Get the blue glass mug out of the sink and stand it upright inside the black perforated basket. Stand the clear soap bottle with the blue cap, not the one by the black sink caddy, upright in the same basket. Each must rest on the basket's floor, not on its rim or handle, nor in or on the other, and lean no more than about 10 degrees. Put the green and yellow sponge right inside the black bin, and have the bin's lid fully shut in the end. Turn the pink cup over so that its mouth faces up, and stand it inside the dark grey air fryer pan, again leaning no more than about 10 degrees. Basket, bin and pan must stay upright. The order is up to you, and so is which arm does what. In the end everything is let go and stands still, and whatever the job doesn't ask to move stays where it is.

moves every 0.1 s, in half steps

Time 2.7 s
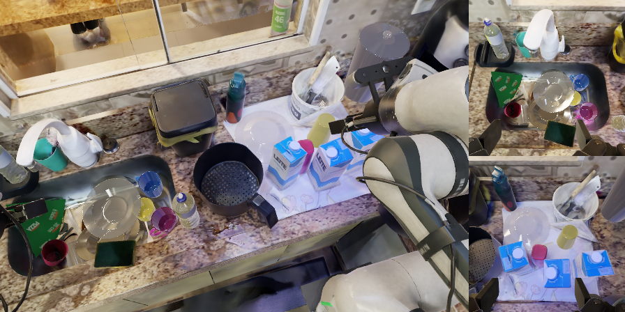C562 R565656357487587547596499529089e597611208 L390656303486587548595499530088e456610166

R527500507486494523500 L547506527496514501480
R556500515472486544500 L593514555493528502480
R579496523460480564500 L636520579489542501483
R589488530454474573500 L657522595487548501493
R589484538452474574500 L659518602487550501500
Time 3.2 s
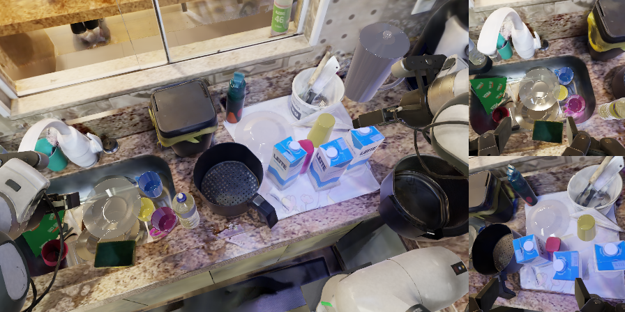C562 R577658357456585530588534533089e606607218 L408660312493589545599502512069e450606168

R590482542452472572500 L658516606487550501500
R591480547453472570500 L655516609487550501500
R595480548453472568500 L657518610487550501500
R591480547457474561500 L657520612488550499500
R574478542468480543500 L612512583490536497500
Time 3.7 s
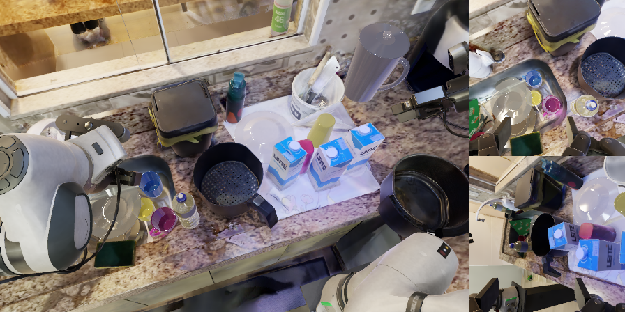C562 R592658362418557499554579527089e621599247 L436664328503592538598504482069e439593182

R571474537471480540500 L612512583490538497500
R553472526478484529500 L575506561494526498500
R568472526474482543500 L598506569494532498500
R582472526467480555500 L622510580492538500500
R598470530461478570500 L649516593490544499500
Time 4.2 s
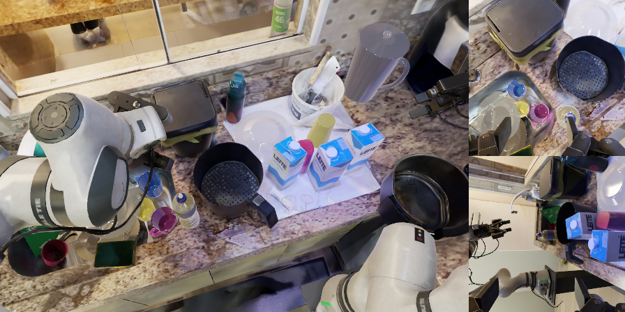C562 R603656366408534481531594516089e632604270 L453666338509594532592504462069e436586200

R608474537454478581500 L664522601488548499500
R584482533464484565500 L669530603485550500500
R563490527478488544500 L668536600485552502500
R541488517490494524500 L668540592484552504500
R529476510495496511500 L664544585485552509500
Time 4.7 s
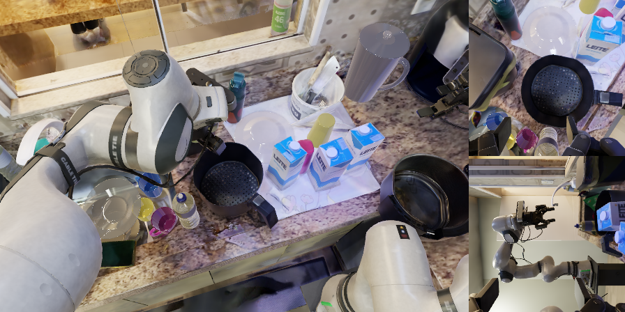C562 R613657370404501472501600501089e648627283 L483673354516596522576502435069e438583227

R520472503 L662548578487554511500
R514474502 L659550573486554513500
R509480504 L660554569486554515500
R503492503 L660556567488554515500
R501500502 L662560568488554515500
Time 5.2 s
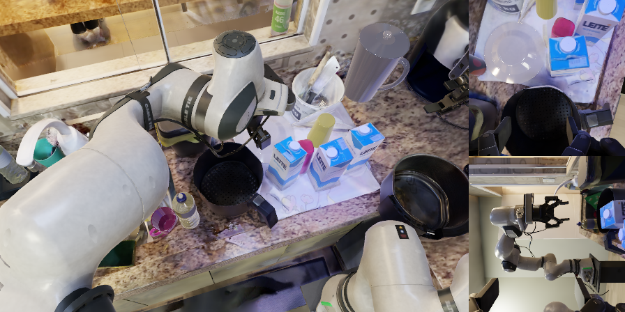C562 R615653370404501470501600501089e648628285 L510682363514598511554502416069e444589253

L663562566490554516500
L656564566490550516500
L652566565490548516500
L637572563492536514500
L622578561493528513500
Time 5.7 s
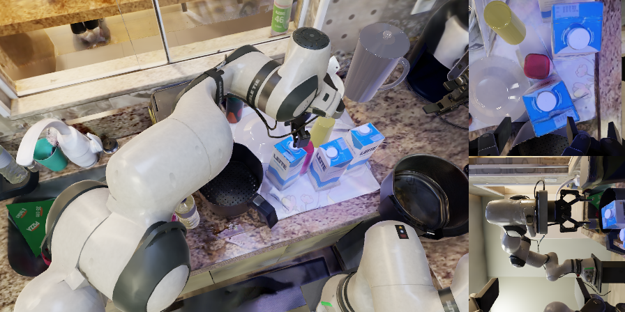C562 R615654370405499470499600500089e649629285 L541695371506600502523500403069e461613277

L605586557495516513500
L585580553497508512500
L564562548499504510500
L542522546505502503500
L526474557511500497500e546602506
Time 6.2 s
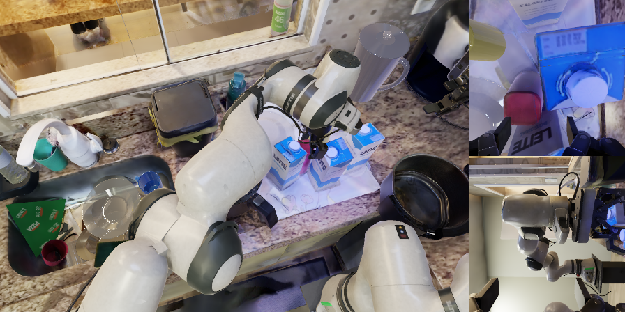C562 R615654370404499470499600500089e649629285 L555715373499600495518495402069e477641286

L505442551514498495500
L495452526507500498500e510522501
L499476504e506514500
L497490495e506514500
L497498497e506514500
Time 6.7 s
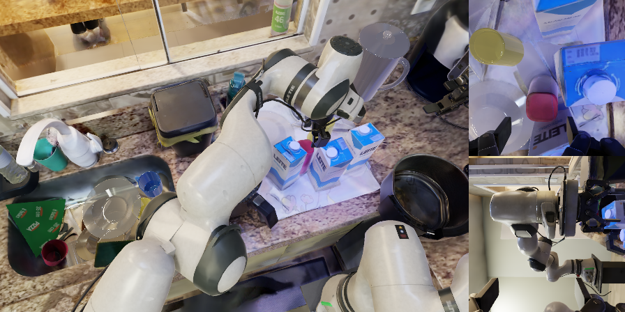C562 R615654370404499470499600500089e649629285 L555708378501600500518500402069e479645286

L496502499e506514500
L498504501
Le504510499
Le504508499
Le505508497
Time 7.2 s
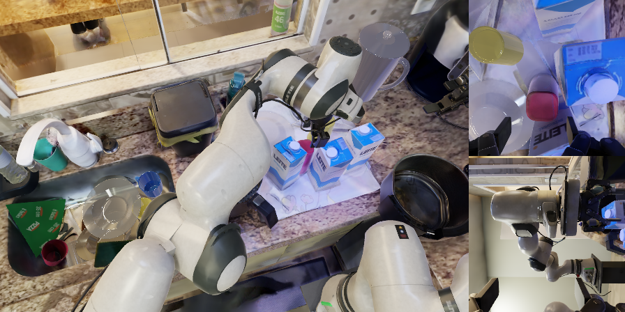C562 R615653370404500470500600500089e649629285 L555709378500600499518499402069e479646286

Le505506497
Le505506497
Le505506497
Le505506497
Le505506497
L501516498e500498500
L503534497e496492501
L503548497
L504558499
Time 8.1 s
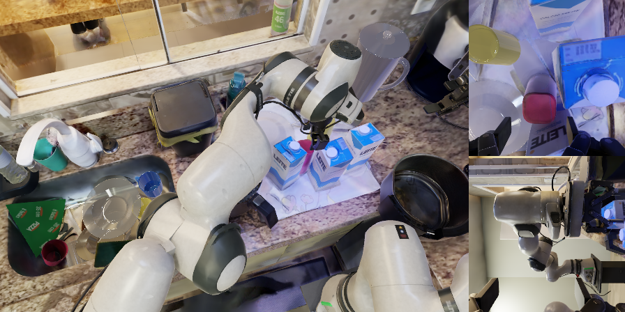C562 R615653370404500471500600500089e649629285 L555712377500600498517498401069e479646286

L501560502
L500558506
L498556506
L498554506
L500554506
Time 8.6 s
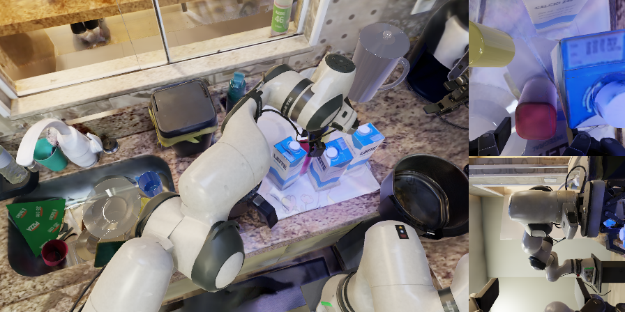C562 R615654370405500470500600500089e649629285 L555722377500600498516498401069e478647287

L500554506
L500540506
L498526508504496501500
L497512510506496502460
L497506510506496500460
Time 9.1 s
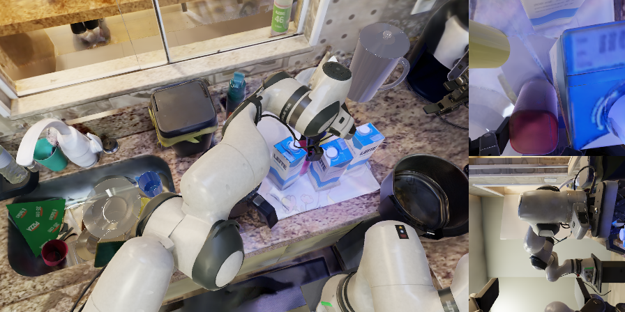C562 R615654370405500470500600500089e649629285 L555727376500600497516497401062e478648288

L499504510506496500460
L499504510506496500460
L496504507504496501460
L495504505504498501460
L495504503503498503460
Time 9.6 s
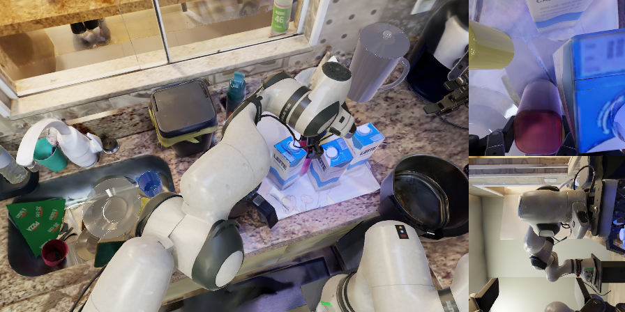C562 R615654370404500470500600500089e649629285 L556727378501600499517499402056e477648288

L494504500
L494504500
L494504500
L496506501
L496506499
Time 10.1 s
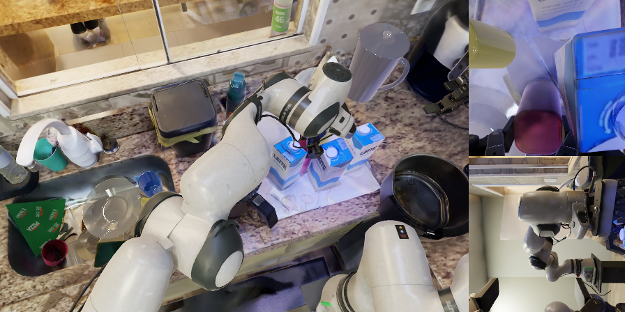C562 R615654370404500470500600500089e649629285 L556727378500600500518500402056e477647287

L496506499
L496506499
L496506499
L496506499
L496506499
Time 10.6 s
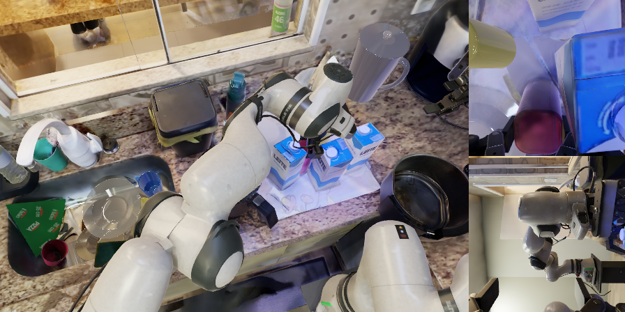C562 R615654370405500470500600500089e649629285 L555727378500600500518500402056e477646287

L496506499
L496506499
L498484501
L498462501
L496432507499502496490
L497402510498502491490
L495372511498502483490
L490354508497502479490
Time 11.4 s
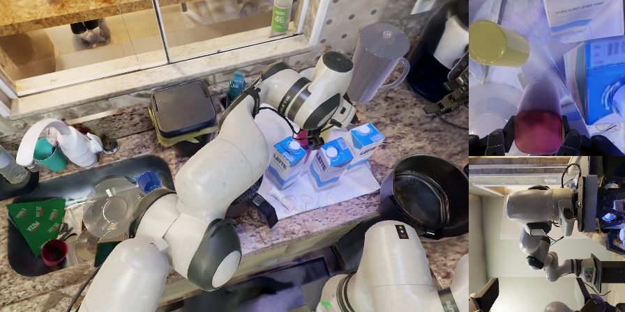C562 R615654370405500470500600500089e649629285 L554716382502600505519504402056e475641287

L485340494495504472490
L484334483496506468490
L480326474498508462490
L474322464499508458490
L454328448501508451490
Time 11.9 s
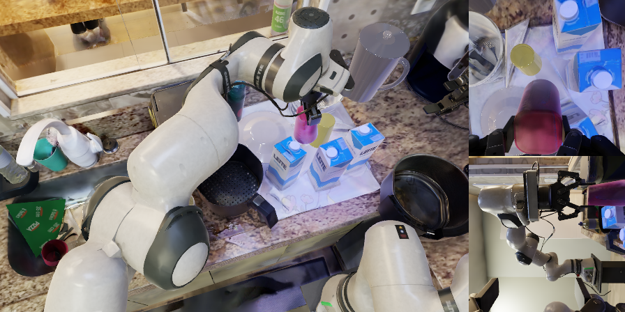C562 R615654370404500470500600500089e649628285 L550687385522597507521502402056e461621283

L436334438504508445490
L410366418499502440490
L387406394491496442490
R456502488 L379472369473486447490
R411504477 L382526357458480454490
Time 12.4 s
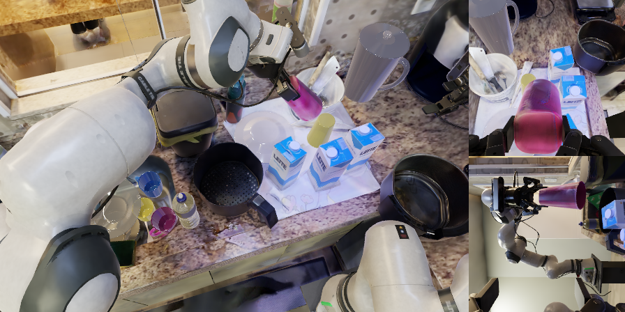C562 R613654370404499470499600500089e648627284 L531658378559581507526490404056e439597266

R372504466 L392544362450474454490
R352504457 L403516381453468450490
R343506452 L410478396454466448490
R343508451 L417452400454466447490
R345508451 L422440405457468445490
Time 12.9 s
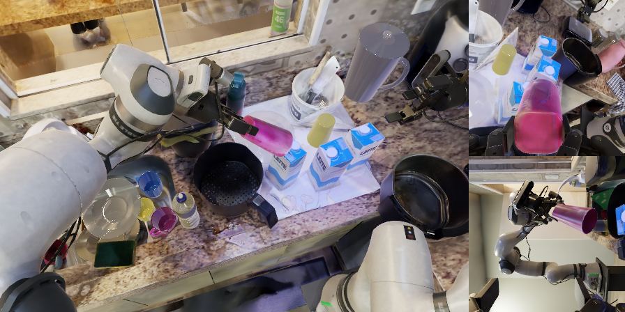C562 R588655363405499469499600500089e644617275 L507668359579561499540447425056e433587248

R347508452 L424436410457468443490
R349506452 L425434414459468444490
R351506454 L426434419459466442490
R351504454 L427432423458466441490
R353502455 L429430425458464441490
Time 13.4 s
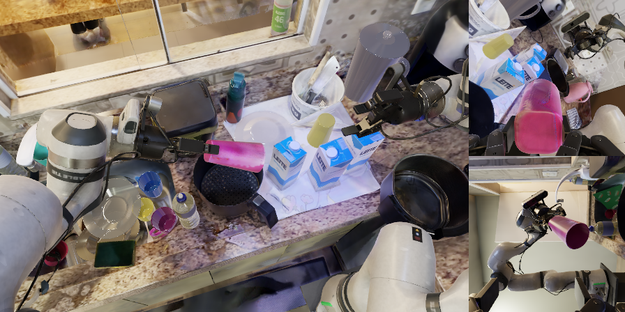C562 R559657355405499470499600499089e637609269 L485668343594534507534415460056e435584235

R355500455 L428430429458464441490
R356498458 L425428433458464441490
R358496458 L422428436458464441490
R358494458 L417428439458464441490
R358492458 L448432463476476457490
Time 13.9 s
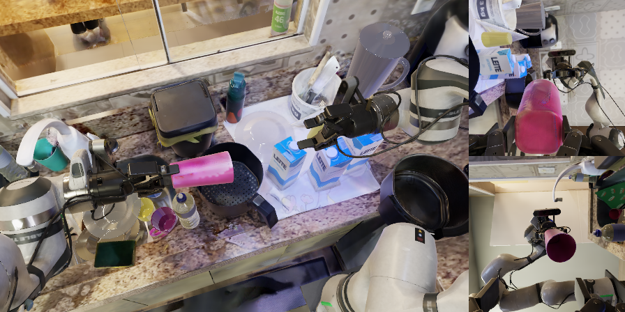C562 R532659348404500471501600498089e633604268 L466667327596508527509400499056e436583226

R358490458 L478434488493488473490
R358488458 L506434510506498485490
R354484459506498502500 L517432521511504490490
R396480471505498503500 L516434525512504493490
R440474484507496504500 L516436525512504493490
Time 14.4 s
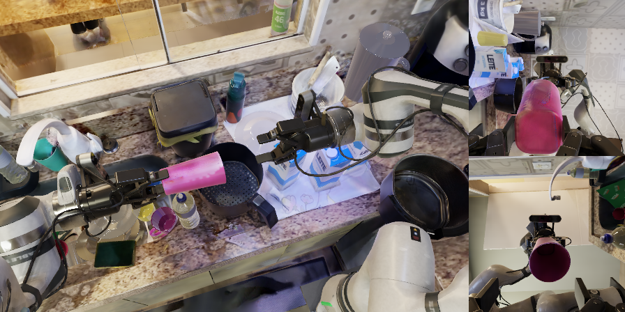C562 R507662340404502471502600497089e630602272 L463664325595502532501400504056e437583223

R478470498507498506500 L515448522511506497490
R494466507507500506500 L512466518506506500490
R498464508507500506500 L507484512
R498464508507500506500 L502496507
R498464508505500505500 L499504504
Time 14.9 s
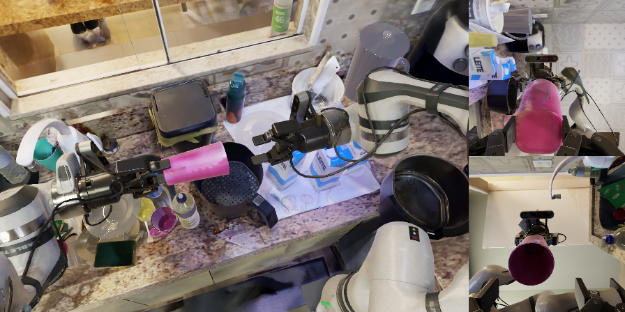C562 R506662340405501470502600499089e630602273 L465658327596500529500400500056e438583222

R498470506503500505500 L498506501
R499480502 L498506501
R500490500 L498506501
L498506501
hold
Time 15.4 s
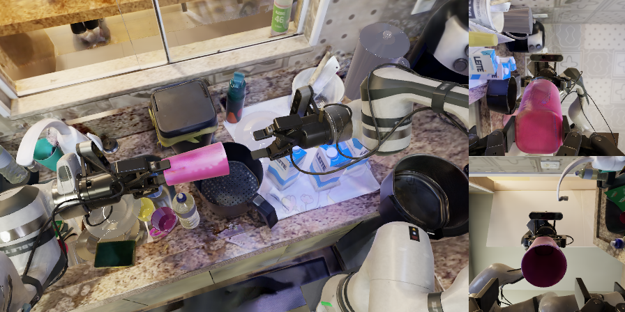C562 R506658340404499471499600501089e632604273 L465658327596500529500400501056e438583223

R499506498
R499506498
R499506498
R499506498
R499506498
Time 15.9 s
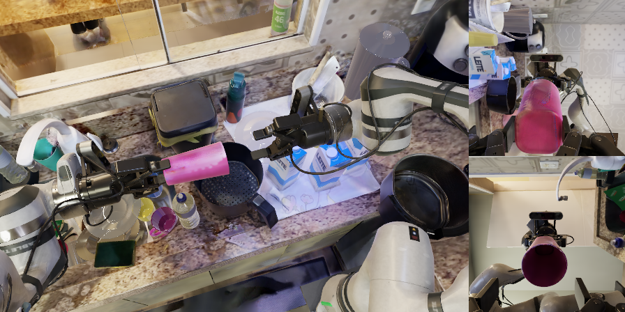C562 R506658340404499471499600499089e632604273 L465658327596500529500400501056e437583223

R499506498
R499506498
R501506498
R499506498
R499506498
R501506498
R501504498
hold
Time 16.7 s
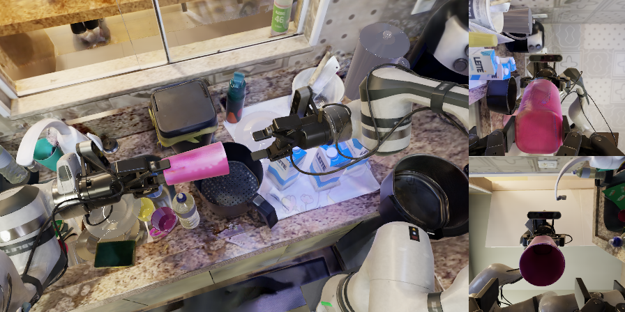C562 R506658340404500470500600499089e632604273 L465658327596500529500400500056e437583223

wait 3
R479500492
R458502485
R442504478
R429500477501500504500
R448498484500502506500
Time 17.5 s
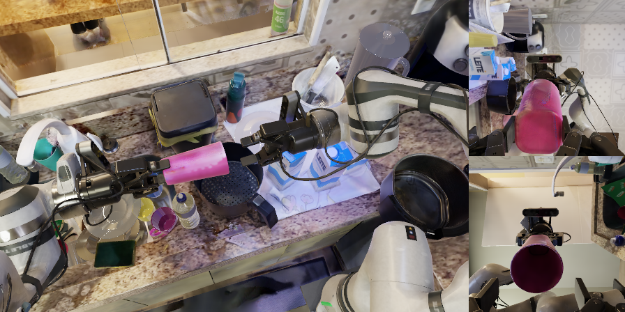C562 R498660336405501468502600499089e631604276 L465658327596500530500400500056e437583223

R470496494500504506500
R475494500500504506500
R471492501502506507500
R462492496503506505500
R453494492503504505500
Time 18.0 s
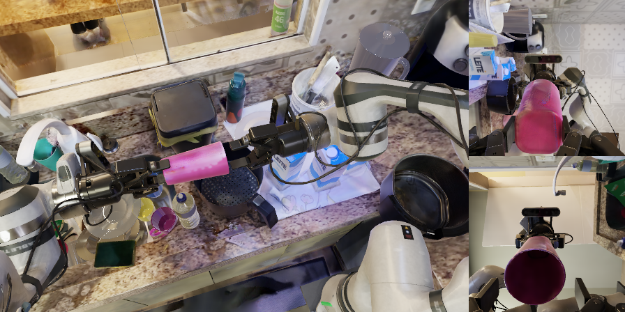C562 R492660335405501468501600499089e630603280 L465658327596500530500400500056e437583223

R451494489
R451494489
R466496495
R479498501
R492498506501506502500
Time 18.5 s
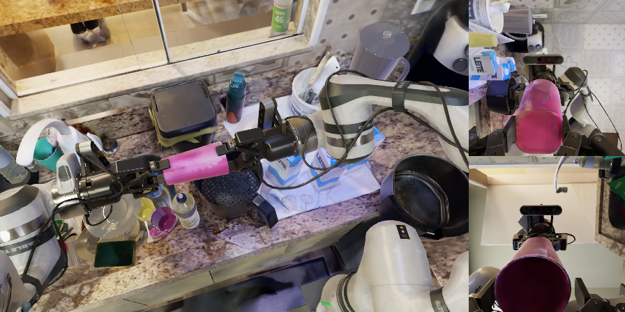C562 R486660332405500468501600499089e629603284 L465658327596500530500400500056e437583223

R497496510501506504500
R497496510501506504460
R498494508501506504460
R498498506501504502460
R499500504502502501460
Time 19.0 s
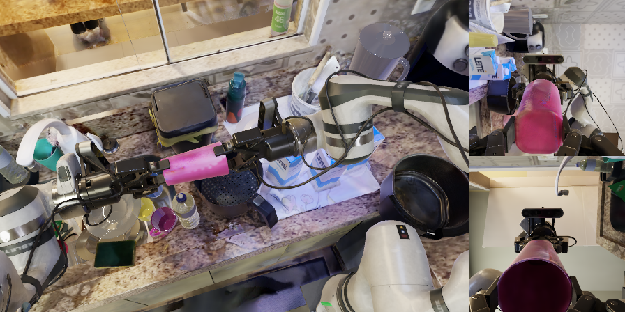C562 R485659333405499469499600499078e629603284 L465659327596500530500400500056e437583223

R499498504502502501460
R501498502500502500460
hold
hold
hold
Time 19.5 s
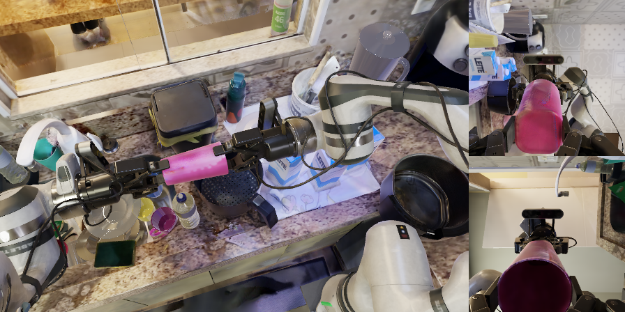C562 R485659333405499470499600500078e628603284 L465659327595500530500400500056e437583223

hold
hold
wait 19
L502500499500500500533
L501498498500500500533
L501498498500500500533
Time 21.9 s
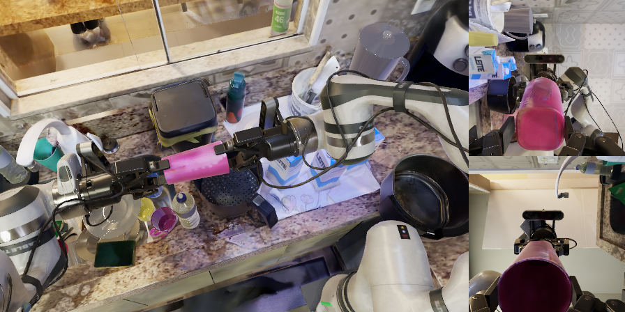C562 R486659334404499471499600500078e628603283 L465659327596500529500400501066e437583223

L498498499502498501526
R493502488 L496496501502498501518
R491504485 L495496503502498501509
R491504485 L495496503
R491504485 L495496503
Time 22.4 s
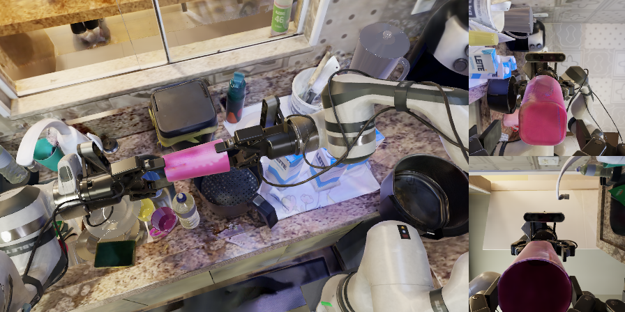C562 R486659334404499471499600500078e629603283 L465659327596500529500400501088e438583223

R494504490 L495498503
R498504493 L495498503
L495498503
L497500503
hold
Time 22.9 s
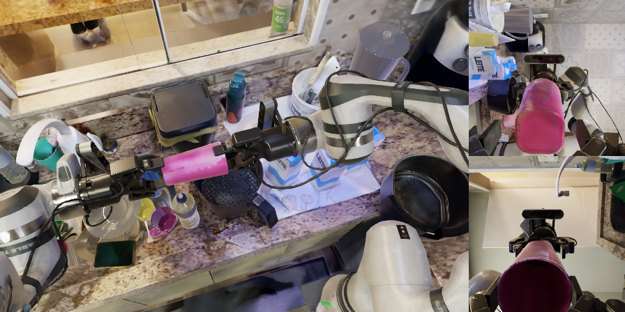C562 R485659333405499470499600499078e628603284 L465658327596500530500400501088e437583223

L461502490502500501500
L425504478
R538502514 L396526464516510508500
R574502524 L381544458531520514500
R617500529503502488490 L380568460546532520500
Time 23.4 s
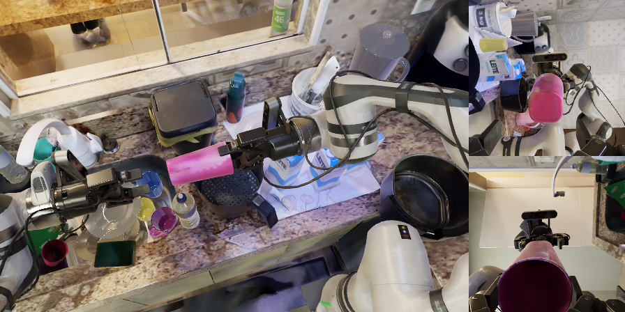C562 R490662335405502470502600500078e629603280 L451663322596506529509401492088e433583225

R644492526505504481490 L381588465558542524500
R663492516507504465490 L383602467564548525500
R670494506510506453490 L382608469566552526500
R673500496511506443490 L380608468566552526500
R671504493512506439490 L380608468565552527500
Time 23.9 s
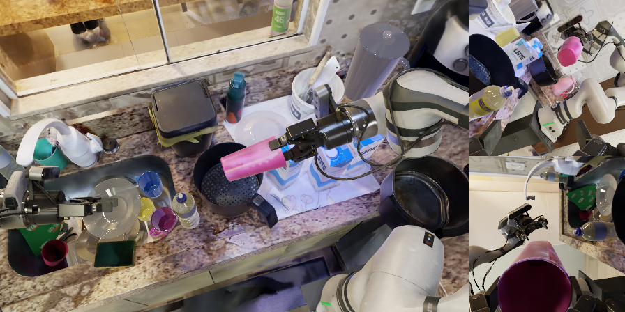C562 R521663339408529474528596507078e630604253 L430681314597521509523416452088e416586239

R669506495510506439490 L378610468567550530500
R668506497509504436490 L378614468566548532500
R668504497509504436490 L378616468568548532500
R668504497509504436490 L379618466566548532500
R668504497509504436490 L383618467564548531500
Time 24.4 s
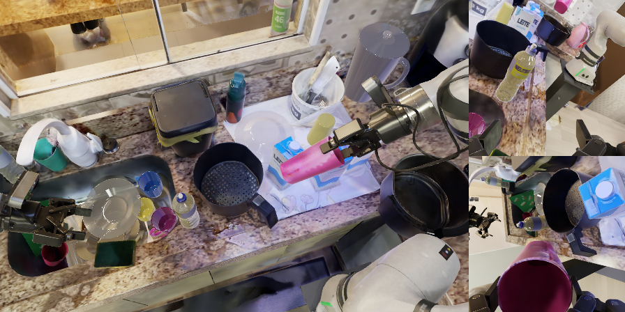C562 R555666340426565483564576514078e621604234 L408701307590543497521450416088e406591246

R669504495507504436490 L385620466562546531500
R669504493507504436490 L399626469555542527500
R669502493507504436490 L409630470548536523500
R669502493507504436490 L429636473533530515500
R667502492506504437490 L446644477522524510500
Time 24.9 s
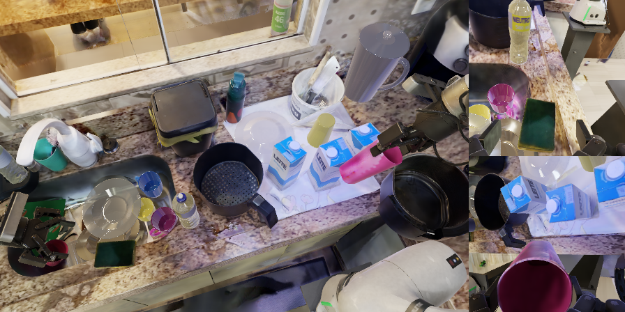C562 R589669341459591494590542515078e612603226 L390722302580560497510482402088e399595250

R666504492506504439490 L461652482512518503500
R662508489505502441490 L471658486506514500500e401586553
R655516491504500447490 L482618491501512496500e418572536
R646526495506500454490 L489576495502510494500
R631544497504498468490 L494538500502508494500
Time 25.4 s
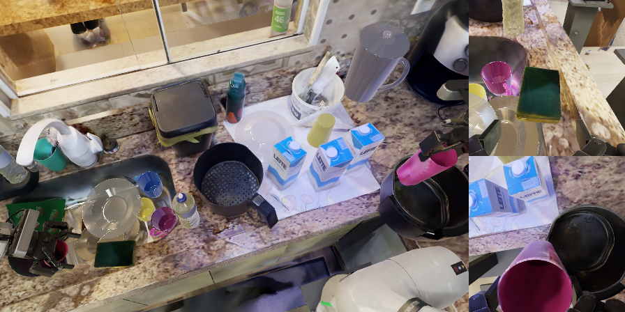C562 R621672340493600501599507510078e606603222 L386743300579562497507485401088e388604256

R621564497502496478490 L497518503503508497500
R611582496497494489490 L499510502501508498500
R604592496495492495490 L504510499501508498500
R569568497495492497490 L505512497501506498500e481512495
R537542499495492497490 L503512497e481512493
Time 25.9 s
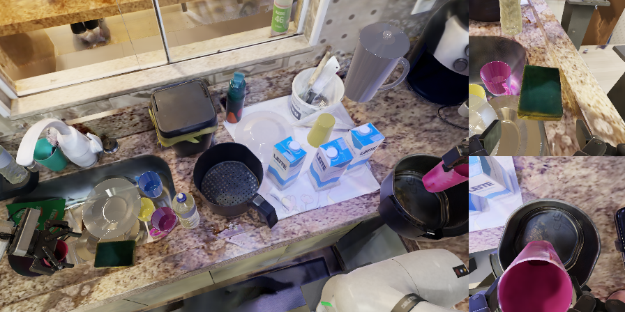C562 R640684339499600502600501510078e605601224 L385743301579561495504486401088e386605256

R512518501495492497490 L501508498
R503508503495492497490 L498506499
R502506501496492499490
R502504501496494499490
R500502500496496499490
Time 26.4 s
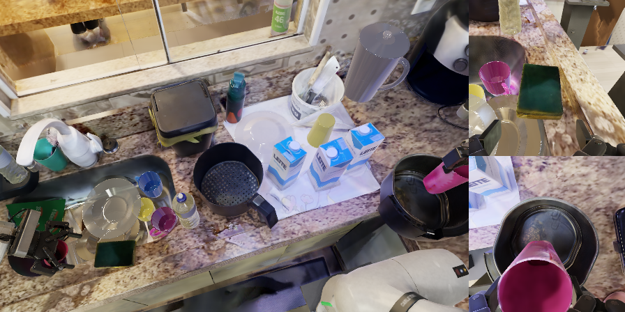C562 R641686340500600501599500512078e605600225 L385745300579561495504487401088e384607255

hold
hold
hold
R498496499
R498496501
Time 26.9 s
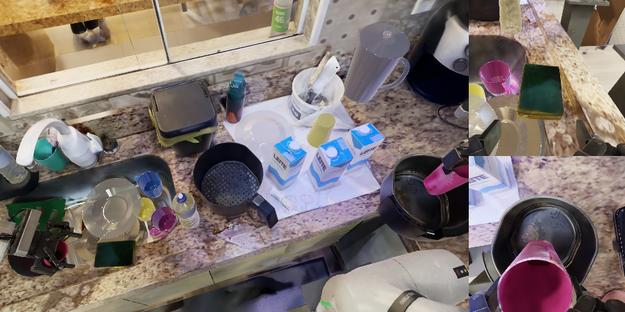C562 R641686339501600500599499513078e603598227 L385745301579561495504486401088e384607255

R498496501
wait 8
L503500497
L503500497
L503500497
hold
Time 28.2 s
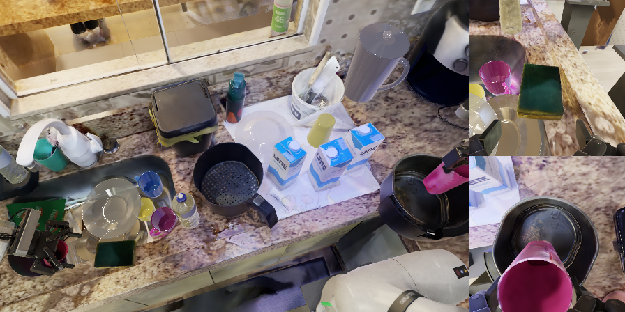C562 R641686340500600500599500512078e603598227 L385745301579561495504486401088e385606255

hold
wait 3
R508538500 L504516499
R516576500 L509534496
R516612502 L516548496
R514636502 L519560497
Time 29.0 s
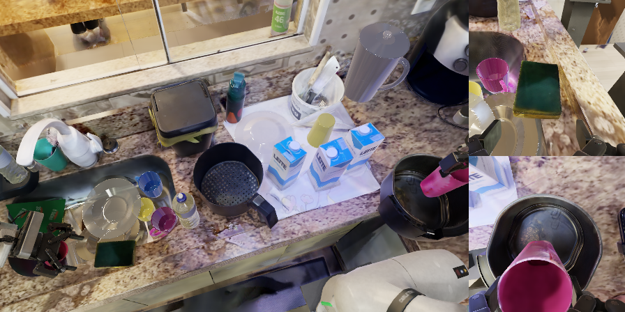C562 R642694339499600500599501511078e604597230 L386747299578562494505485401088e384607255

R510644503 L521566499501498496500e461540508
R506644502 L522568504e457544507
R506632502499496496490 L515552504
R506622502500496494490 L507534504
R506594500500496494490 L511518507
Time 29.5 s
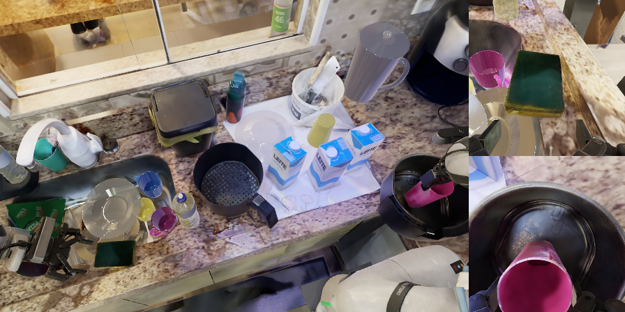C562 R642717340498600500599502512078e607593241 L390756298579561495506484401088e381611256

R508572500500498494490 L516510510
R509546498 L526508513e483506485
R506528500 L533508515e484506483
R504516499 L541508511
R502512501 L544508507
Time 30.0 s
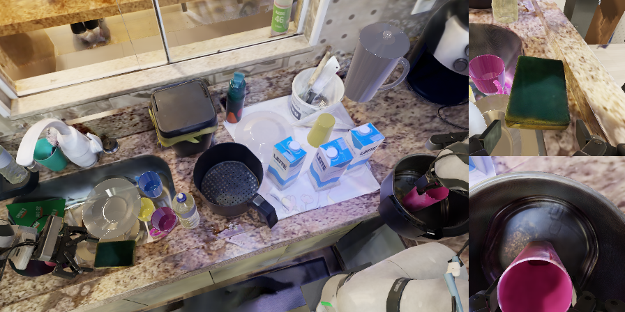C562 R643723340500600498599500512078e607590249 L394756300579561495505485401088e380611255

R502510501504498499514 L549508503
R500510500504498499511 L553506504
R500510500502498499511 L540502506
R498506499502498501506 L525498509e495496486
R496504501 L512494511502494499500e493498486
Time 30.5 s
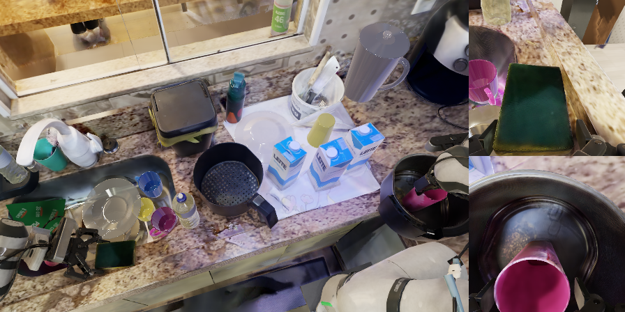C562 R644724340500600500599500513089e607590249 L402758299579561493503485401088e380611255

L503492511502494499500
L500492508502494499460
L500494508502496499460
L502496509502496499460
L502498507501498498460
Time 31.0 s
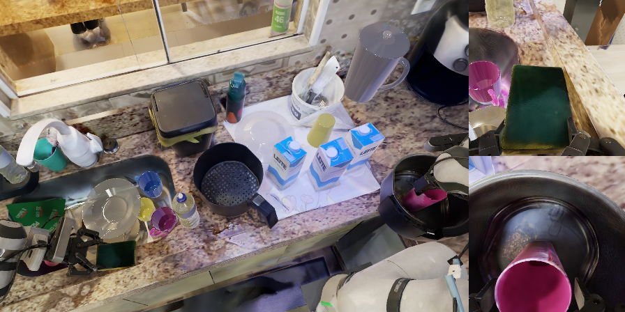C562 R643725340500600500599500513089e607591249 L402757299579561495505486401068e379610254

L503500505501498498460
L503500505500498500460
L503500505500498500460
L501500504
hold
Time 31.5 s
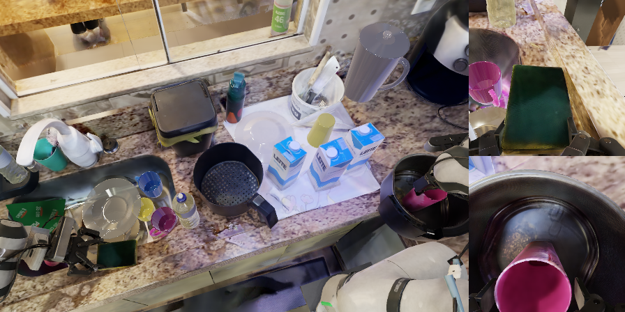C562 R643725340500600500599500513089e607591249 L402757300579561495505486401068e379610254

hold
hold
hold
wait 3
R501458498 L500474500
R501416498 L500446500
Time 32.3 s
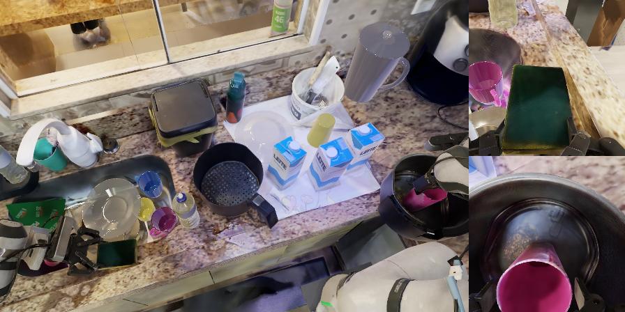C562 R643723340500600500599500513089e607591247 L402757300579561496506486401068e380609253

R496374499 L502416501502502501490
R492346500 L507394498501502502490
R470330503 L511378499502502507490
R450326503 L515370500503504511490
R426336507501508502500 L519364499505504514490
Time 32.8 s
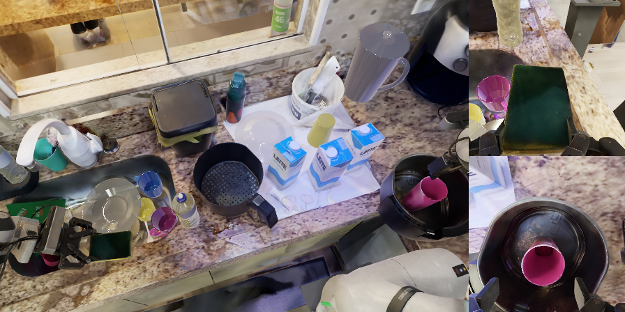C562 R640697342501600502599499515089e604596232 L402740303576565498506489401067e392598248

R410352511501508502500 L523364500504504516490
R388384518503512505460 L523364498504504518490
R372410522505514505460 L521366497506504518490
R352442529507518506460 L521366497505504520490
R334464535509520506460 L521368499505502520490
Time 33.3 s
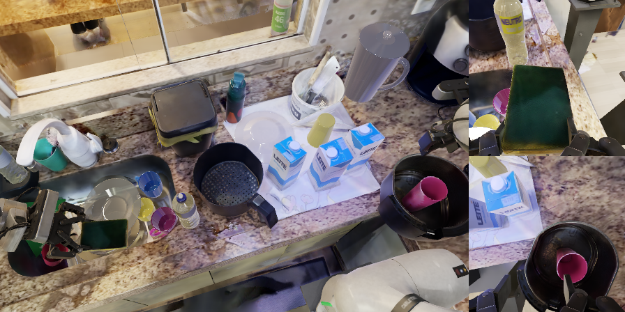C562 R620676348500600509600499510061e602600224 L404717306569573500505495400067e415586239

R319484537510520509460 L523370500505502520490
R314494540512520509460 L524370502506504518490
R313498544514522508460 L524370502506504518490
R315500544516522508463 L524372504506504518490
R314500546516522508473 L520408501503504513490
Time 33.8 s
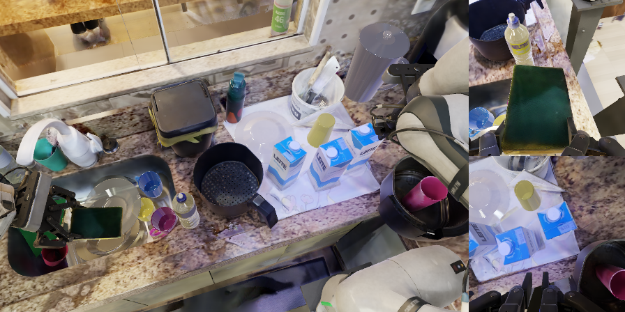C562 R588672357497598520600503499012e602599225 L407696308559581503505500400067e438583229

R317502545516522508483 L515440498500502506490
R318504545514522508493 L511468497
R318508547513522507500 L509486496
R319512550512522509500 L509492496
R319516552510522509500 L509492498497502495490
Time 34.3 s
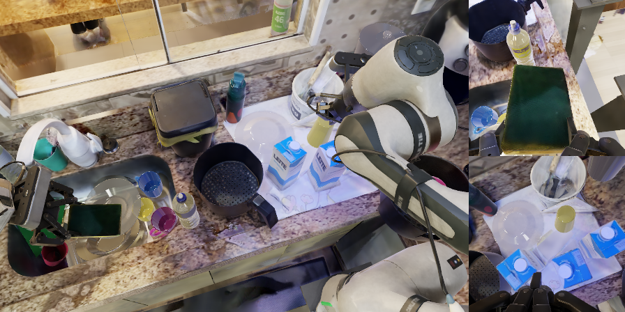C562 R556668366495594535599509489000e599595230 L408691308556583503505500400067e444584226

R320522548511518507500 L506492500
R319526543513514505500 L501492502
R317536535515504504500 L499494504
R317548526516498502500 L498494506
R321564513521486497500 L497496505
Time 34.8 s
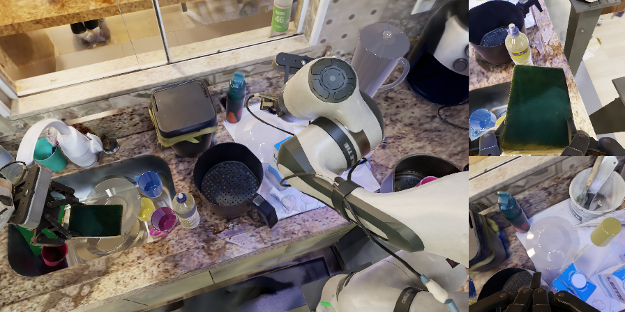C562 R528668372493588547598514488000e590589239 L409690307557582502504500400067e444584226

R325574504524478494500 L497498503
R328588492529470493500
R335600483529466491500
R339610476529462491500
R353604476527464493500
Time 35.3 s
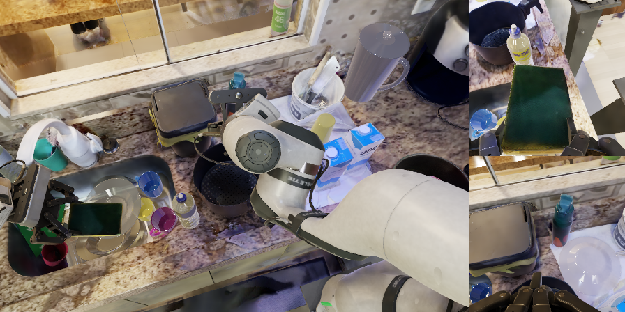C562 R493679370485573567599506515000e572586248 L409690308558582502504500400067e443584226

R387588481516472496500
R401570492513478499500
R418556497508484502500
R407550500512482503500
R426548499508486502500
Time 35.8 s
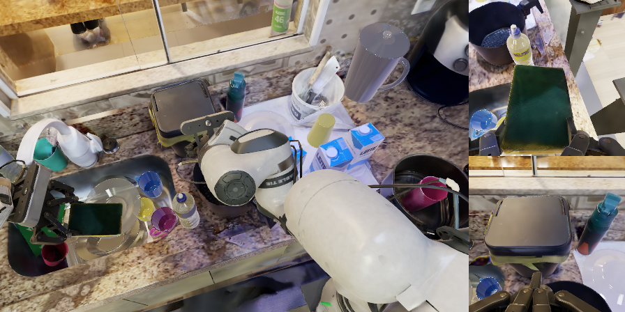C562 R477691368476567570595500532000e550590250 L409690308558582502504500400067e443584226

R441568513508492502500
R456590528506498502500
R470574527
R481552524506504502500
R480524513505504503500
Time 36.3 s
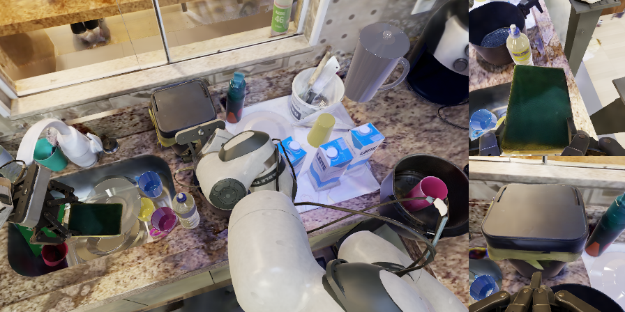C562 R474702371476566571594496535000e526604245 L408690308558582502504500400067e443584226

R472506505502502507500
R467500500499502510500
R468500498497502512500
R473502499497502510500
R485504500498500506500
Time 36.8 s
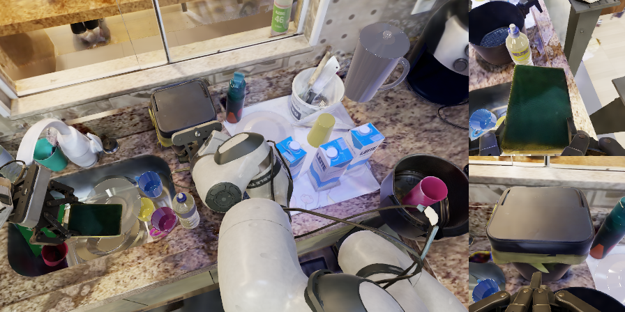C562 R470702371474564572594499535000e523608243 L408690308557582502504499400067e443584226

R493502502
hold
hold
hold
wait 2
R498500506479502492500
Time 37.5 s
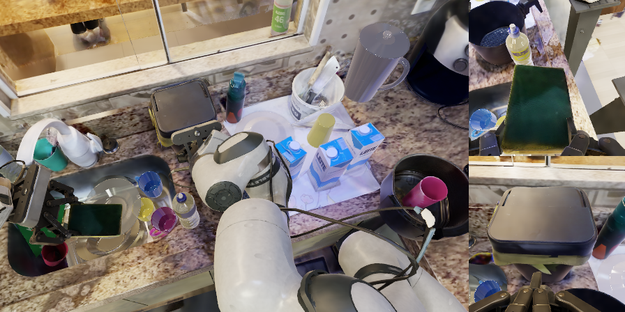C562 R470703371474564572594499534000e523608245 L408690308557582502504499400067e443584226

R497506512466504489500
R495498511458502487500e738324749
R488488513448500486500e741336754
R484470506442496491500e728368727
R484458500437496496500e689406678
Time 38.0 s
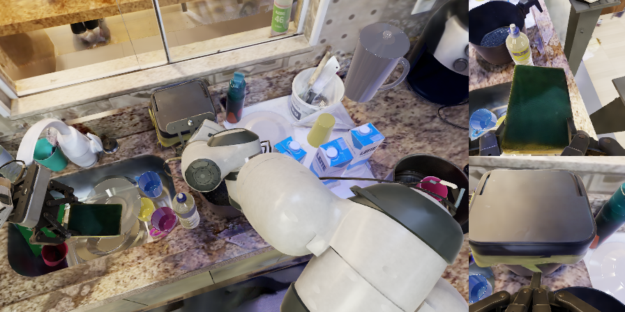C562 R470708377486576564596495527000e537594266 L408690308557582502504500400067e443584226

R487454488441492497500
R491464485439490490500
R492482483436492483500
R488492489445492481500
R482494497453490483500
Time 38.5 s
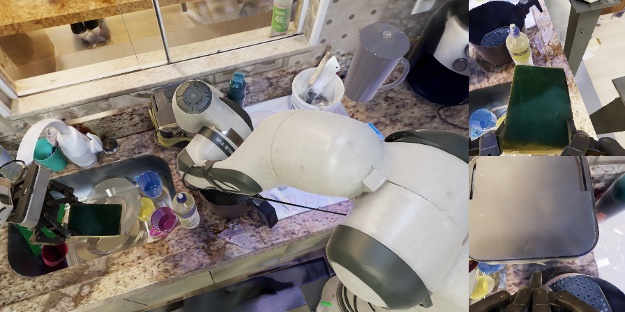C562 R469703379489594533597502526000e548589280 L408690308557582502504500400067e443584226

R481498508471490486500
R484504514482490489500
R488502507490490491500
R492498498493490494500
R494490492493490494500
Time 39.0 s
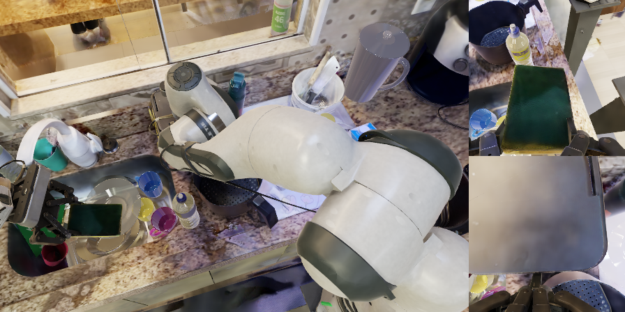C562 R468706382493596526597500526000e541592282 L408690308557582502504500400067e443584226

R495484488493490496500
R495480488492490498500
R495480488492490498500
R497482489494492498500
R499488489496496499500
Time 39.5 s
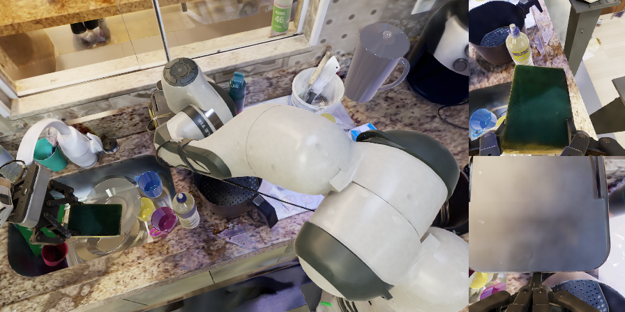C562 R467704382493597524596499529000e541593282 L408690308557582502504500400067e443584226

R501492490
R503496490
R504498493
R503498495
R503500495
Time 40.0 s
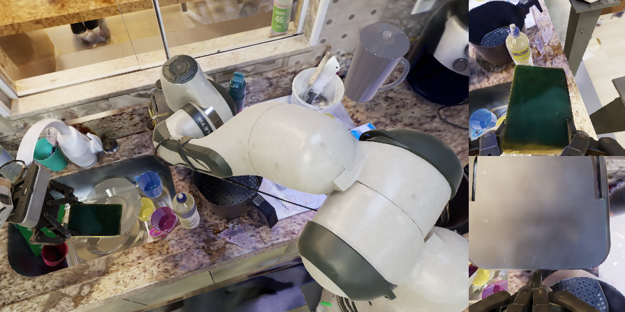C562 R467703381493597523595500530000e541592282 L408690308557582502504500400067e443584226

R503502497
R505504497
R505504497
R503504497
hold
hold
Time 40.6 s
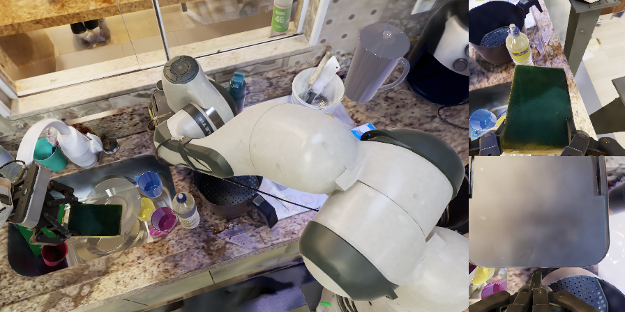C562 R467704380493597522595500530000e542592282 L408690308557582502504499400067e443584226

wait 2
R498498506
R497498512
R496498515
R495498519
R493498525
R490498529
R489498532
R487498532
R487502527
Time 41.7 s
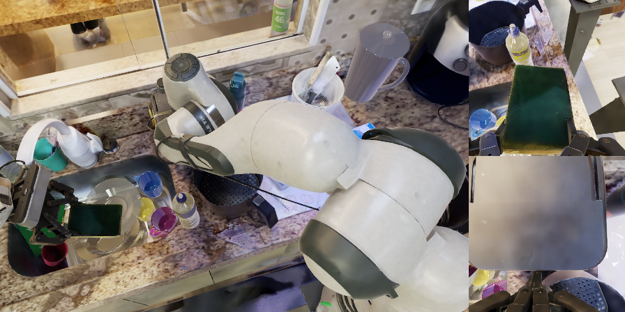C562 R467702382493597523595500530000e542592282 L408690308557582502504499400067e443584226

R487504526
R488506522
R489508520
R489508520
R489508520
R491506518
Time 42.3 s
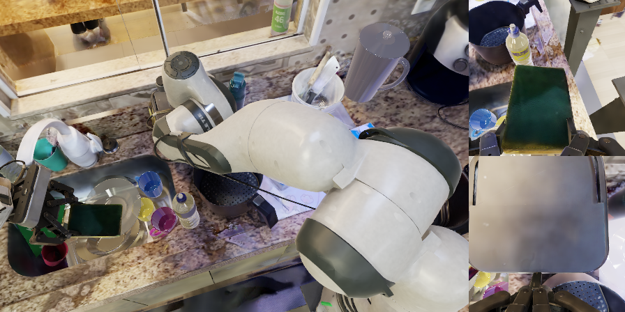C562 R466703383492597523595501530000e541593282 L408690308557582502504499400067e443584226

R494506515
R497504510
R499498510
R502498509
R504498509
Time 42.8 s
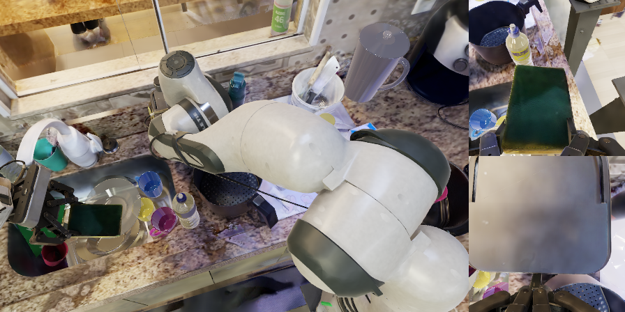C562 R465703384493597522595500530000e539594283 L408690308557582502504499400067e443584226

R504498509
R504488507
R504478507
R504466507
R504456509
R503448511
R507444512
R509440515
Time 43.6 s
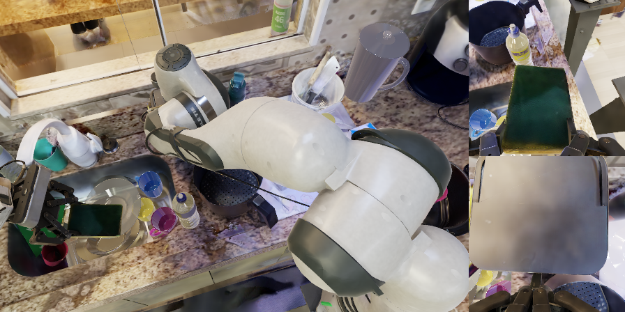C562 R464700384494598521595500530000e539594283 L408690308557582502504499400067e443584226

R509438515
R508438517
R508438519
R507440520
R507442520
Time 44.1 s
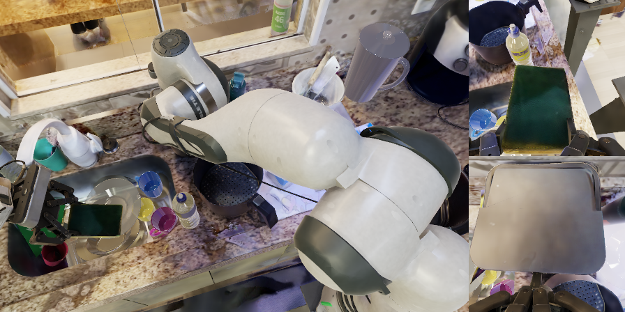C562 R463692385493598521595500530000e541593283 L408690308557582502504499400067e443584226

R510454517
R511466513
R512476509
R513482507
R514484504
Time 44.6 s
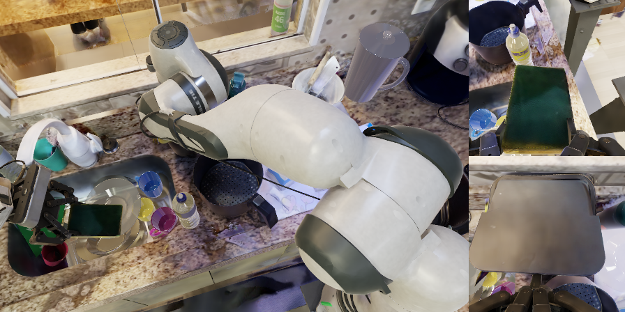C562 R463689387493597522595500531000e541593283 L408690308557582502504499400067e443584226

R512488501
R507490496
R504494491
R501500488
R501504488
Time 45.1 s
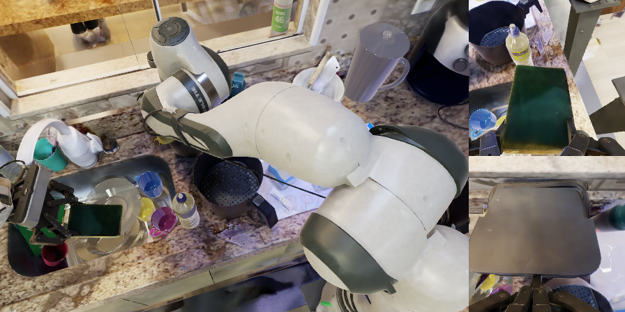C562 R464687388493597524595499530000e543592283 L408690308557582502504499400067e443584226

R501506488
R502506492
R501504496
hold
hold
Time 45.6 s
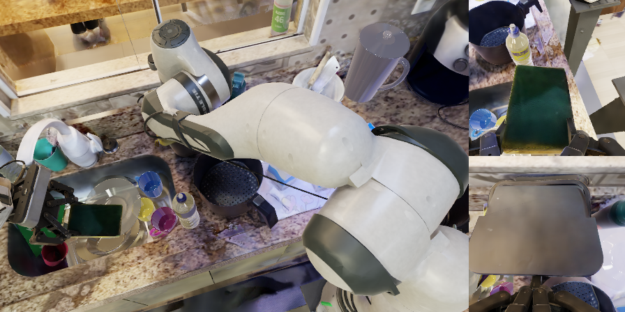C562 R465687387493597523595499530000e544591282 L408690308557582502504499400066e443584226

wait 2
R503504490509498504500
R505506481517498507500
R503516480530500510500
R503524482539500516500
R497520497543498518500
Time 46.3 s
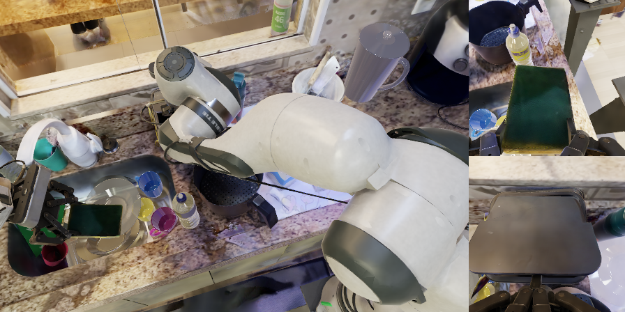C562 R465689387490591541595497530000e548589280 L408690308557582502504499400066e443584226

R494516509541498519500
R491492525541498519500
R488468536543500518500
R483446556545500518500
R475430572549500517500e404536433
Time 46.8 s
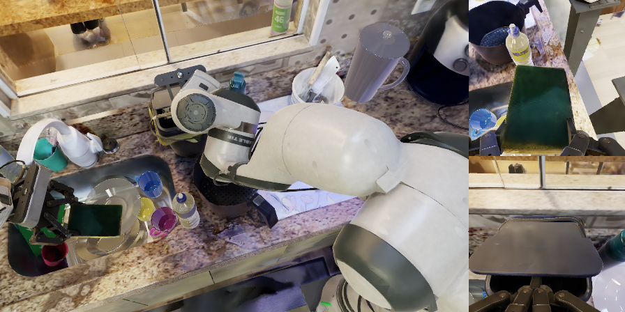C562 R463685391478575562595501531000e550588278 L408690308557582502504499400066e443584226

R468422597539502510500e408536465
R464420615530504504500
R456424629521504499500
R453432641513502497500
R460452634510502494500
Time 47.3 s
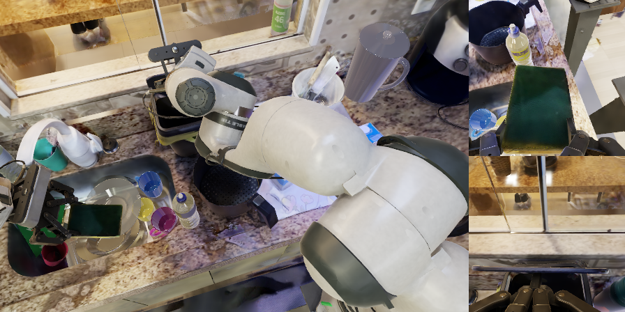C562 R458672408474565571595504532000e542591280 L408690308557582502504499400066e443584226

R467472624506504491500
R475492587504504491500
R479504556504502491500
R482510537502502492500
R487508527502502494500
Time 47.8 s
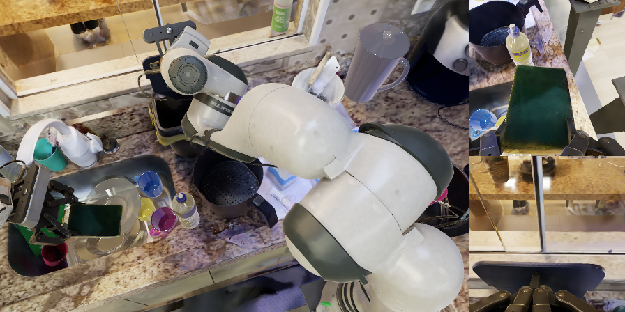C562 R455669418475564572595502531000e538595286 L408690308557582502504499400066e443584226

R491506525502502494500
R495504526502502494500
R496504522502502494500
R496502515
R497500510
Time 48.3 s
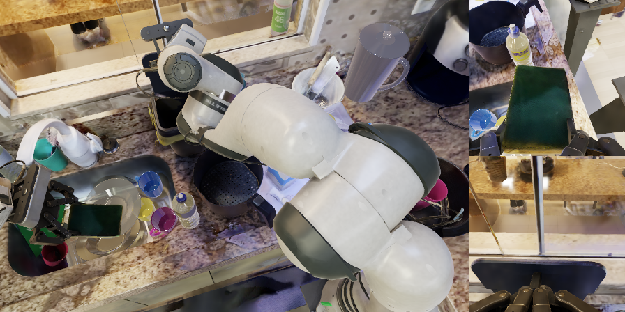C562 R454670421477564573595500530000e536596287 L408690308557582502504499400066e443584226

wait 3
R501498496
R501498496
R501498496
R501498496
R501498496
R501498496
R501498496
R501498496
R501500496
R501500496
R501500496
R501502496
R501502496
R501504496
R501504496
R520496447
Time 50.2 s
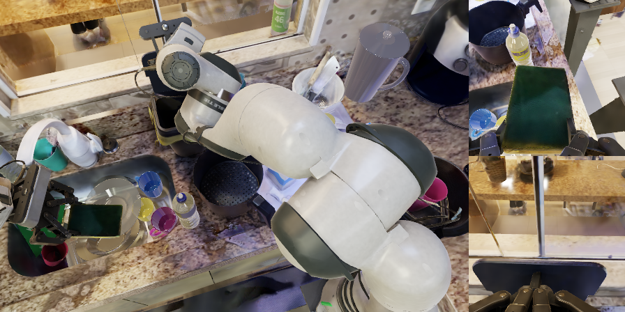C562 R454669421477564573595499530000e537596286 L408690308557582502504499400066e443584226

R538488402
R538488404
R569492396489502501534
R583484412487502503534
R589500430487502503531
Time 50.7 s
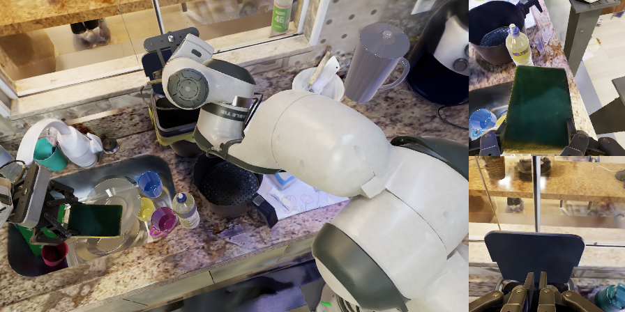C562 R462664407480564574595496530016e550589279 L408690308557582502504499400066e443584226

R592528433477500500522e712468583
R584522448481500503513e721490602
R606510443476498504500
R626490438476496506500
R650478434473496507500
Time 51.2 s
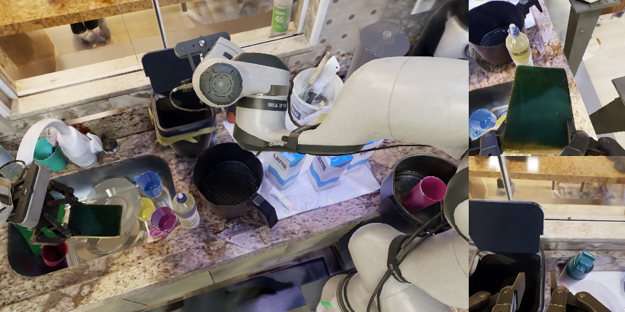C562 R483667399485573566596495527034e585587290 L408690308557582502504499400066e444584226

R661474429474494505500 L533476538502508507490
R666478426476492504500 L567454576502514515490
R665484422477492500500 L596432608503518521490
R664490419475494500500 L611418627501520527490
R662494421476494498500 L612416633503520528490
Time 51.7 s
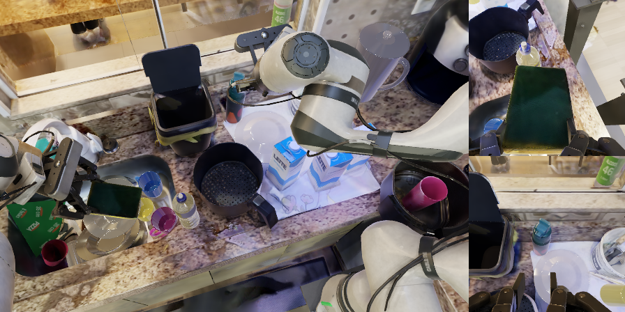C562 R516662389486583554596498528034e624600286 L422682322548588498493501400066e447584226

R659494422476496498500 L605420635503522528490
R658494426476496496500 L592432638503524528490
R658494428476496496500 L580444643503528530490
R606498449484496498500 L572460658505532528490
R556502469492498500500 L569470669507536529490
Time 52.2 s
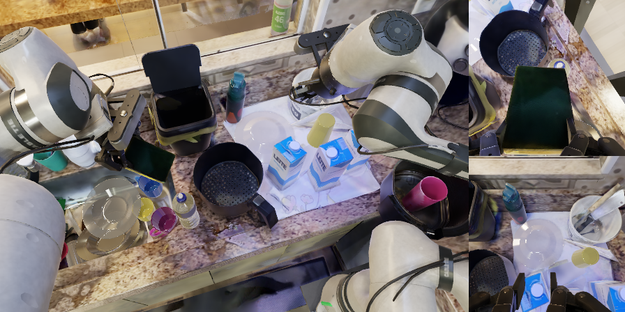C562 R545659378487590541596500529034e643616272 L441671345524597496474502403066e445585232

R513508483 L564482682511540528490
R492512490 L563490692514544526490
R491512496 L561498702516546525490
R492510500 L559506708514546524490
R495506503 L553516708513542522490
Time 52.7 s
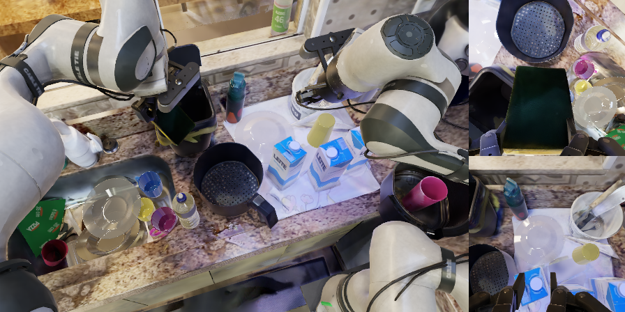C562 R546660375486591540595501531034e645619271 L453668372499600503446502416066e427589252

R497504505 L545526700511536521490e484630703
R496502507 L516540682502522515490e514638684
R498500508 L492548665497510510490
R498496508 L475540618495502505490
R498494508 L466532576493498502490
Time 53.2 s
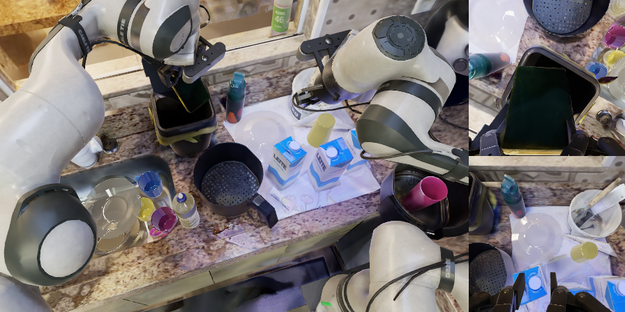C562 R546661375489591540595499530034e644617271 L464673403491599512431503428066e427608281

R498492508 L461522539491496502490
R497494505 L459512520493496504490
R497496503 L462508513494496507490
L463510509494496507490
L471510507495498505490
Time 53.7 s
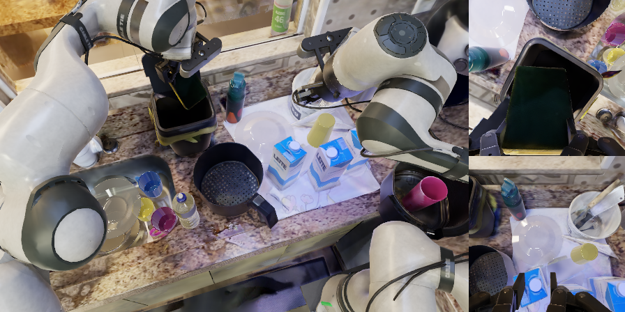C562 R546660376488591540596500529034e643616271 L461674406490599510432501427066e428612285

L481510508
L490506506
L497502503
hold
L501496498
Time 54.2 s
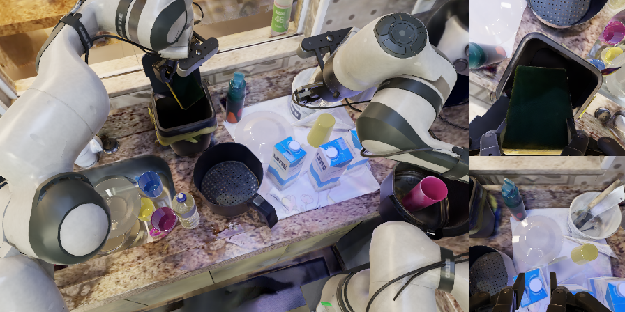C562 R545660376488591540596500529034e643616271 L459676407490599508432499426066e429615287

L499496496
L499498496
L497498495
L497498495
L497498495
L497498495
L497498495
L497498495
L497500495
L497500495
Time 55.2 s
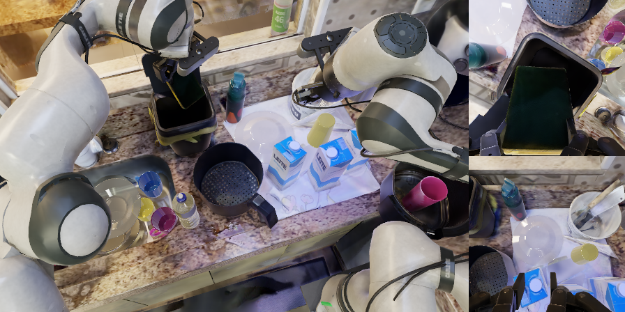C562 R545660376488591540596500529034e643616271 L459675407490599509432499426066e429615287

L497502495
hold
hold
hold
hold
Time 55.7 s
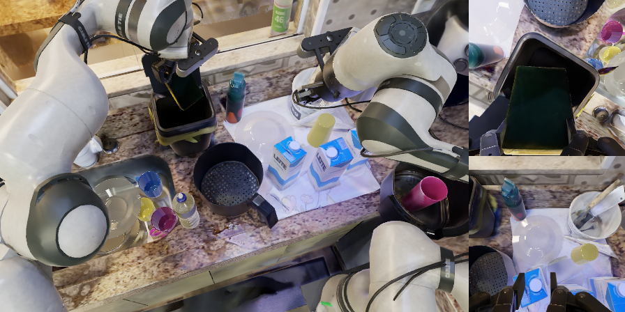C562 R545660376488591540596500529034e643616271 L458675406489599508432498427066e428614286

L503500503
L505500503
L501536496502502499490
L497572489502506499490
L495604488
L491620487
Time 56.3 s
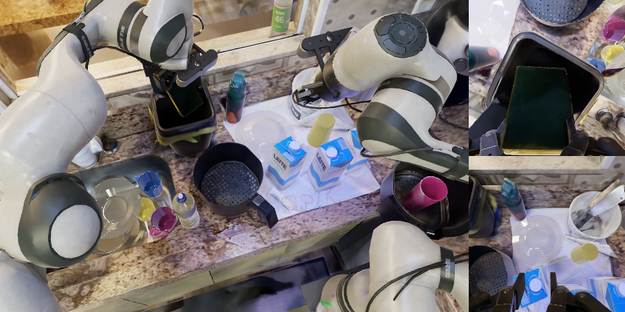C562 R545660376488591540596500529034e643616271 L458685405489599508430499428066e426613285

L493622494
L494620500
L496618507
L501620513
L504614516
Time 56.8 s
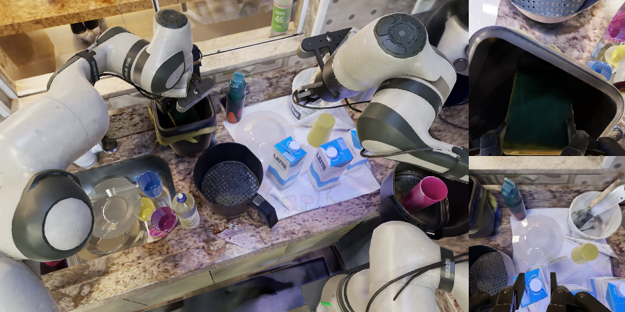C562 R545660376488591540596500529034e643616271 L455707403489599508429498429066e422616287

L506608516
L509600515
L509592515
L512584511
L514576510e513530522
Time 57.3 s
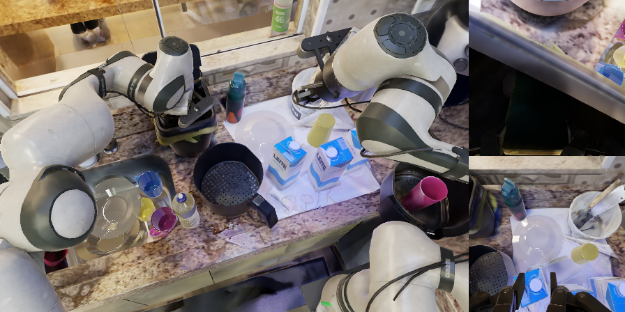C562 R545660376488591540596500529034e643616271 L453725403490599508429498429066e420621290

L516554510e516522517
L518532511
L522514512
L522506512
L520504511502496499520
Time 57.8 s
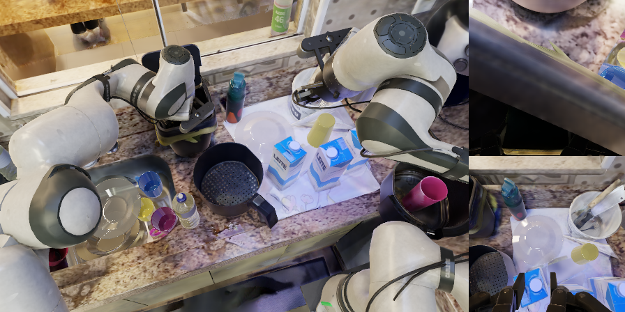C562 R545660376488591540596500529034e643616271 L454730403489599509429498429066e421622291

L518504511502498499520
L512502509501498498520
L508502510501498498515
L501502511501498498506
L498502508
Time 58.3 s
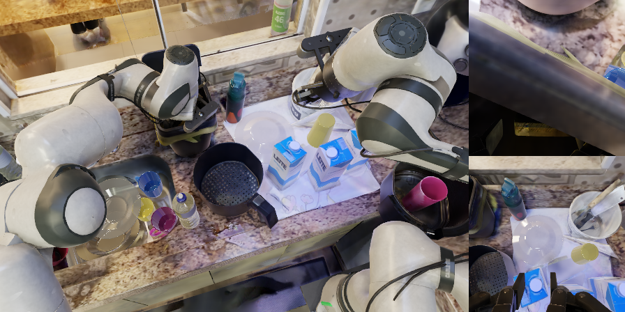C562 R545660376488591540596500530034e643616271 L456730404489599510430499428086e422623292

L497504503
hold
hold
hold
L501498496
L501498496
L501498498
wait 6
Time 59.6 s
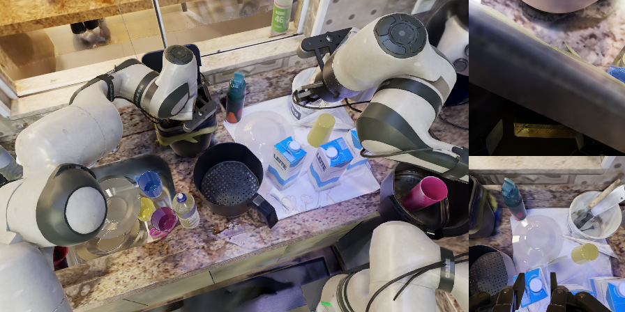C562 R545660376488591540596500530034e643616271 L456731404490599510430500428086e422623292

hold
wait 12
L500460500
L499420502
L499382502
L498358501
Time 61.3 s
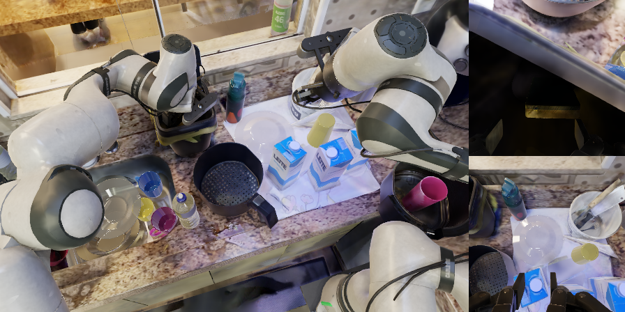C562 R545660376488591540596500530034e643616271 L457720405491599510430501428086e422620290

L501340496499502504500
L506332493
L506328485512516511460
L503328480522528518460
L497330470530540527460
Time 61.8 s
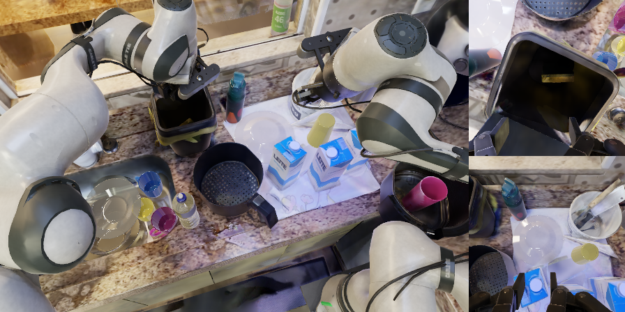C562 R545660376488591540596500530034e643616271 L460686406489598518424503435069e425609281

L489332462538546535460
L476346488538544535460e524408386
L464360511535538532460
L451390561524524525460
L443412607514514516463
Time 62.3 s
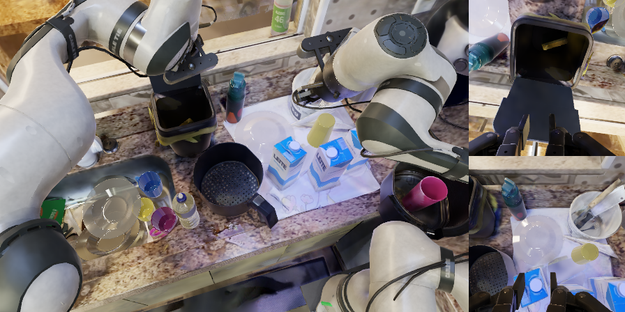C562 R545660376488591540596500530034e643616271 L460658404482591538411501454027e428596266

L442462642508506508472
L449506660503502503482
L464562646500500500491
L476598624
L488612569
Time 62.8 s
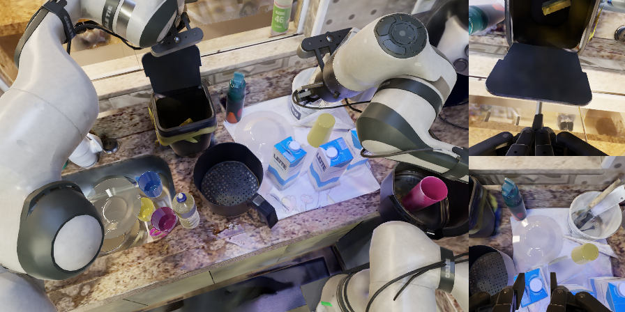C562 R545660376488591540596500530034e643616271 L451655424481589542410501457000e428608281

L498606524
L511568468505498505500
L518542418506498508500
L518534383506496508500
L516536360506496510500
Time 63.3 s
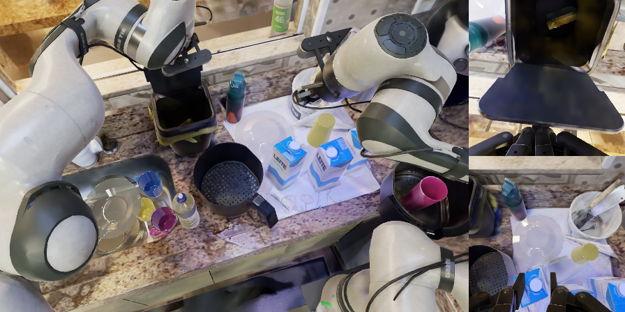C562 R545660376488591540596500530034e643616271 L457670419483590541409502459000e427606279

L512558354504494507500
L509580356503494505500
L506598369503494503500e523436407
L504606383503496503500e524452424
L501602409504496501500
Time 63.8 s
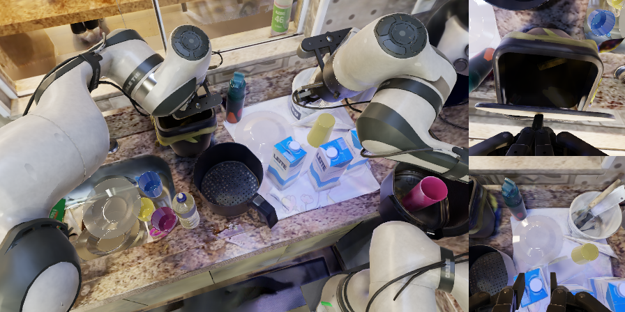C562 R545660376488591540596500530034e643616271 L462684397481590540409499458000e428595265

L497592433506496502500
L496574460506496502500
L498560477508498502500
L501550490508500502500
L502544499510500503500
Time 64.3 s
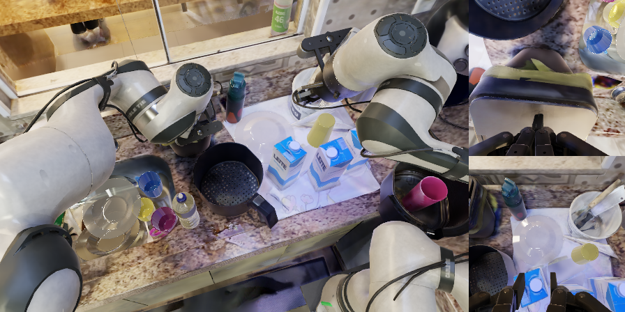C562 R545660376488591540596500530034e643616271 L461698389479590539410498456000e429594263

L505532503508500500500
L508520508508500500500
L510512511506502500500
L509506513508502500500
L509506513506502500500
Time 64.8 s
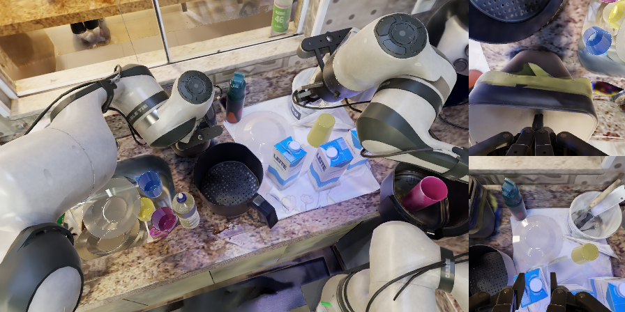C562 R545660376488591540596500530034e643616271 L460700388479589539410498456000e429594263

L509506513506502500500
L508508508
L505506505
L503506503
L502506501
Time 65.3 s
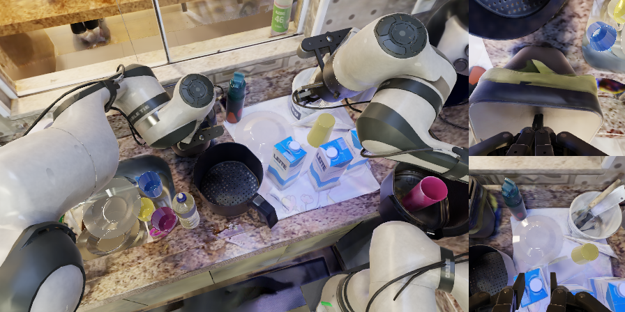C562 R545660376488591540596500530034e643616271 L461700390479588542410499457000e429594263

L500506500
L501506498
L501506498
L501506498
L500466485499498498500
L497426470
L488410445493488486540
L474398419490480477540
L450414390483468469540
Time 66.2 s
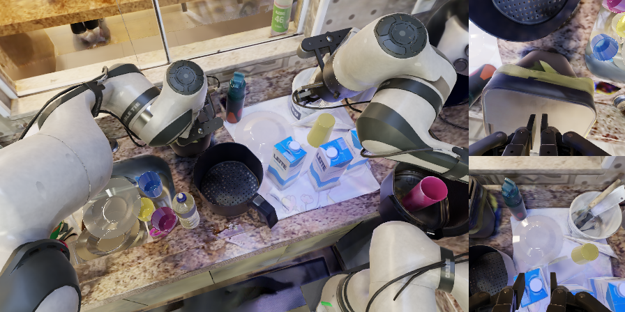C562 R545660376488591540596500530034e643616271 L462692386487592538414508450015e431591256

L437436370479462461540
L432456358476458457540
L433468352475456454540
L440472352473454454540
L445470355473454452540
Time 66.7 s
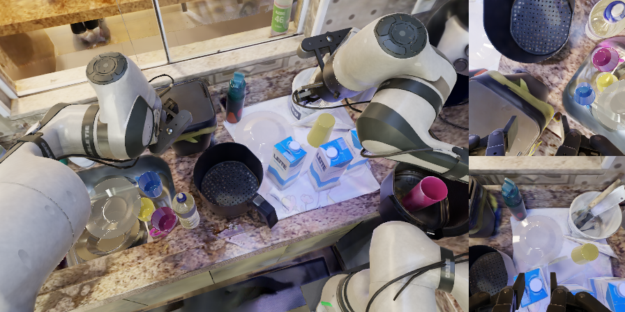C562 R545660376488591540596500530034e643616271 L450686365508597522439523424059e437584237

L456474360474456448534
L467478367477456446525
L479490375477456444516
L490498380478456442507
L504512389478458442500
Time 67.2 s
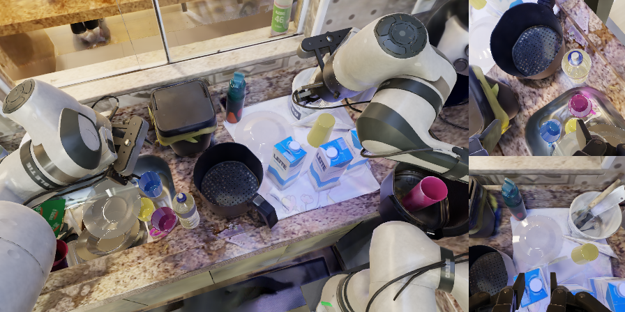C562 R545660376488591540596500530034e643616271 L441687344536592514476523406089e440583225

L513520396480458441500
L524534407480456441500
L535544416481454439500
L541550422482454442500
L546552429482456442500
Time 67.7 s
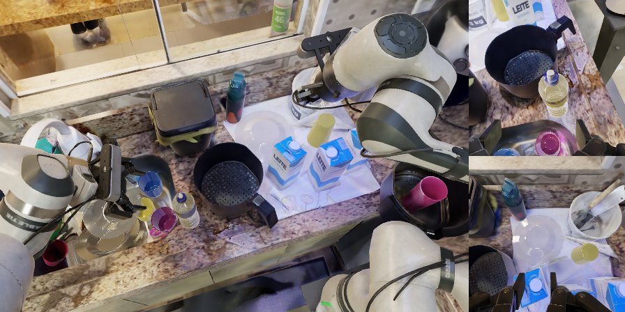C562 R545660376488591540596500530034e643616271 L442698328561577516514509401088e439583222

L556554451488464451500
L567554474492474461500
L555530494499486473500
L539510508504494485500
L525494517506498493500
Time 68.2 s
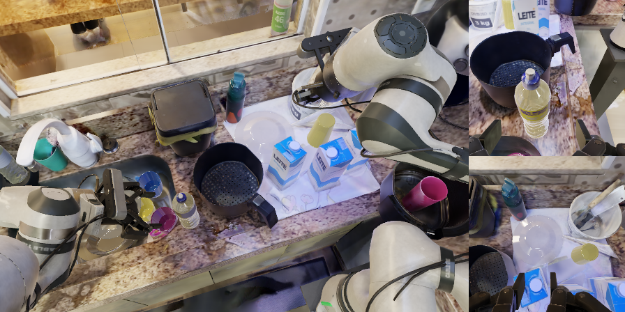C562 R545660376488591540596500530034e643616271 L449708321572566520529497404088e436583226

L518484519509498496500
L515482521509500498500
L516482519509500498500
L512484516509500498500
L510486511506500500500
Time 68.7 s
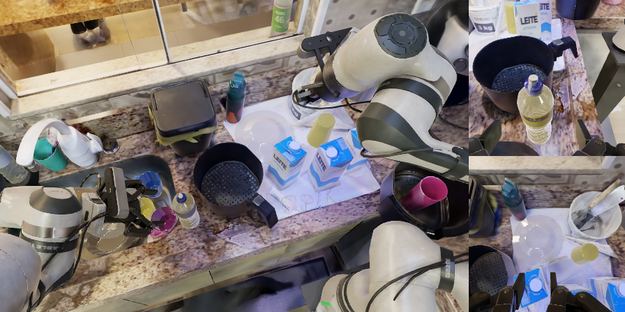C562 R545660376488591540596500530034e643616271 L451707323573564522530498405088e436583226

L504490507
L499494502
hold
hold
hold
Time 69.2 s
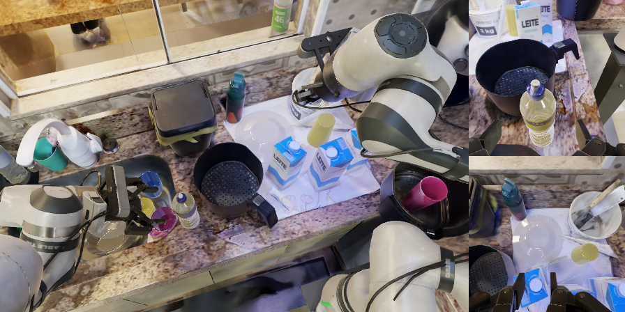C562 R545660376488591540596500530034e643616271 L451706323573564523530500405088e436583226

hold
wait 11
L512516509
L524530519
L539546525
L551556528
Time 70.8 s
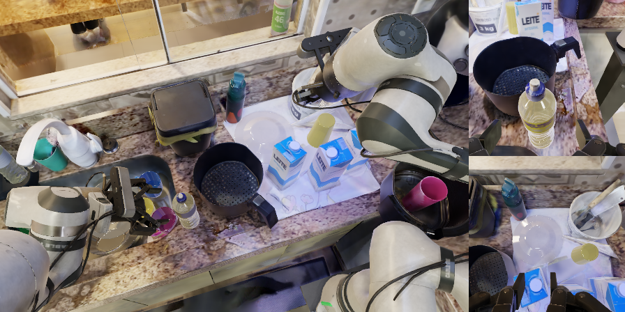C562 R545660376488591540596500530034e643616271 L454710324573565523531500405088e436583228

L558558530
L562558531
L556550531
L548544531
L532530527
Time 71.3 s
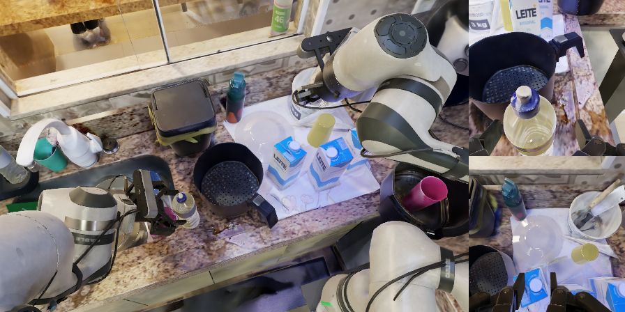C562 R545660376488591540596500530034e643616271 L464719327573565522530499405088e433584237

L519518524
L509508519
L506504518
L504502516502500501460
L505502514502500501460
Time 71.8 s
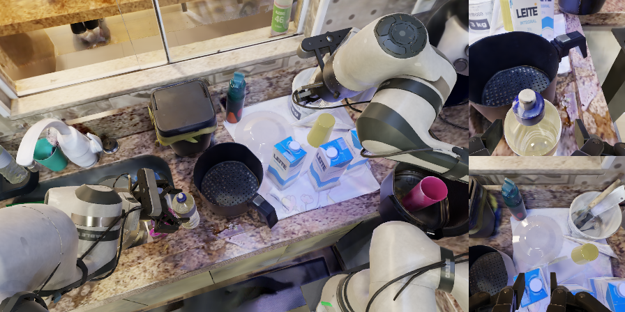C562 R545660376488591540596500530034e643616271 L465720328573564523530500405081e432585240

L504502507502500501460
L501502504500500500460
L498502499500500500460
L496502499500500500460
L497502497500500500460
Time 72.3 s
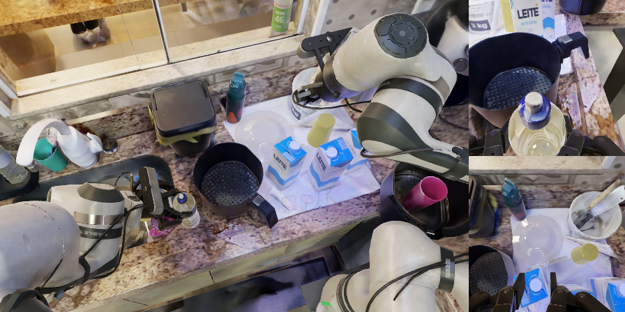C562 R545660376488591540596500530034e643616271 L466720330573564523530500405060e432585241

L497502497500500500460
L497502497
L497502497
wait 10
L497474497
L495446497
R449512491496506499500 L471406484
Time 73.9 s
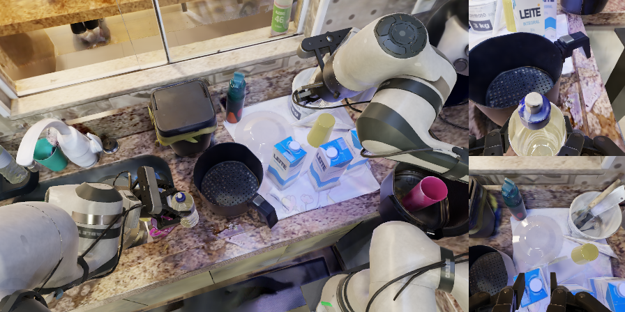C562 R545660376488591540596500530034e642615272 L464719330573564524530501405060e432585239

R395522481492514500500 L452370471
R348532474488522499500 L427354454
R317538472486526496500 L411354439
R311538479485528494500 L396376423
R313534488485530494500 L388396415494500500490
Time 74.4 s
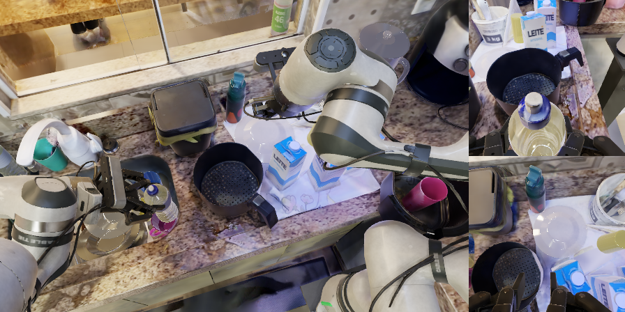C562 R520667368490593534598503521034e630605284 L449697326573563525529503404060e437583222

R315530495487532493500 L379422410494500500490
R316528499487534493500 L373438409492500500490
R316528499489534493500 L369450410492500500490
R314528501491534494500 L367452415494500500490
R317534504496534493500 L364452421494502500490
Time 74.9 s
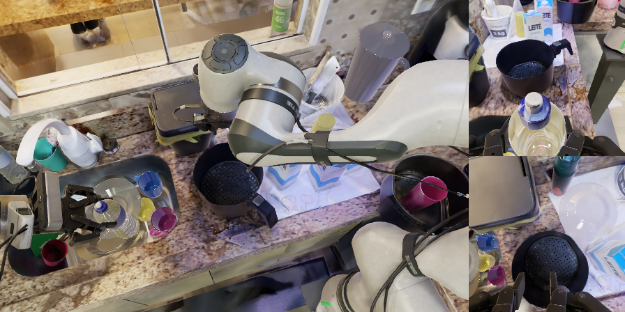C562 R488675361496597523600503505034e596590291 L423689312573564526531502405060e438583215

R320540506500534494500 L363450423494504500490
R329554515506534491500 L361452424494504500490
R335562521513532491500 L358454425494506498490
R347582532522528487500 L356458425492506498490
R358612537528526480500e202604359 L354458424492506498490
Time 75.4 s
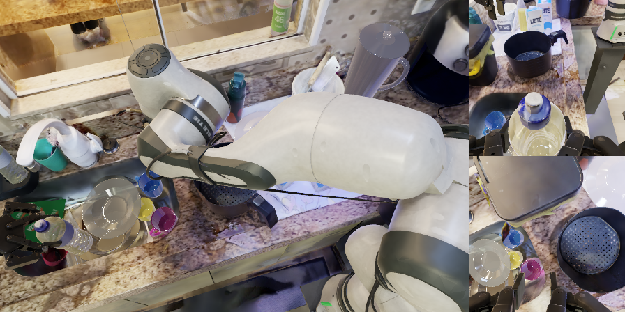C562 R458682357495598517599507485034e555588277 L396682299572564527532504405060e433583217

R373652541531526475500e220634387 L397468444490506497490
R383678544532526473500 L441476464490506497490
R386688547531526475500 L478484480491506496490
R381680545529528483500 L498486485492508498490
R384666540525526490500 L502486484492506498490
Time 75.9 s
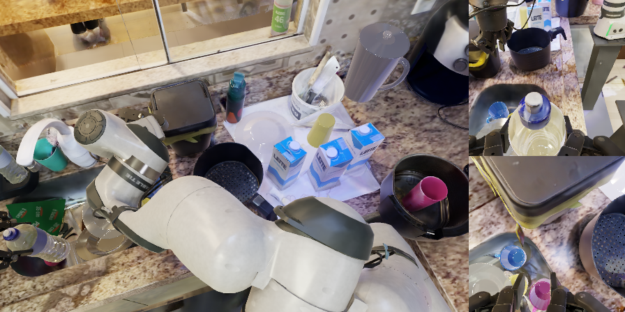C562 R440711360512594532596498471034e518609263 L386680295573564526532503405060e427583221

R390652533519524497500 L504484485492506498490
R410646526514518502500 L502486486494504500490
R428642522510514503500e426640516 L500490492
R448642517505508505500e442626516 L501494496
R457642514503506505500 L502498499
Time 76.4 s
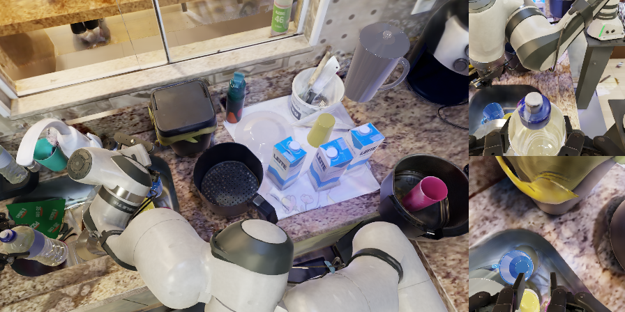C562 R431739362518591537593497463034e502633264 L386679293573564523529501404060e427583221

R464644511502504507500
R466644510500504506500
R467644508500504508500
R467644508500504508500
R467602506499504510500
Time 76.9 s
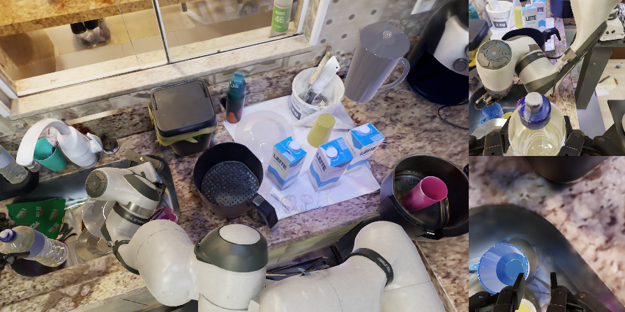C562 R431765363519590538593496463034e497648267 L386679293573564522530500404060e427583221

R465560505499504510500
R464524503499504510500e496534509
R463502499497504510500e498518506
R466496497497504510500
R473498499498502508500
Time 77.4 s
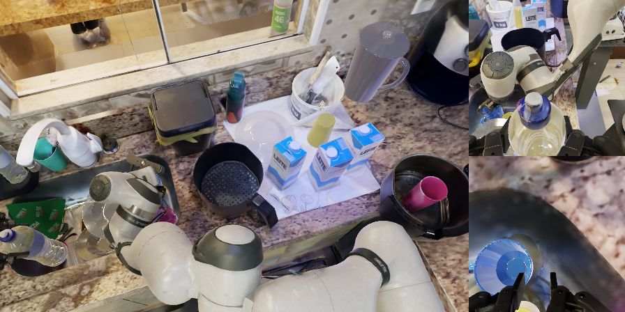C562 R429770364517591538593498462034e496654268 L386678293573564523530500404060e427583221

R482500499
R491504502
R497504503
R499504502
hold
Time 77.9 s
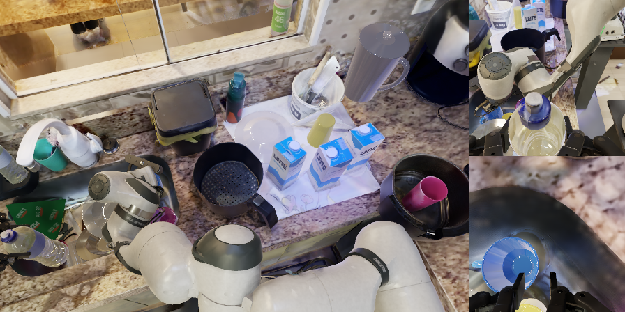C562 R427771364515591538592500462034e496655269 L386678293573564523529500404060e427583221

hold
R502496499
R503496497
R503498497
R503498497
R503498497
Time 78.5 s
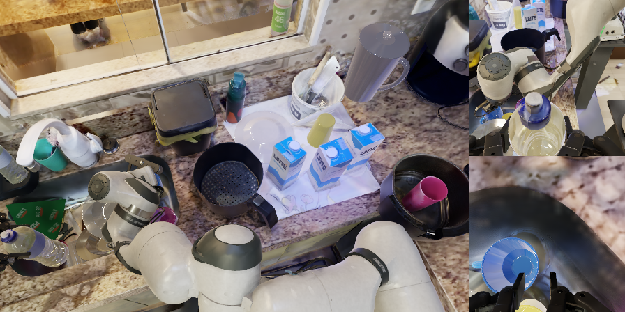C562 R427771364516591538592500462034e496656269 L386679293573564523530500404060e427583221

R501498496
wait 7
R501504502
R502510509
R502516515
R503522519
R501522519
R498522516
R496530515
R496536515
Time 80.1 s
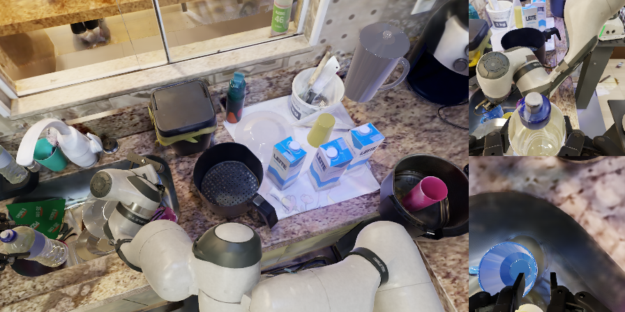C562 R428772366517591537592499461034e496656270 L386679293573564523530500405060e427583221

R497544518
R499548520
R498550522
R496550524
R494548523
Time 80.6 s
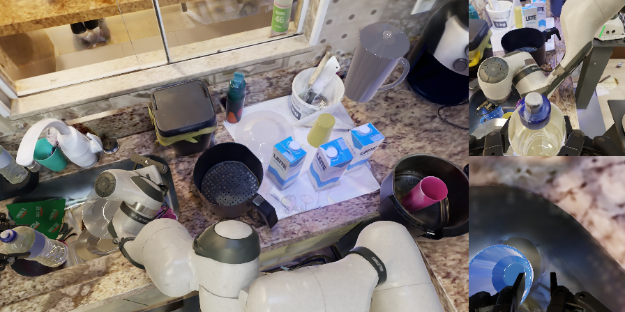C562 R430777367518591536592498461034e496660272 L386679293573564523530500405060e427583221

R491548525
R488538522
R487530517
R486522515503498505466
R484518512503498505466
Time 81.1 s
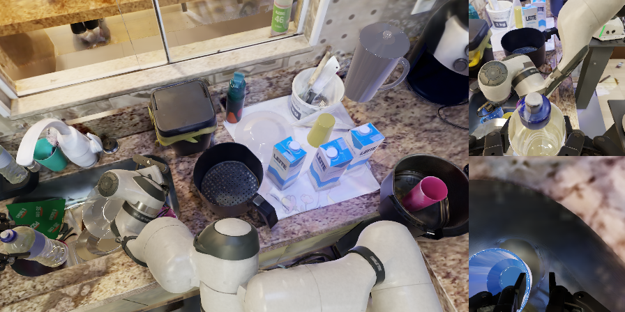C562 R430780369518591536592497461026e496663274 L386679293573564523530500405060e427583221

R487518511503498505469
R489518512503498505479
R491518512503500505489
R494516509501500502492
R496516507501500502492
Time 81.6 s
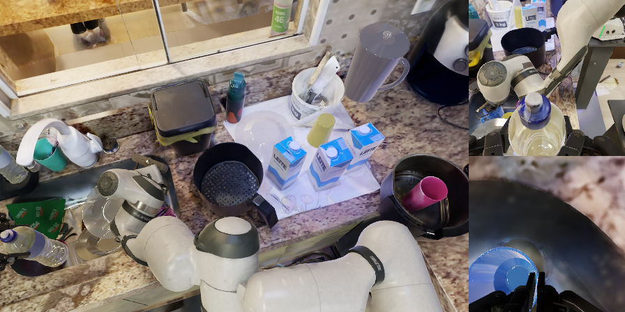C562 R429781369517591537592498462008e496663275 L386679293573564523530500405060e427583221

R497516505501500502492
R497516503
R497516503
R499516504
R499516504
R499516502
R499516502
R500516500
R500516500
R500516500
R500516500
R500516500
R500516500
R504494499
R509474496
R510440494
R511408490
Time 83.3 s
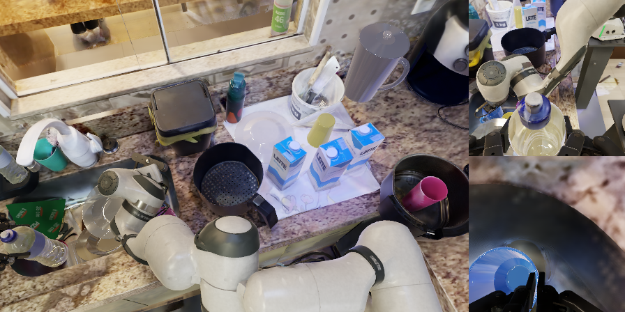C562 R429780370516591537592499462008e496662275 L386679293573564523530500405060e427583221

R512366487
R513336483
R523316475
R536312466
R553306456496502493492e535360420
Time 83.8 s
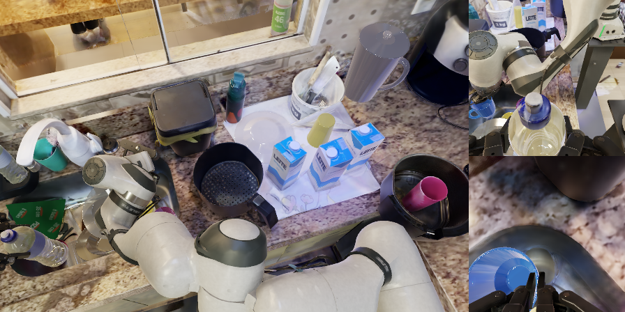C562 R425755370513591539593503463008e498648269 L386679293573564523530500404060e427583221

R565304449496502493492e545360415
R573304443496502493492
R576308437493502494492
R581312436493502494492
R582314439491502496492
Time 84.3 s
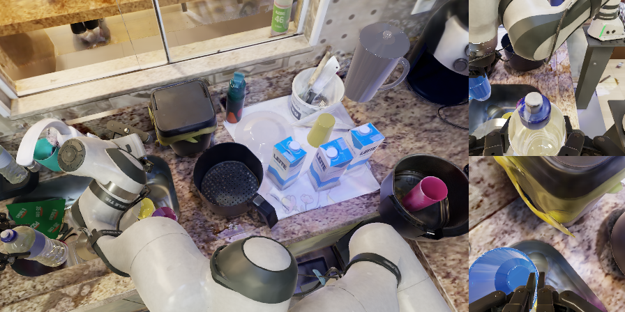C562 R429720365514590541593503463008e505629257 L386679293573564523530500405060e427583221

R596332442491504496492
R607350446491504496492e588388442
R635386451489502495492e595396438
R657418454489502493492
R686458460489502493492
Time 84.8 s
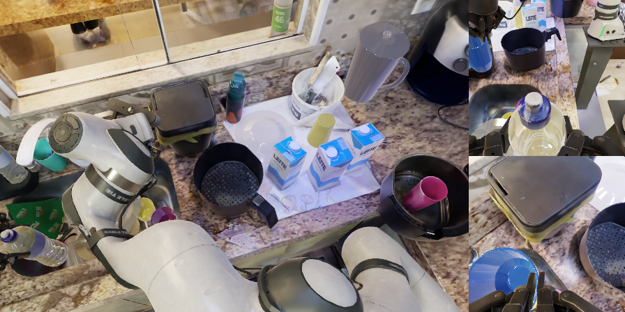C562 R443692360513590542593504462008e517614247 L386679293573564523530500405060e427583221

R708490464489502493492
R720514475491500496492
R721530486490498497492
R718542504492498500492
R713550515492498500492
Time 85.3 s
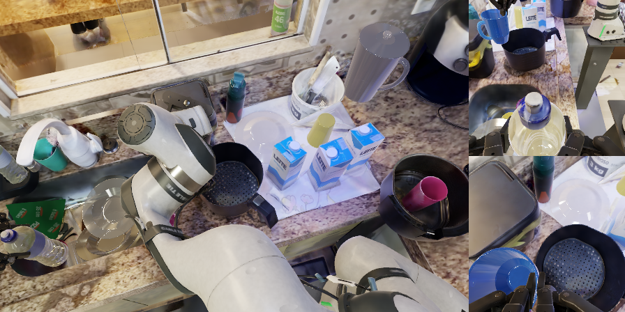C562 R476688361514590541592504461008e533603237 L386679293573564523530500405060e427583221

R710556526492498500492
R707558532492498500492
R651554515492498500492
R597548494492496500492
R549544478492496498492
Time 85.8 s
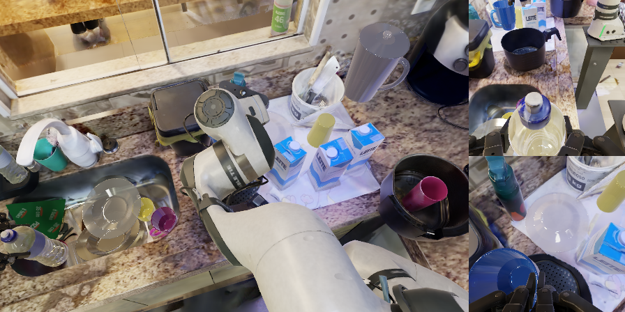C562 R502691369512590541592505460008e540598238 L386679293573564523530500405060e427583221

R526538472493496496492
R524534471493496496492
R529534477493498496492
R530530481495498497492
R523520490
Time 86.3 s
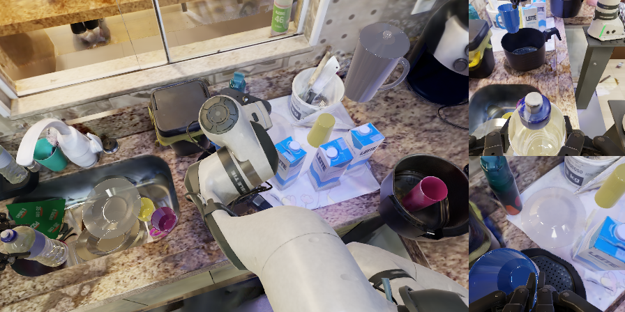C562 R504695366513591539592504462008e542597237 L386679293573564523530500405060e427583221

R511510497
hold
R498496501
R498496501
R498496501
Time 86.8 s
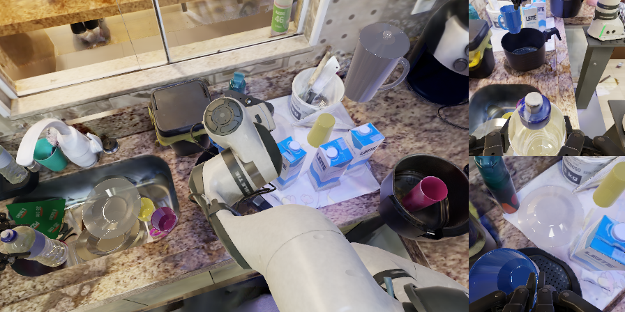C562 R505696366513591539593503462008e543596238 L386679293573564523530500405060e427583221

R498496501
R498498501
R498498501
R498498501
R498498501
R498498501
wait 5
R502528501
R504556499
R506586500
R508604500
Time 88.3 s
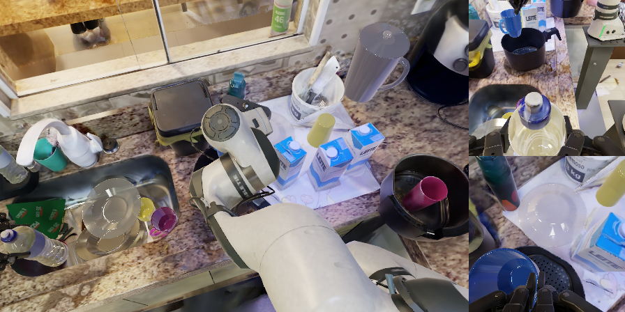C562 R505702366513591539593502464008e541596240 L386679293573564523530500405060e427583221

R508612500
R506612500
R504612499499506504492
R502610499499506504492
R502598499499504504492
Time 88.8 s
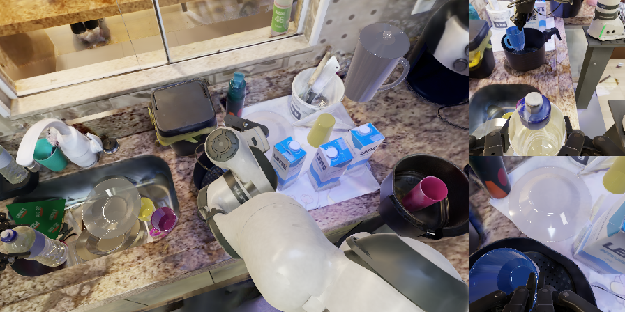C562 R505722366515591538593501463008e534597251 L386679293573564523530500405060e427583221

R500586500500504506492
R500566500500504506492
R499552498500506506492
R497532495500506506492
R495518497500506506492
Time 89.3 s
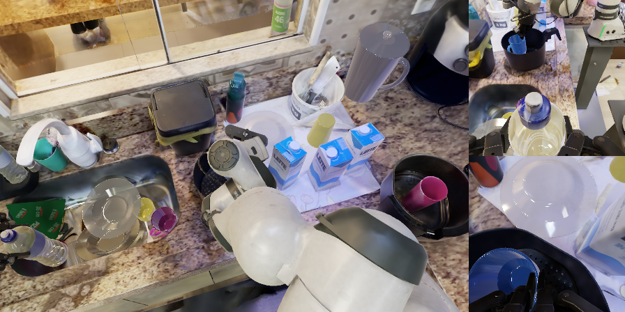C562 R506732366515591538593500464008e529599258 L386679293573564523530500405060e427583221

R494508498502504507492
R494504498502504507492
R494502498502504507526
R496504499500506506526
R499504498501504504525
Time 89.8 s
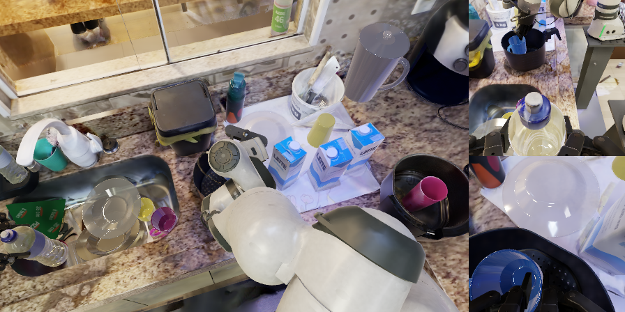C562 R505733366514591539593502463022e528600258 L386679293573564523530500405060e427583221

R501506496499504502516
R502506494499502502506
R502504494
R503502495
R503502497
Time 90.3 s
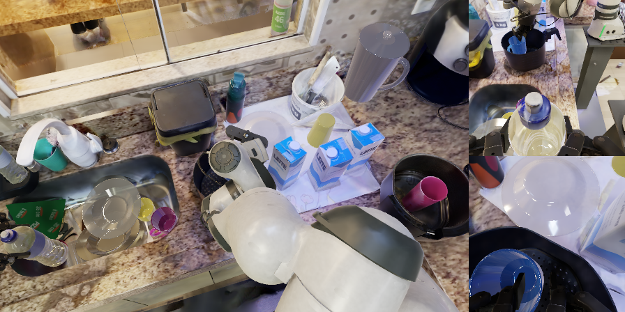C562 R505733366513591539592503461034e528600258 L386679293573564523530500405060e427583221

R503502497
hold
hold
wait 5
R500474500
R500450500
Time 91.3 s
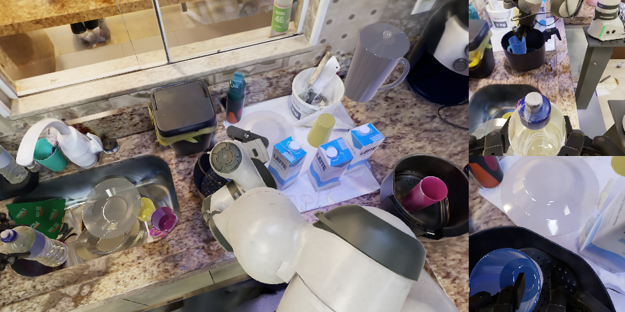C562 R505732366512591539592504461034e529599258 L386679293573564523530500405060e427583221

R500414500
R502392492
R505372487495496497500 L544498520
R512360487493492494500 L588498542
R531356485494480492540 L629498561
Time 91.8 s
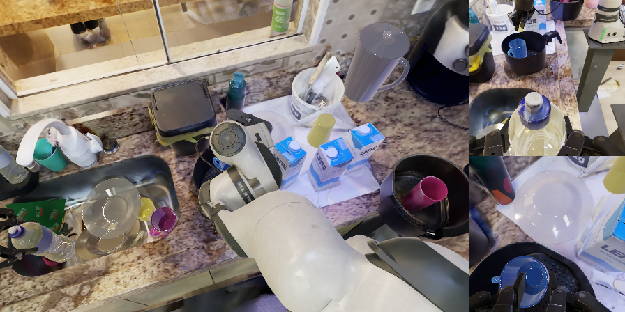C562 R505712366510592539592506462035e540595247 L392679297574563523529501404059e429583220

R549354486496472491540 L652496567
R575354483499458489540 L659492565497496503490
R598360474499448489540 L656492560497496505490
R612364467499440489534 L653492557497494505490
R618368461499436489525 L650494558497494505490
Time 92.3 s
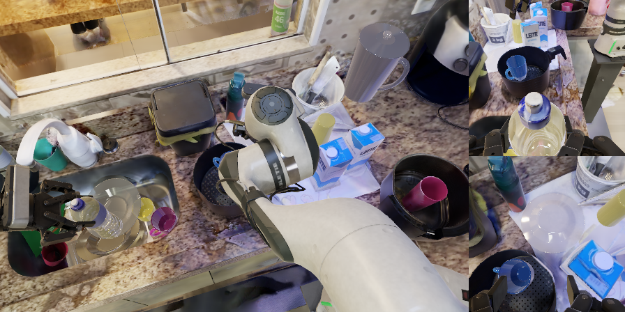C562 R518687367501592539599504489078e557593234 L421678312575562522527501404059e439583214

R617368456498434491515 L648496558497494505490
R616368454498432493506 L648496560495494505490
R614370451498430493500 L646498559495494505490
R614372451498430493500 L645498561497496503490
R579410459498448493500 L643498562497496503490e507502489
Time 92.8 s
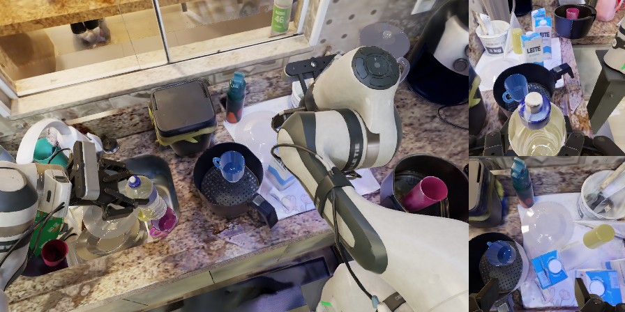C562 R537666364489592537597502525089e571597222 L446678323574563522528501404059e444584210

R542444468497468495500e546516473 L643500562497496503490
R513474473497482495500e528508487 L640504564495496503490
R502490476495488495500 L640508566
R504492478495492495500 L636514571
R507492481495492495500 L633518574
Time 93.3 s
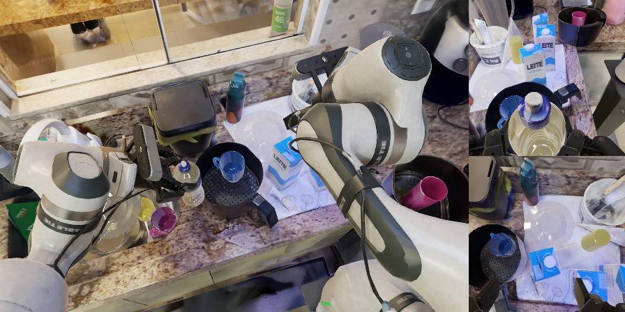C562 R542660361486592536593500537089e575599219 L475679334573565523529502404059e444584212

R508490486497494497500 L633522576
R504490491 L634524579
R502492494 L598514561
R501496498 L561506543
L527498530
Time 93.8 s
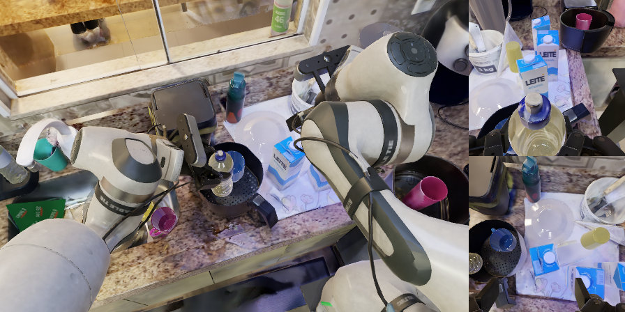C562 R543659359486593534592500539089e576599218 L493684343573565522528501404059e442583223

L513492522
L510490515
L509488513
L510490511
L506494508
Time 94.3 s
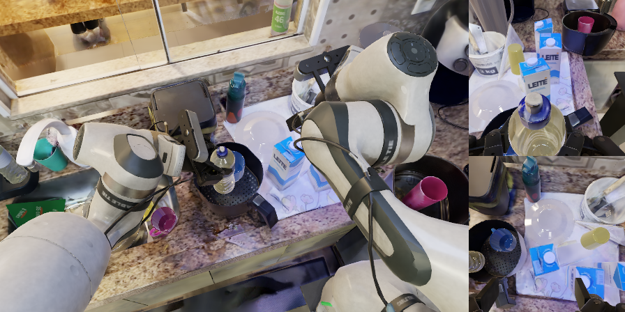C562 R543659359486593534592500539089e576599218 L494683345573565522529500404059e441583225

L503500505
hold
hold
hold
hold
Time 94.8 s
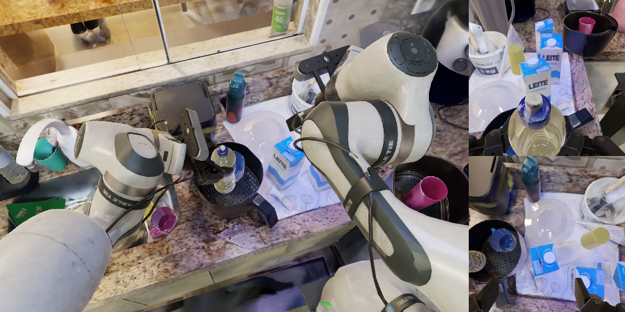C562 R543659359486593534592500539089e576599218 L494683345573565522530499404059e441583227

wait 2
L500532500
L501566502
L500600500
L499624496
L500632494
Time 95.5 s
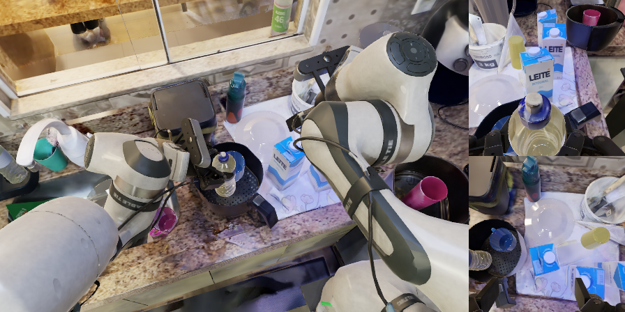C562 R543659359486593534592500539089e576599218 L494695346573564523531499405059e439584235

L500634494
L502626494
L503620495
L505594497
L508570502
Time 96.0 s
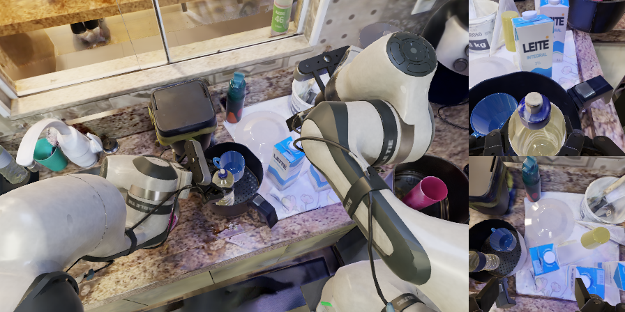C562 R543659359486593534592500539089e576599218 L493715345573565523531498405059e434588250

L509540504
L507518504
L506510502
L503510495
L503510495503504503529
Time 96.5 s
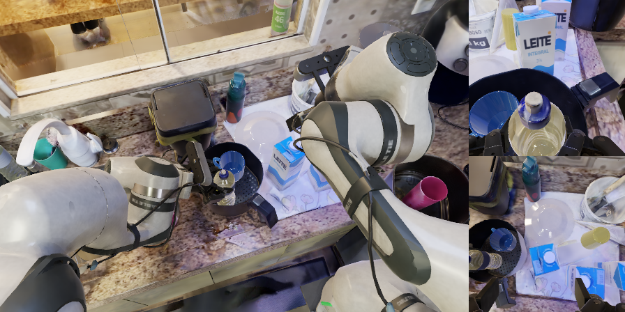C562 R543659359486593534592500539089e576599218 L494719346573564523531498405059e433589255

L504510493503504503529
L502510494503502503529
L499508496502502501522
L497504497500500500514
L494502498500500500505
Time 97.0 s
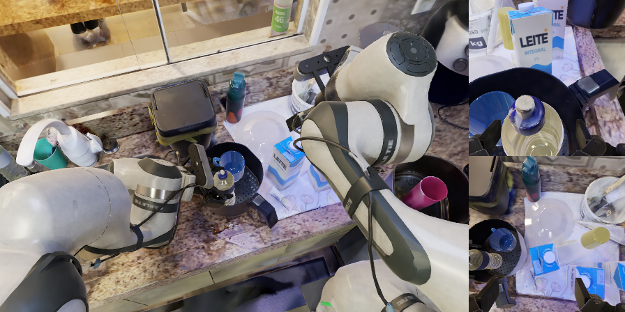C562 R543659359486593534592500539089e576599218 L495720346573564523530500404088e433590256

L496498499
hold
hold
L501496498
L501496498
L501496498
L501496498
L501496498
L501496498
L501496498
L501496498
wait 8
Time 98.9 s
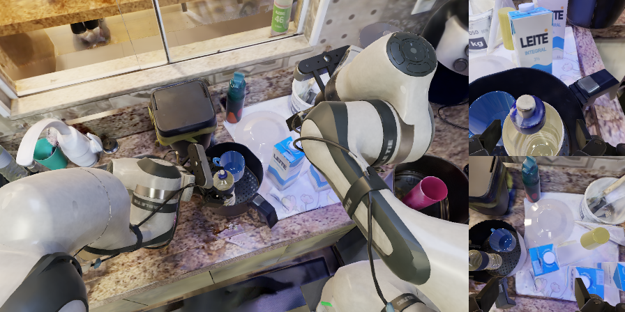C562 R543659359486593534592500539089e576599218 L495720346573564523529500404088e433589254

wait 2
L473478493
L446454484
L423428478
L409412470
L408392463
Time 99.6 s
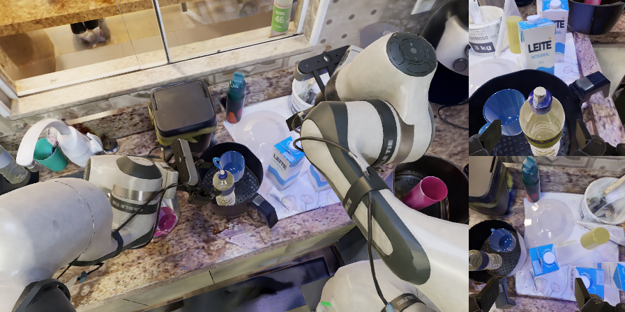C562 R543659359486593534592500539089e576599218 L487712345574563523530500405088e434586247

L411382460
L414374457498502506500
L414372457498500506500
L436412467498500508500
L459456475498500508500
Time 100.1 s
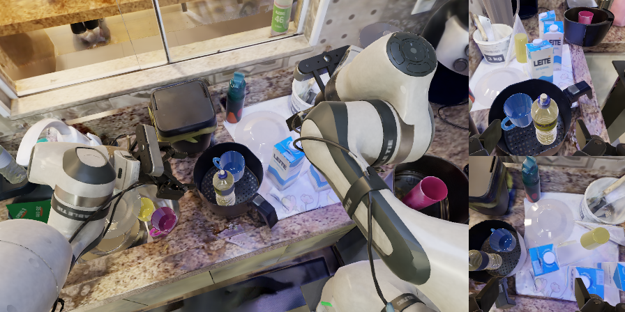C562 R543659359486593534592500539089e576599218 L472687340575562524530501405088e440583223

L480494482496502507500
L488512489497502505500
L488516497497502505500
L487514501497502505500
L489512503
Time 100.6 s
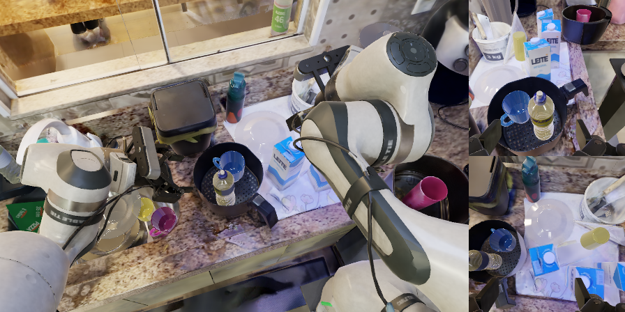C562 R543659359486593534592500539089e576599218 L470686337574563523530500405088e441583220

L492508506
L498506508
L502502507
L504500507
L504498507
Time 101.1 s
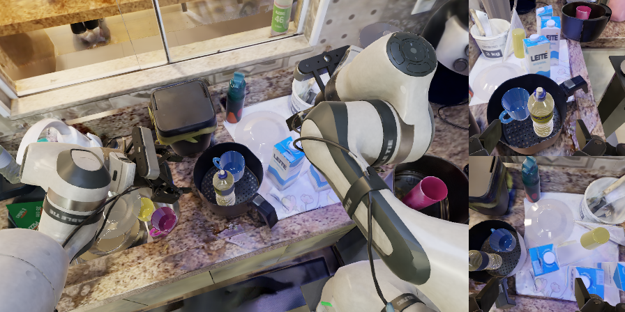C562 R543659359486593534592500539089e576599218 L470687337573564522529500404088e441583221

L500498506
L499500504
hold
hold
hold
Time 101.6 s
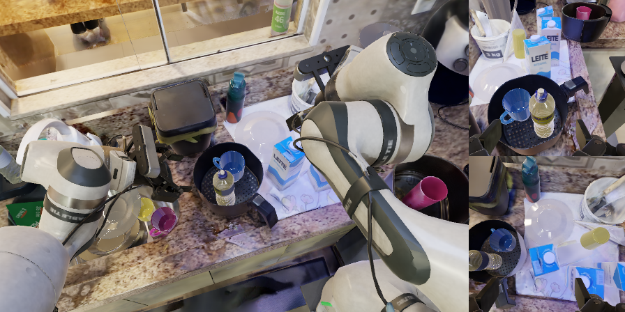C562 R543659359486593534592500539089e576599218 L470687338573564522529500404088e441583221

hold
hold
hold
hold
hold
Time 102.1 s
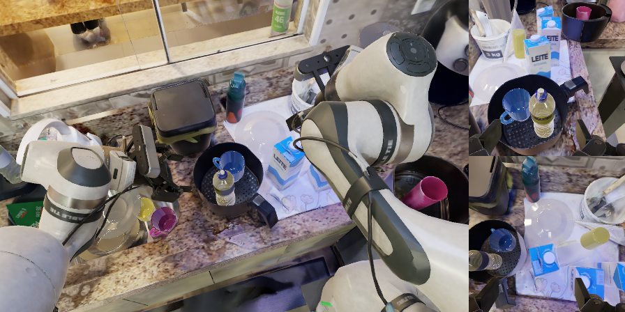C562 R543659359486593534592500539089e576599218 L470687338573564522529500404088e441583221

hold
hold
hold
hold
hold
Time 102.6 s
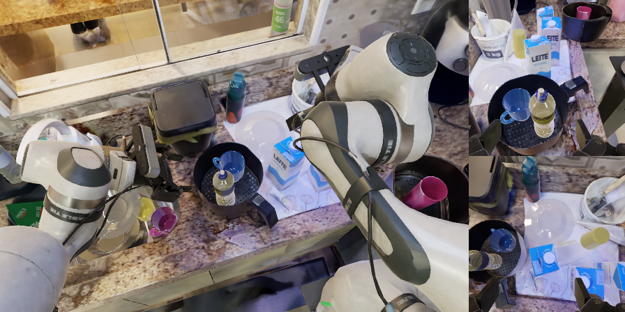C562 R543659359486593534592500539089e576599218 L470687338573564522530500404088e441583221

done
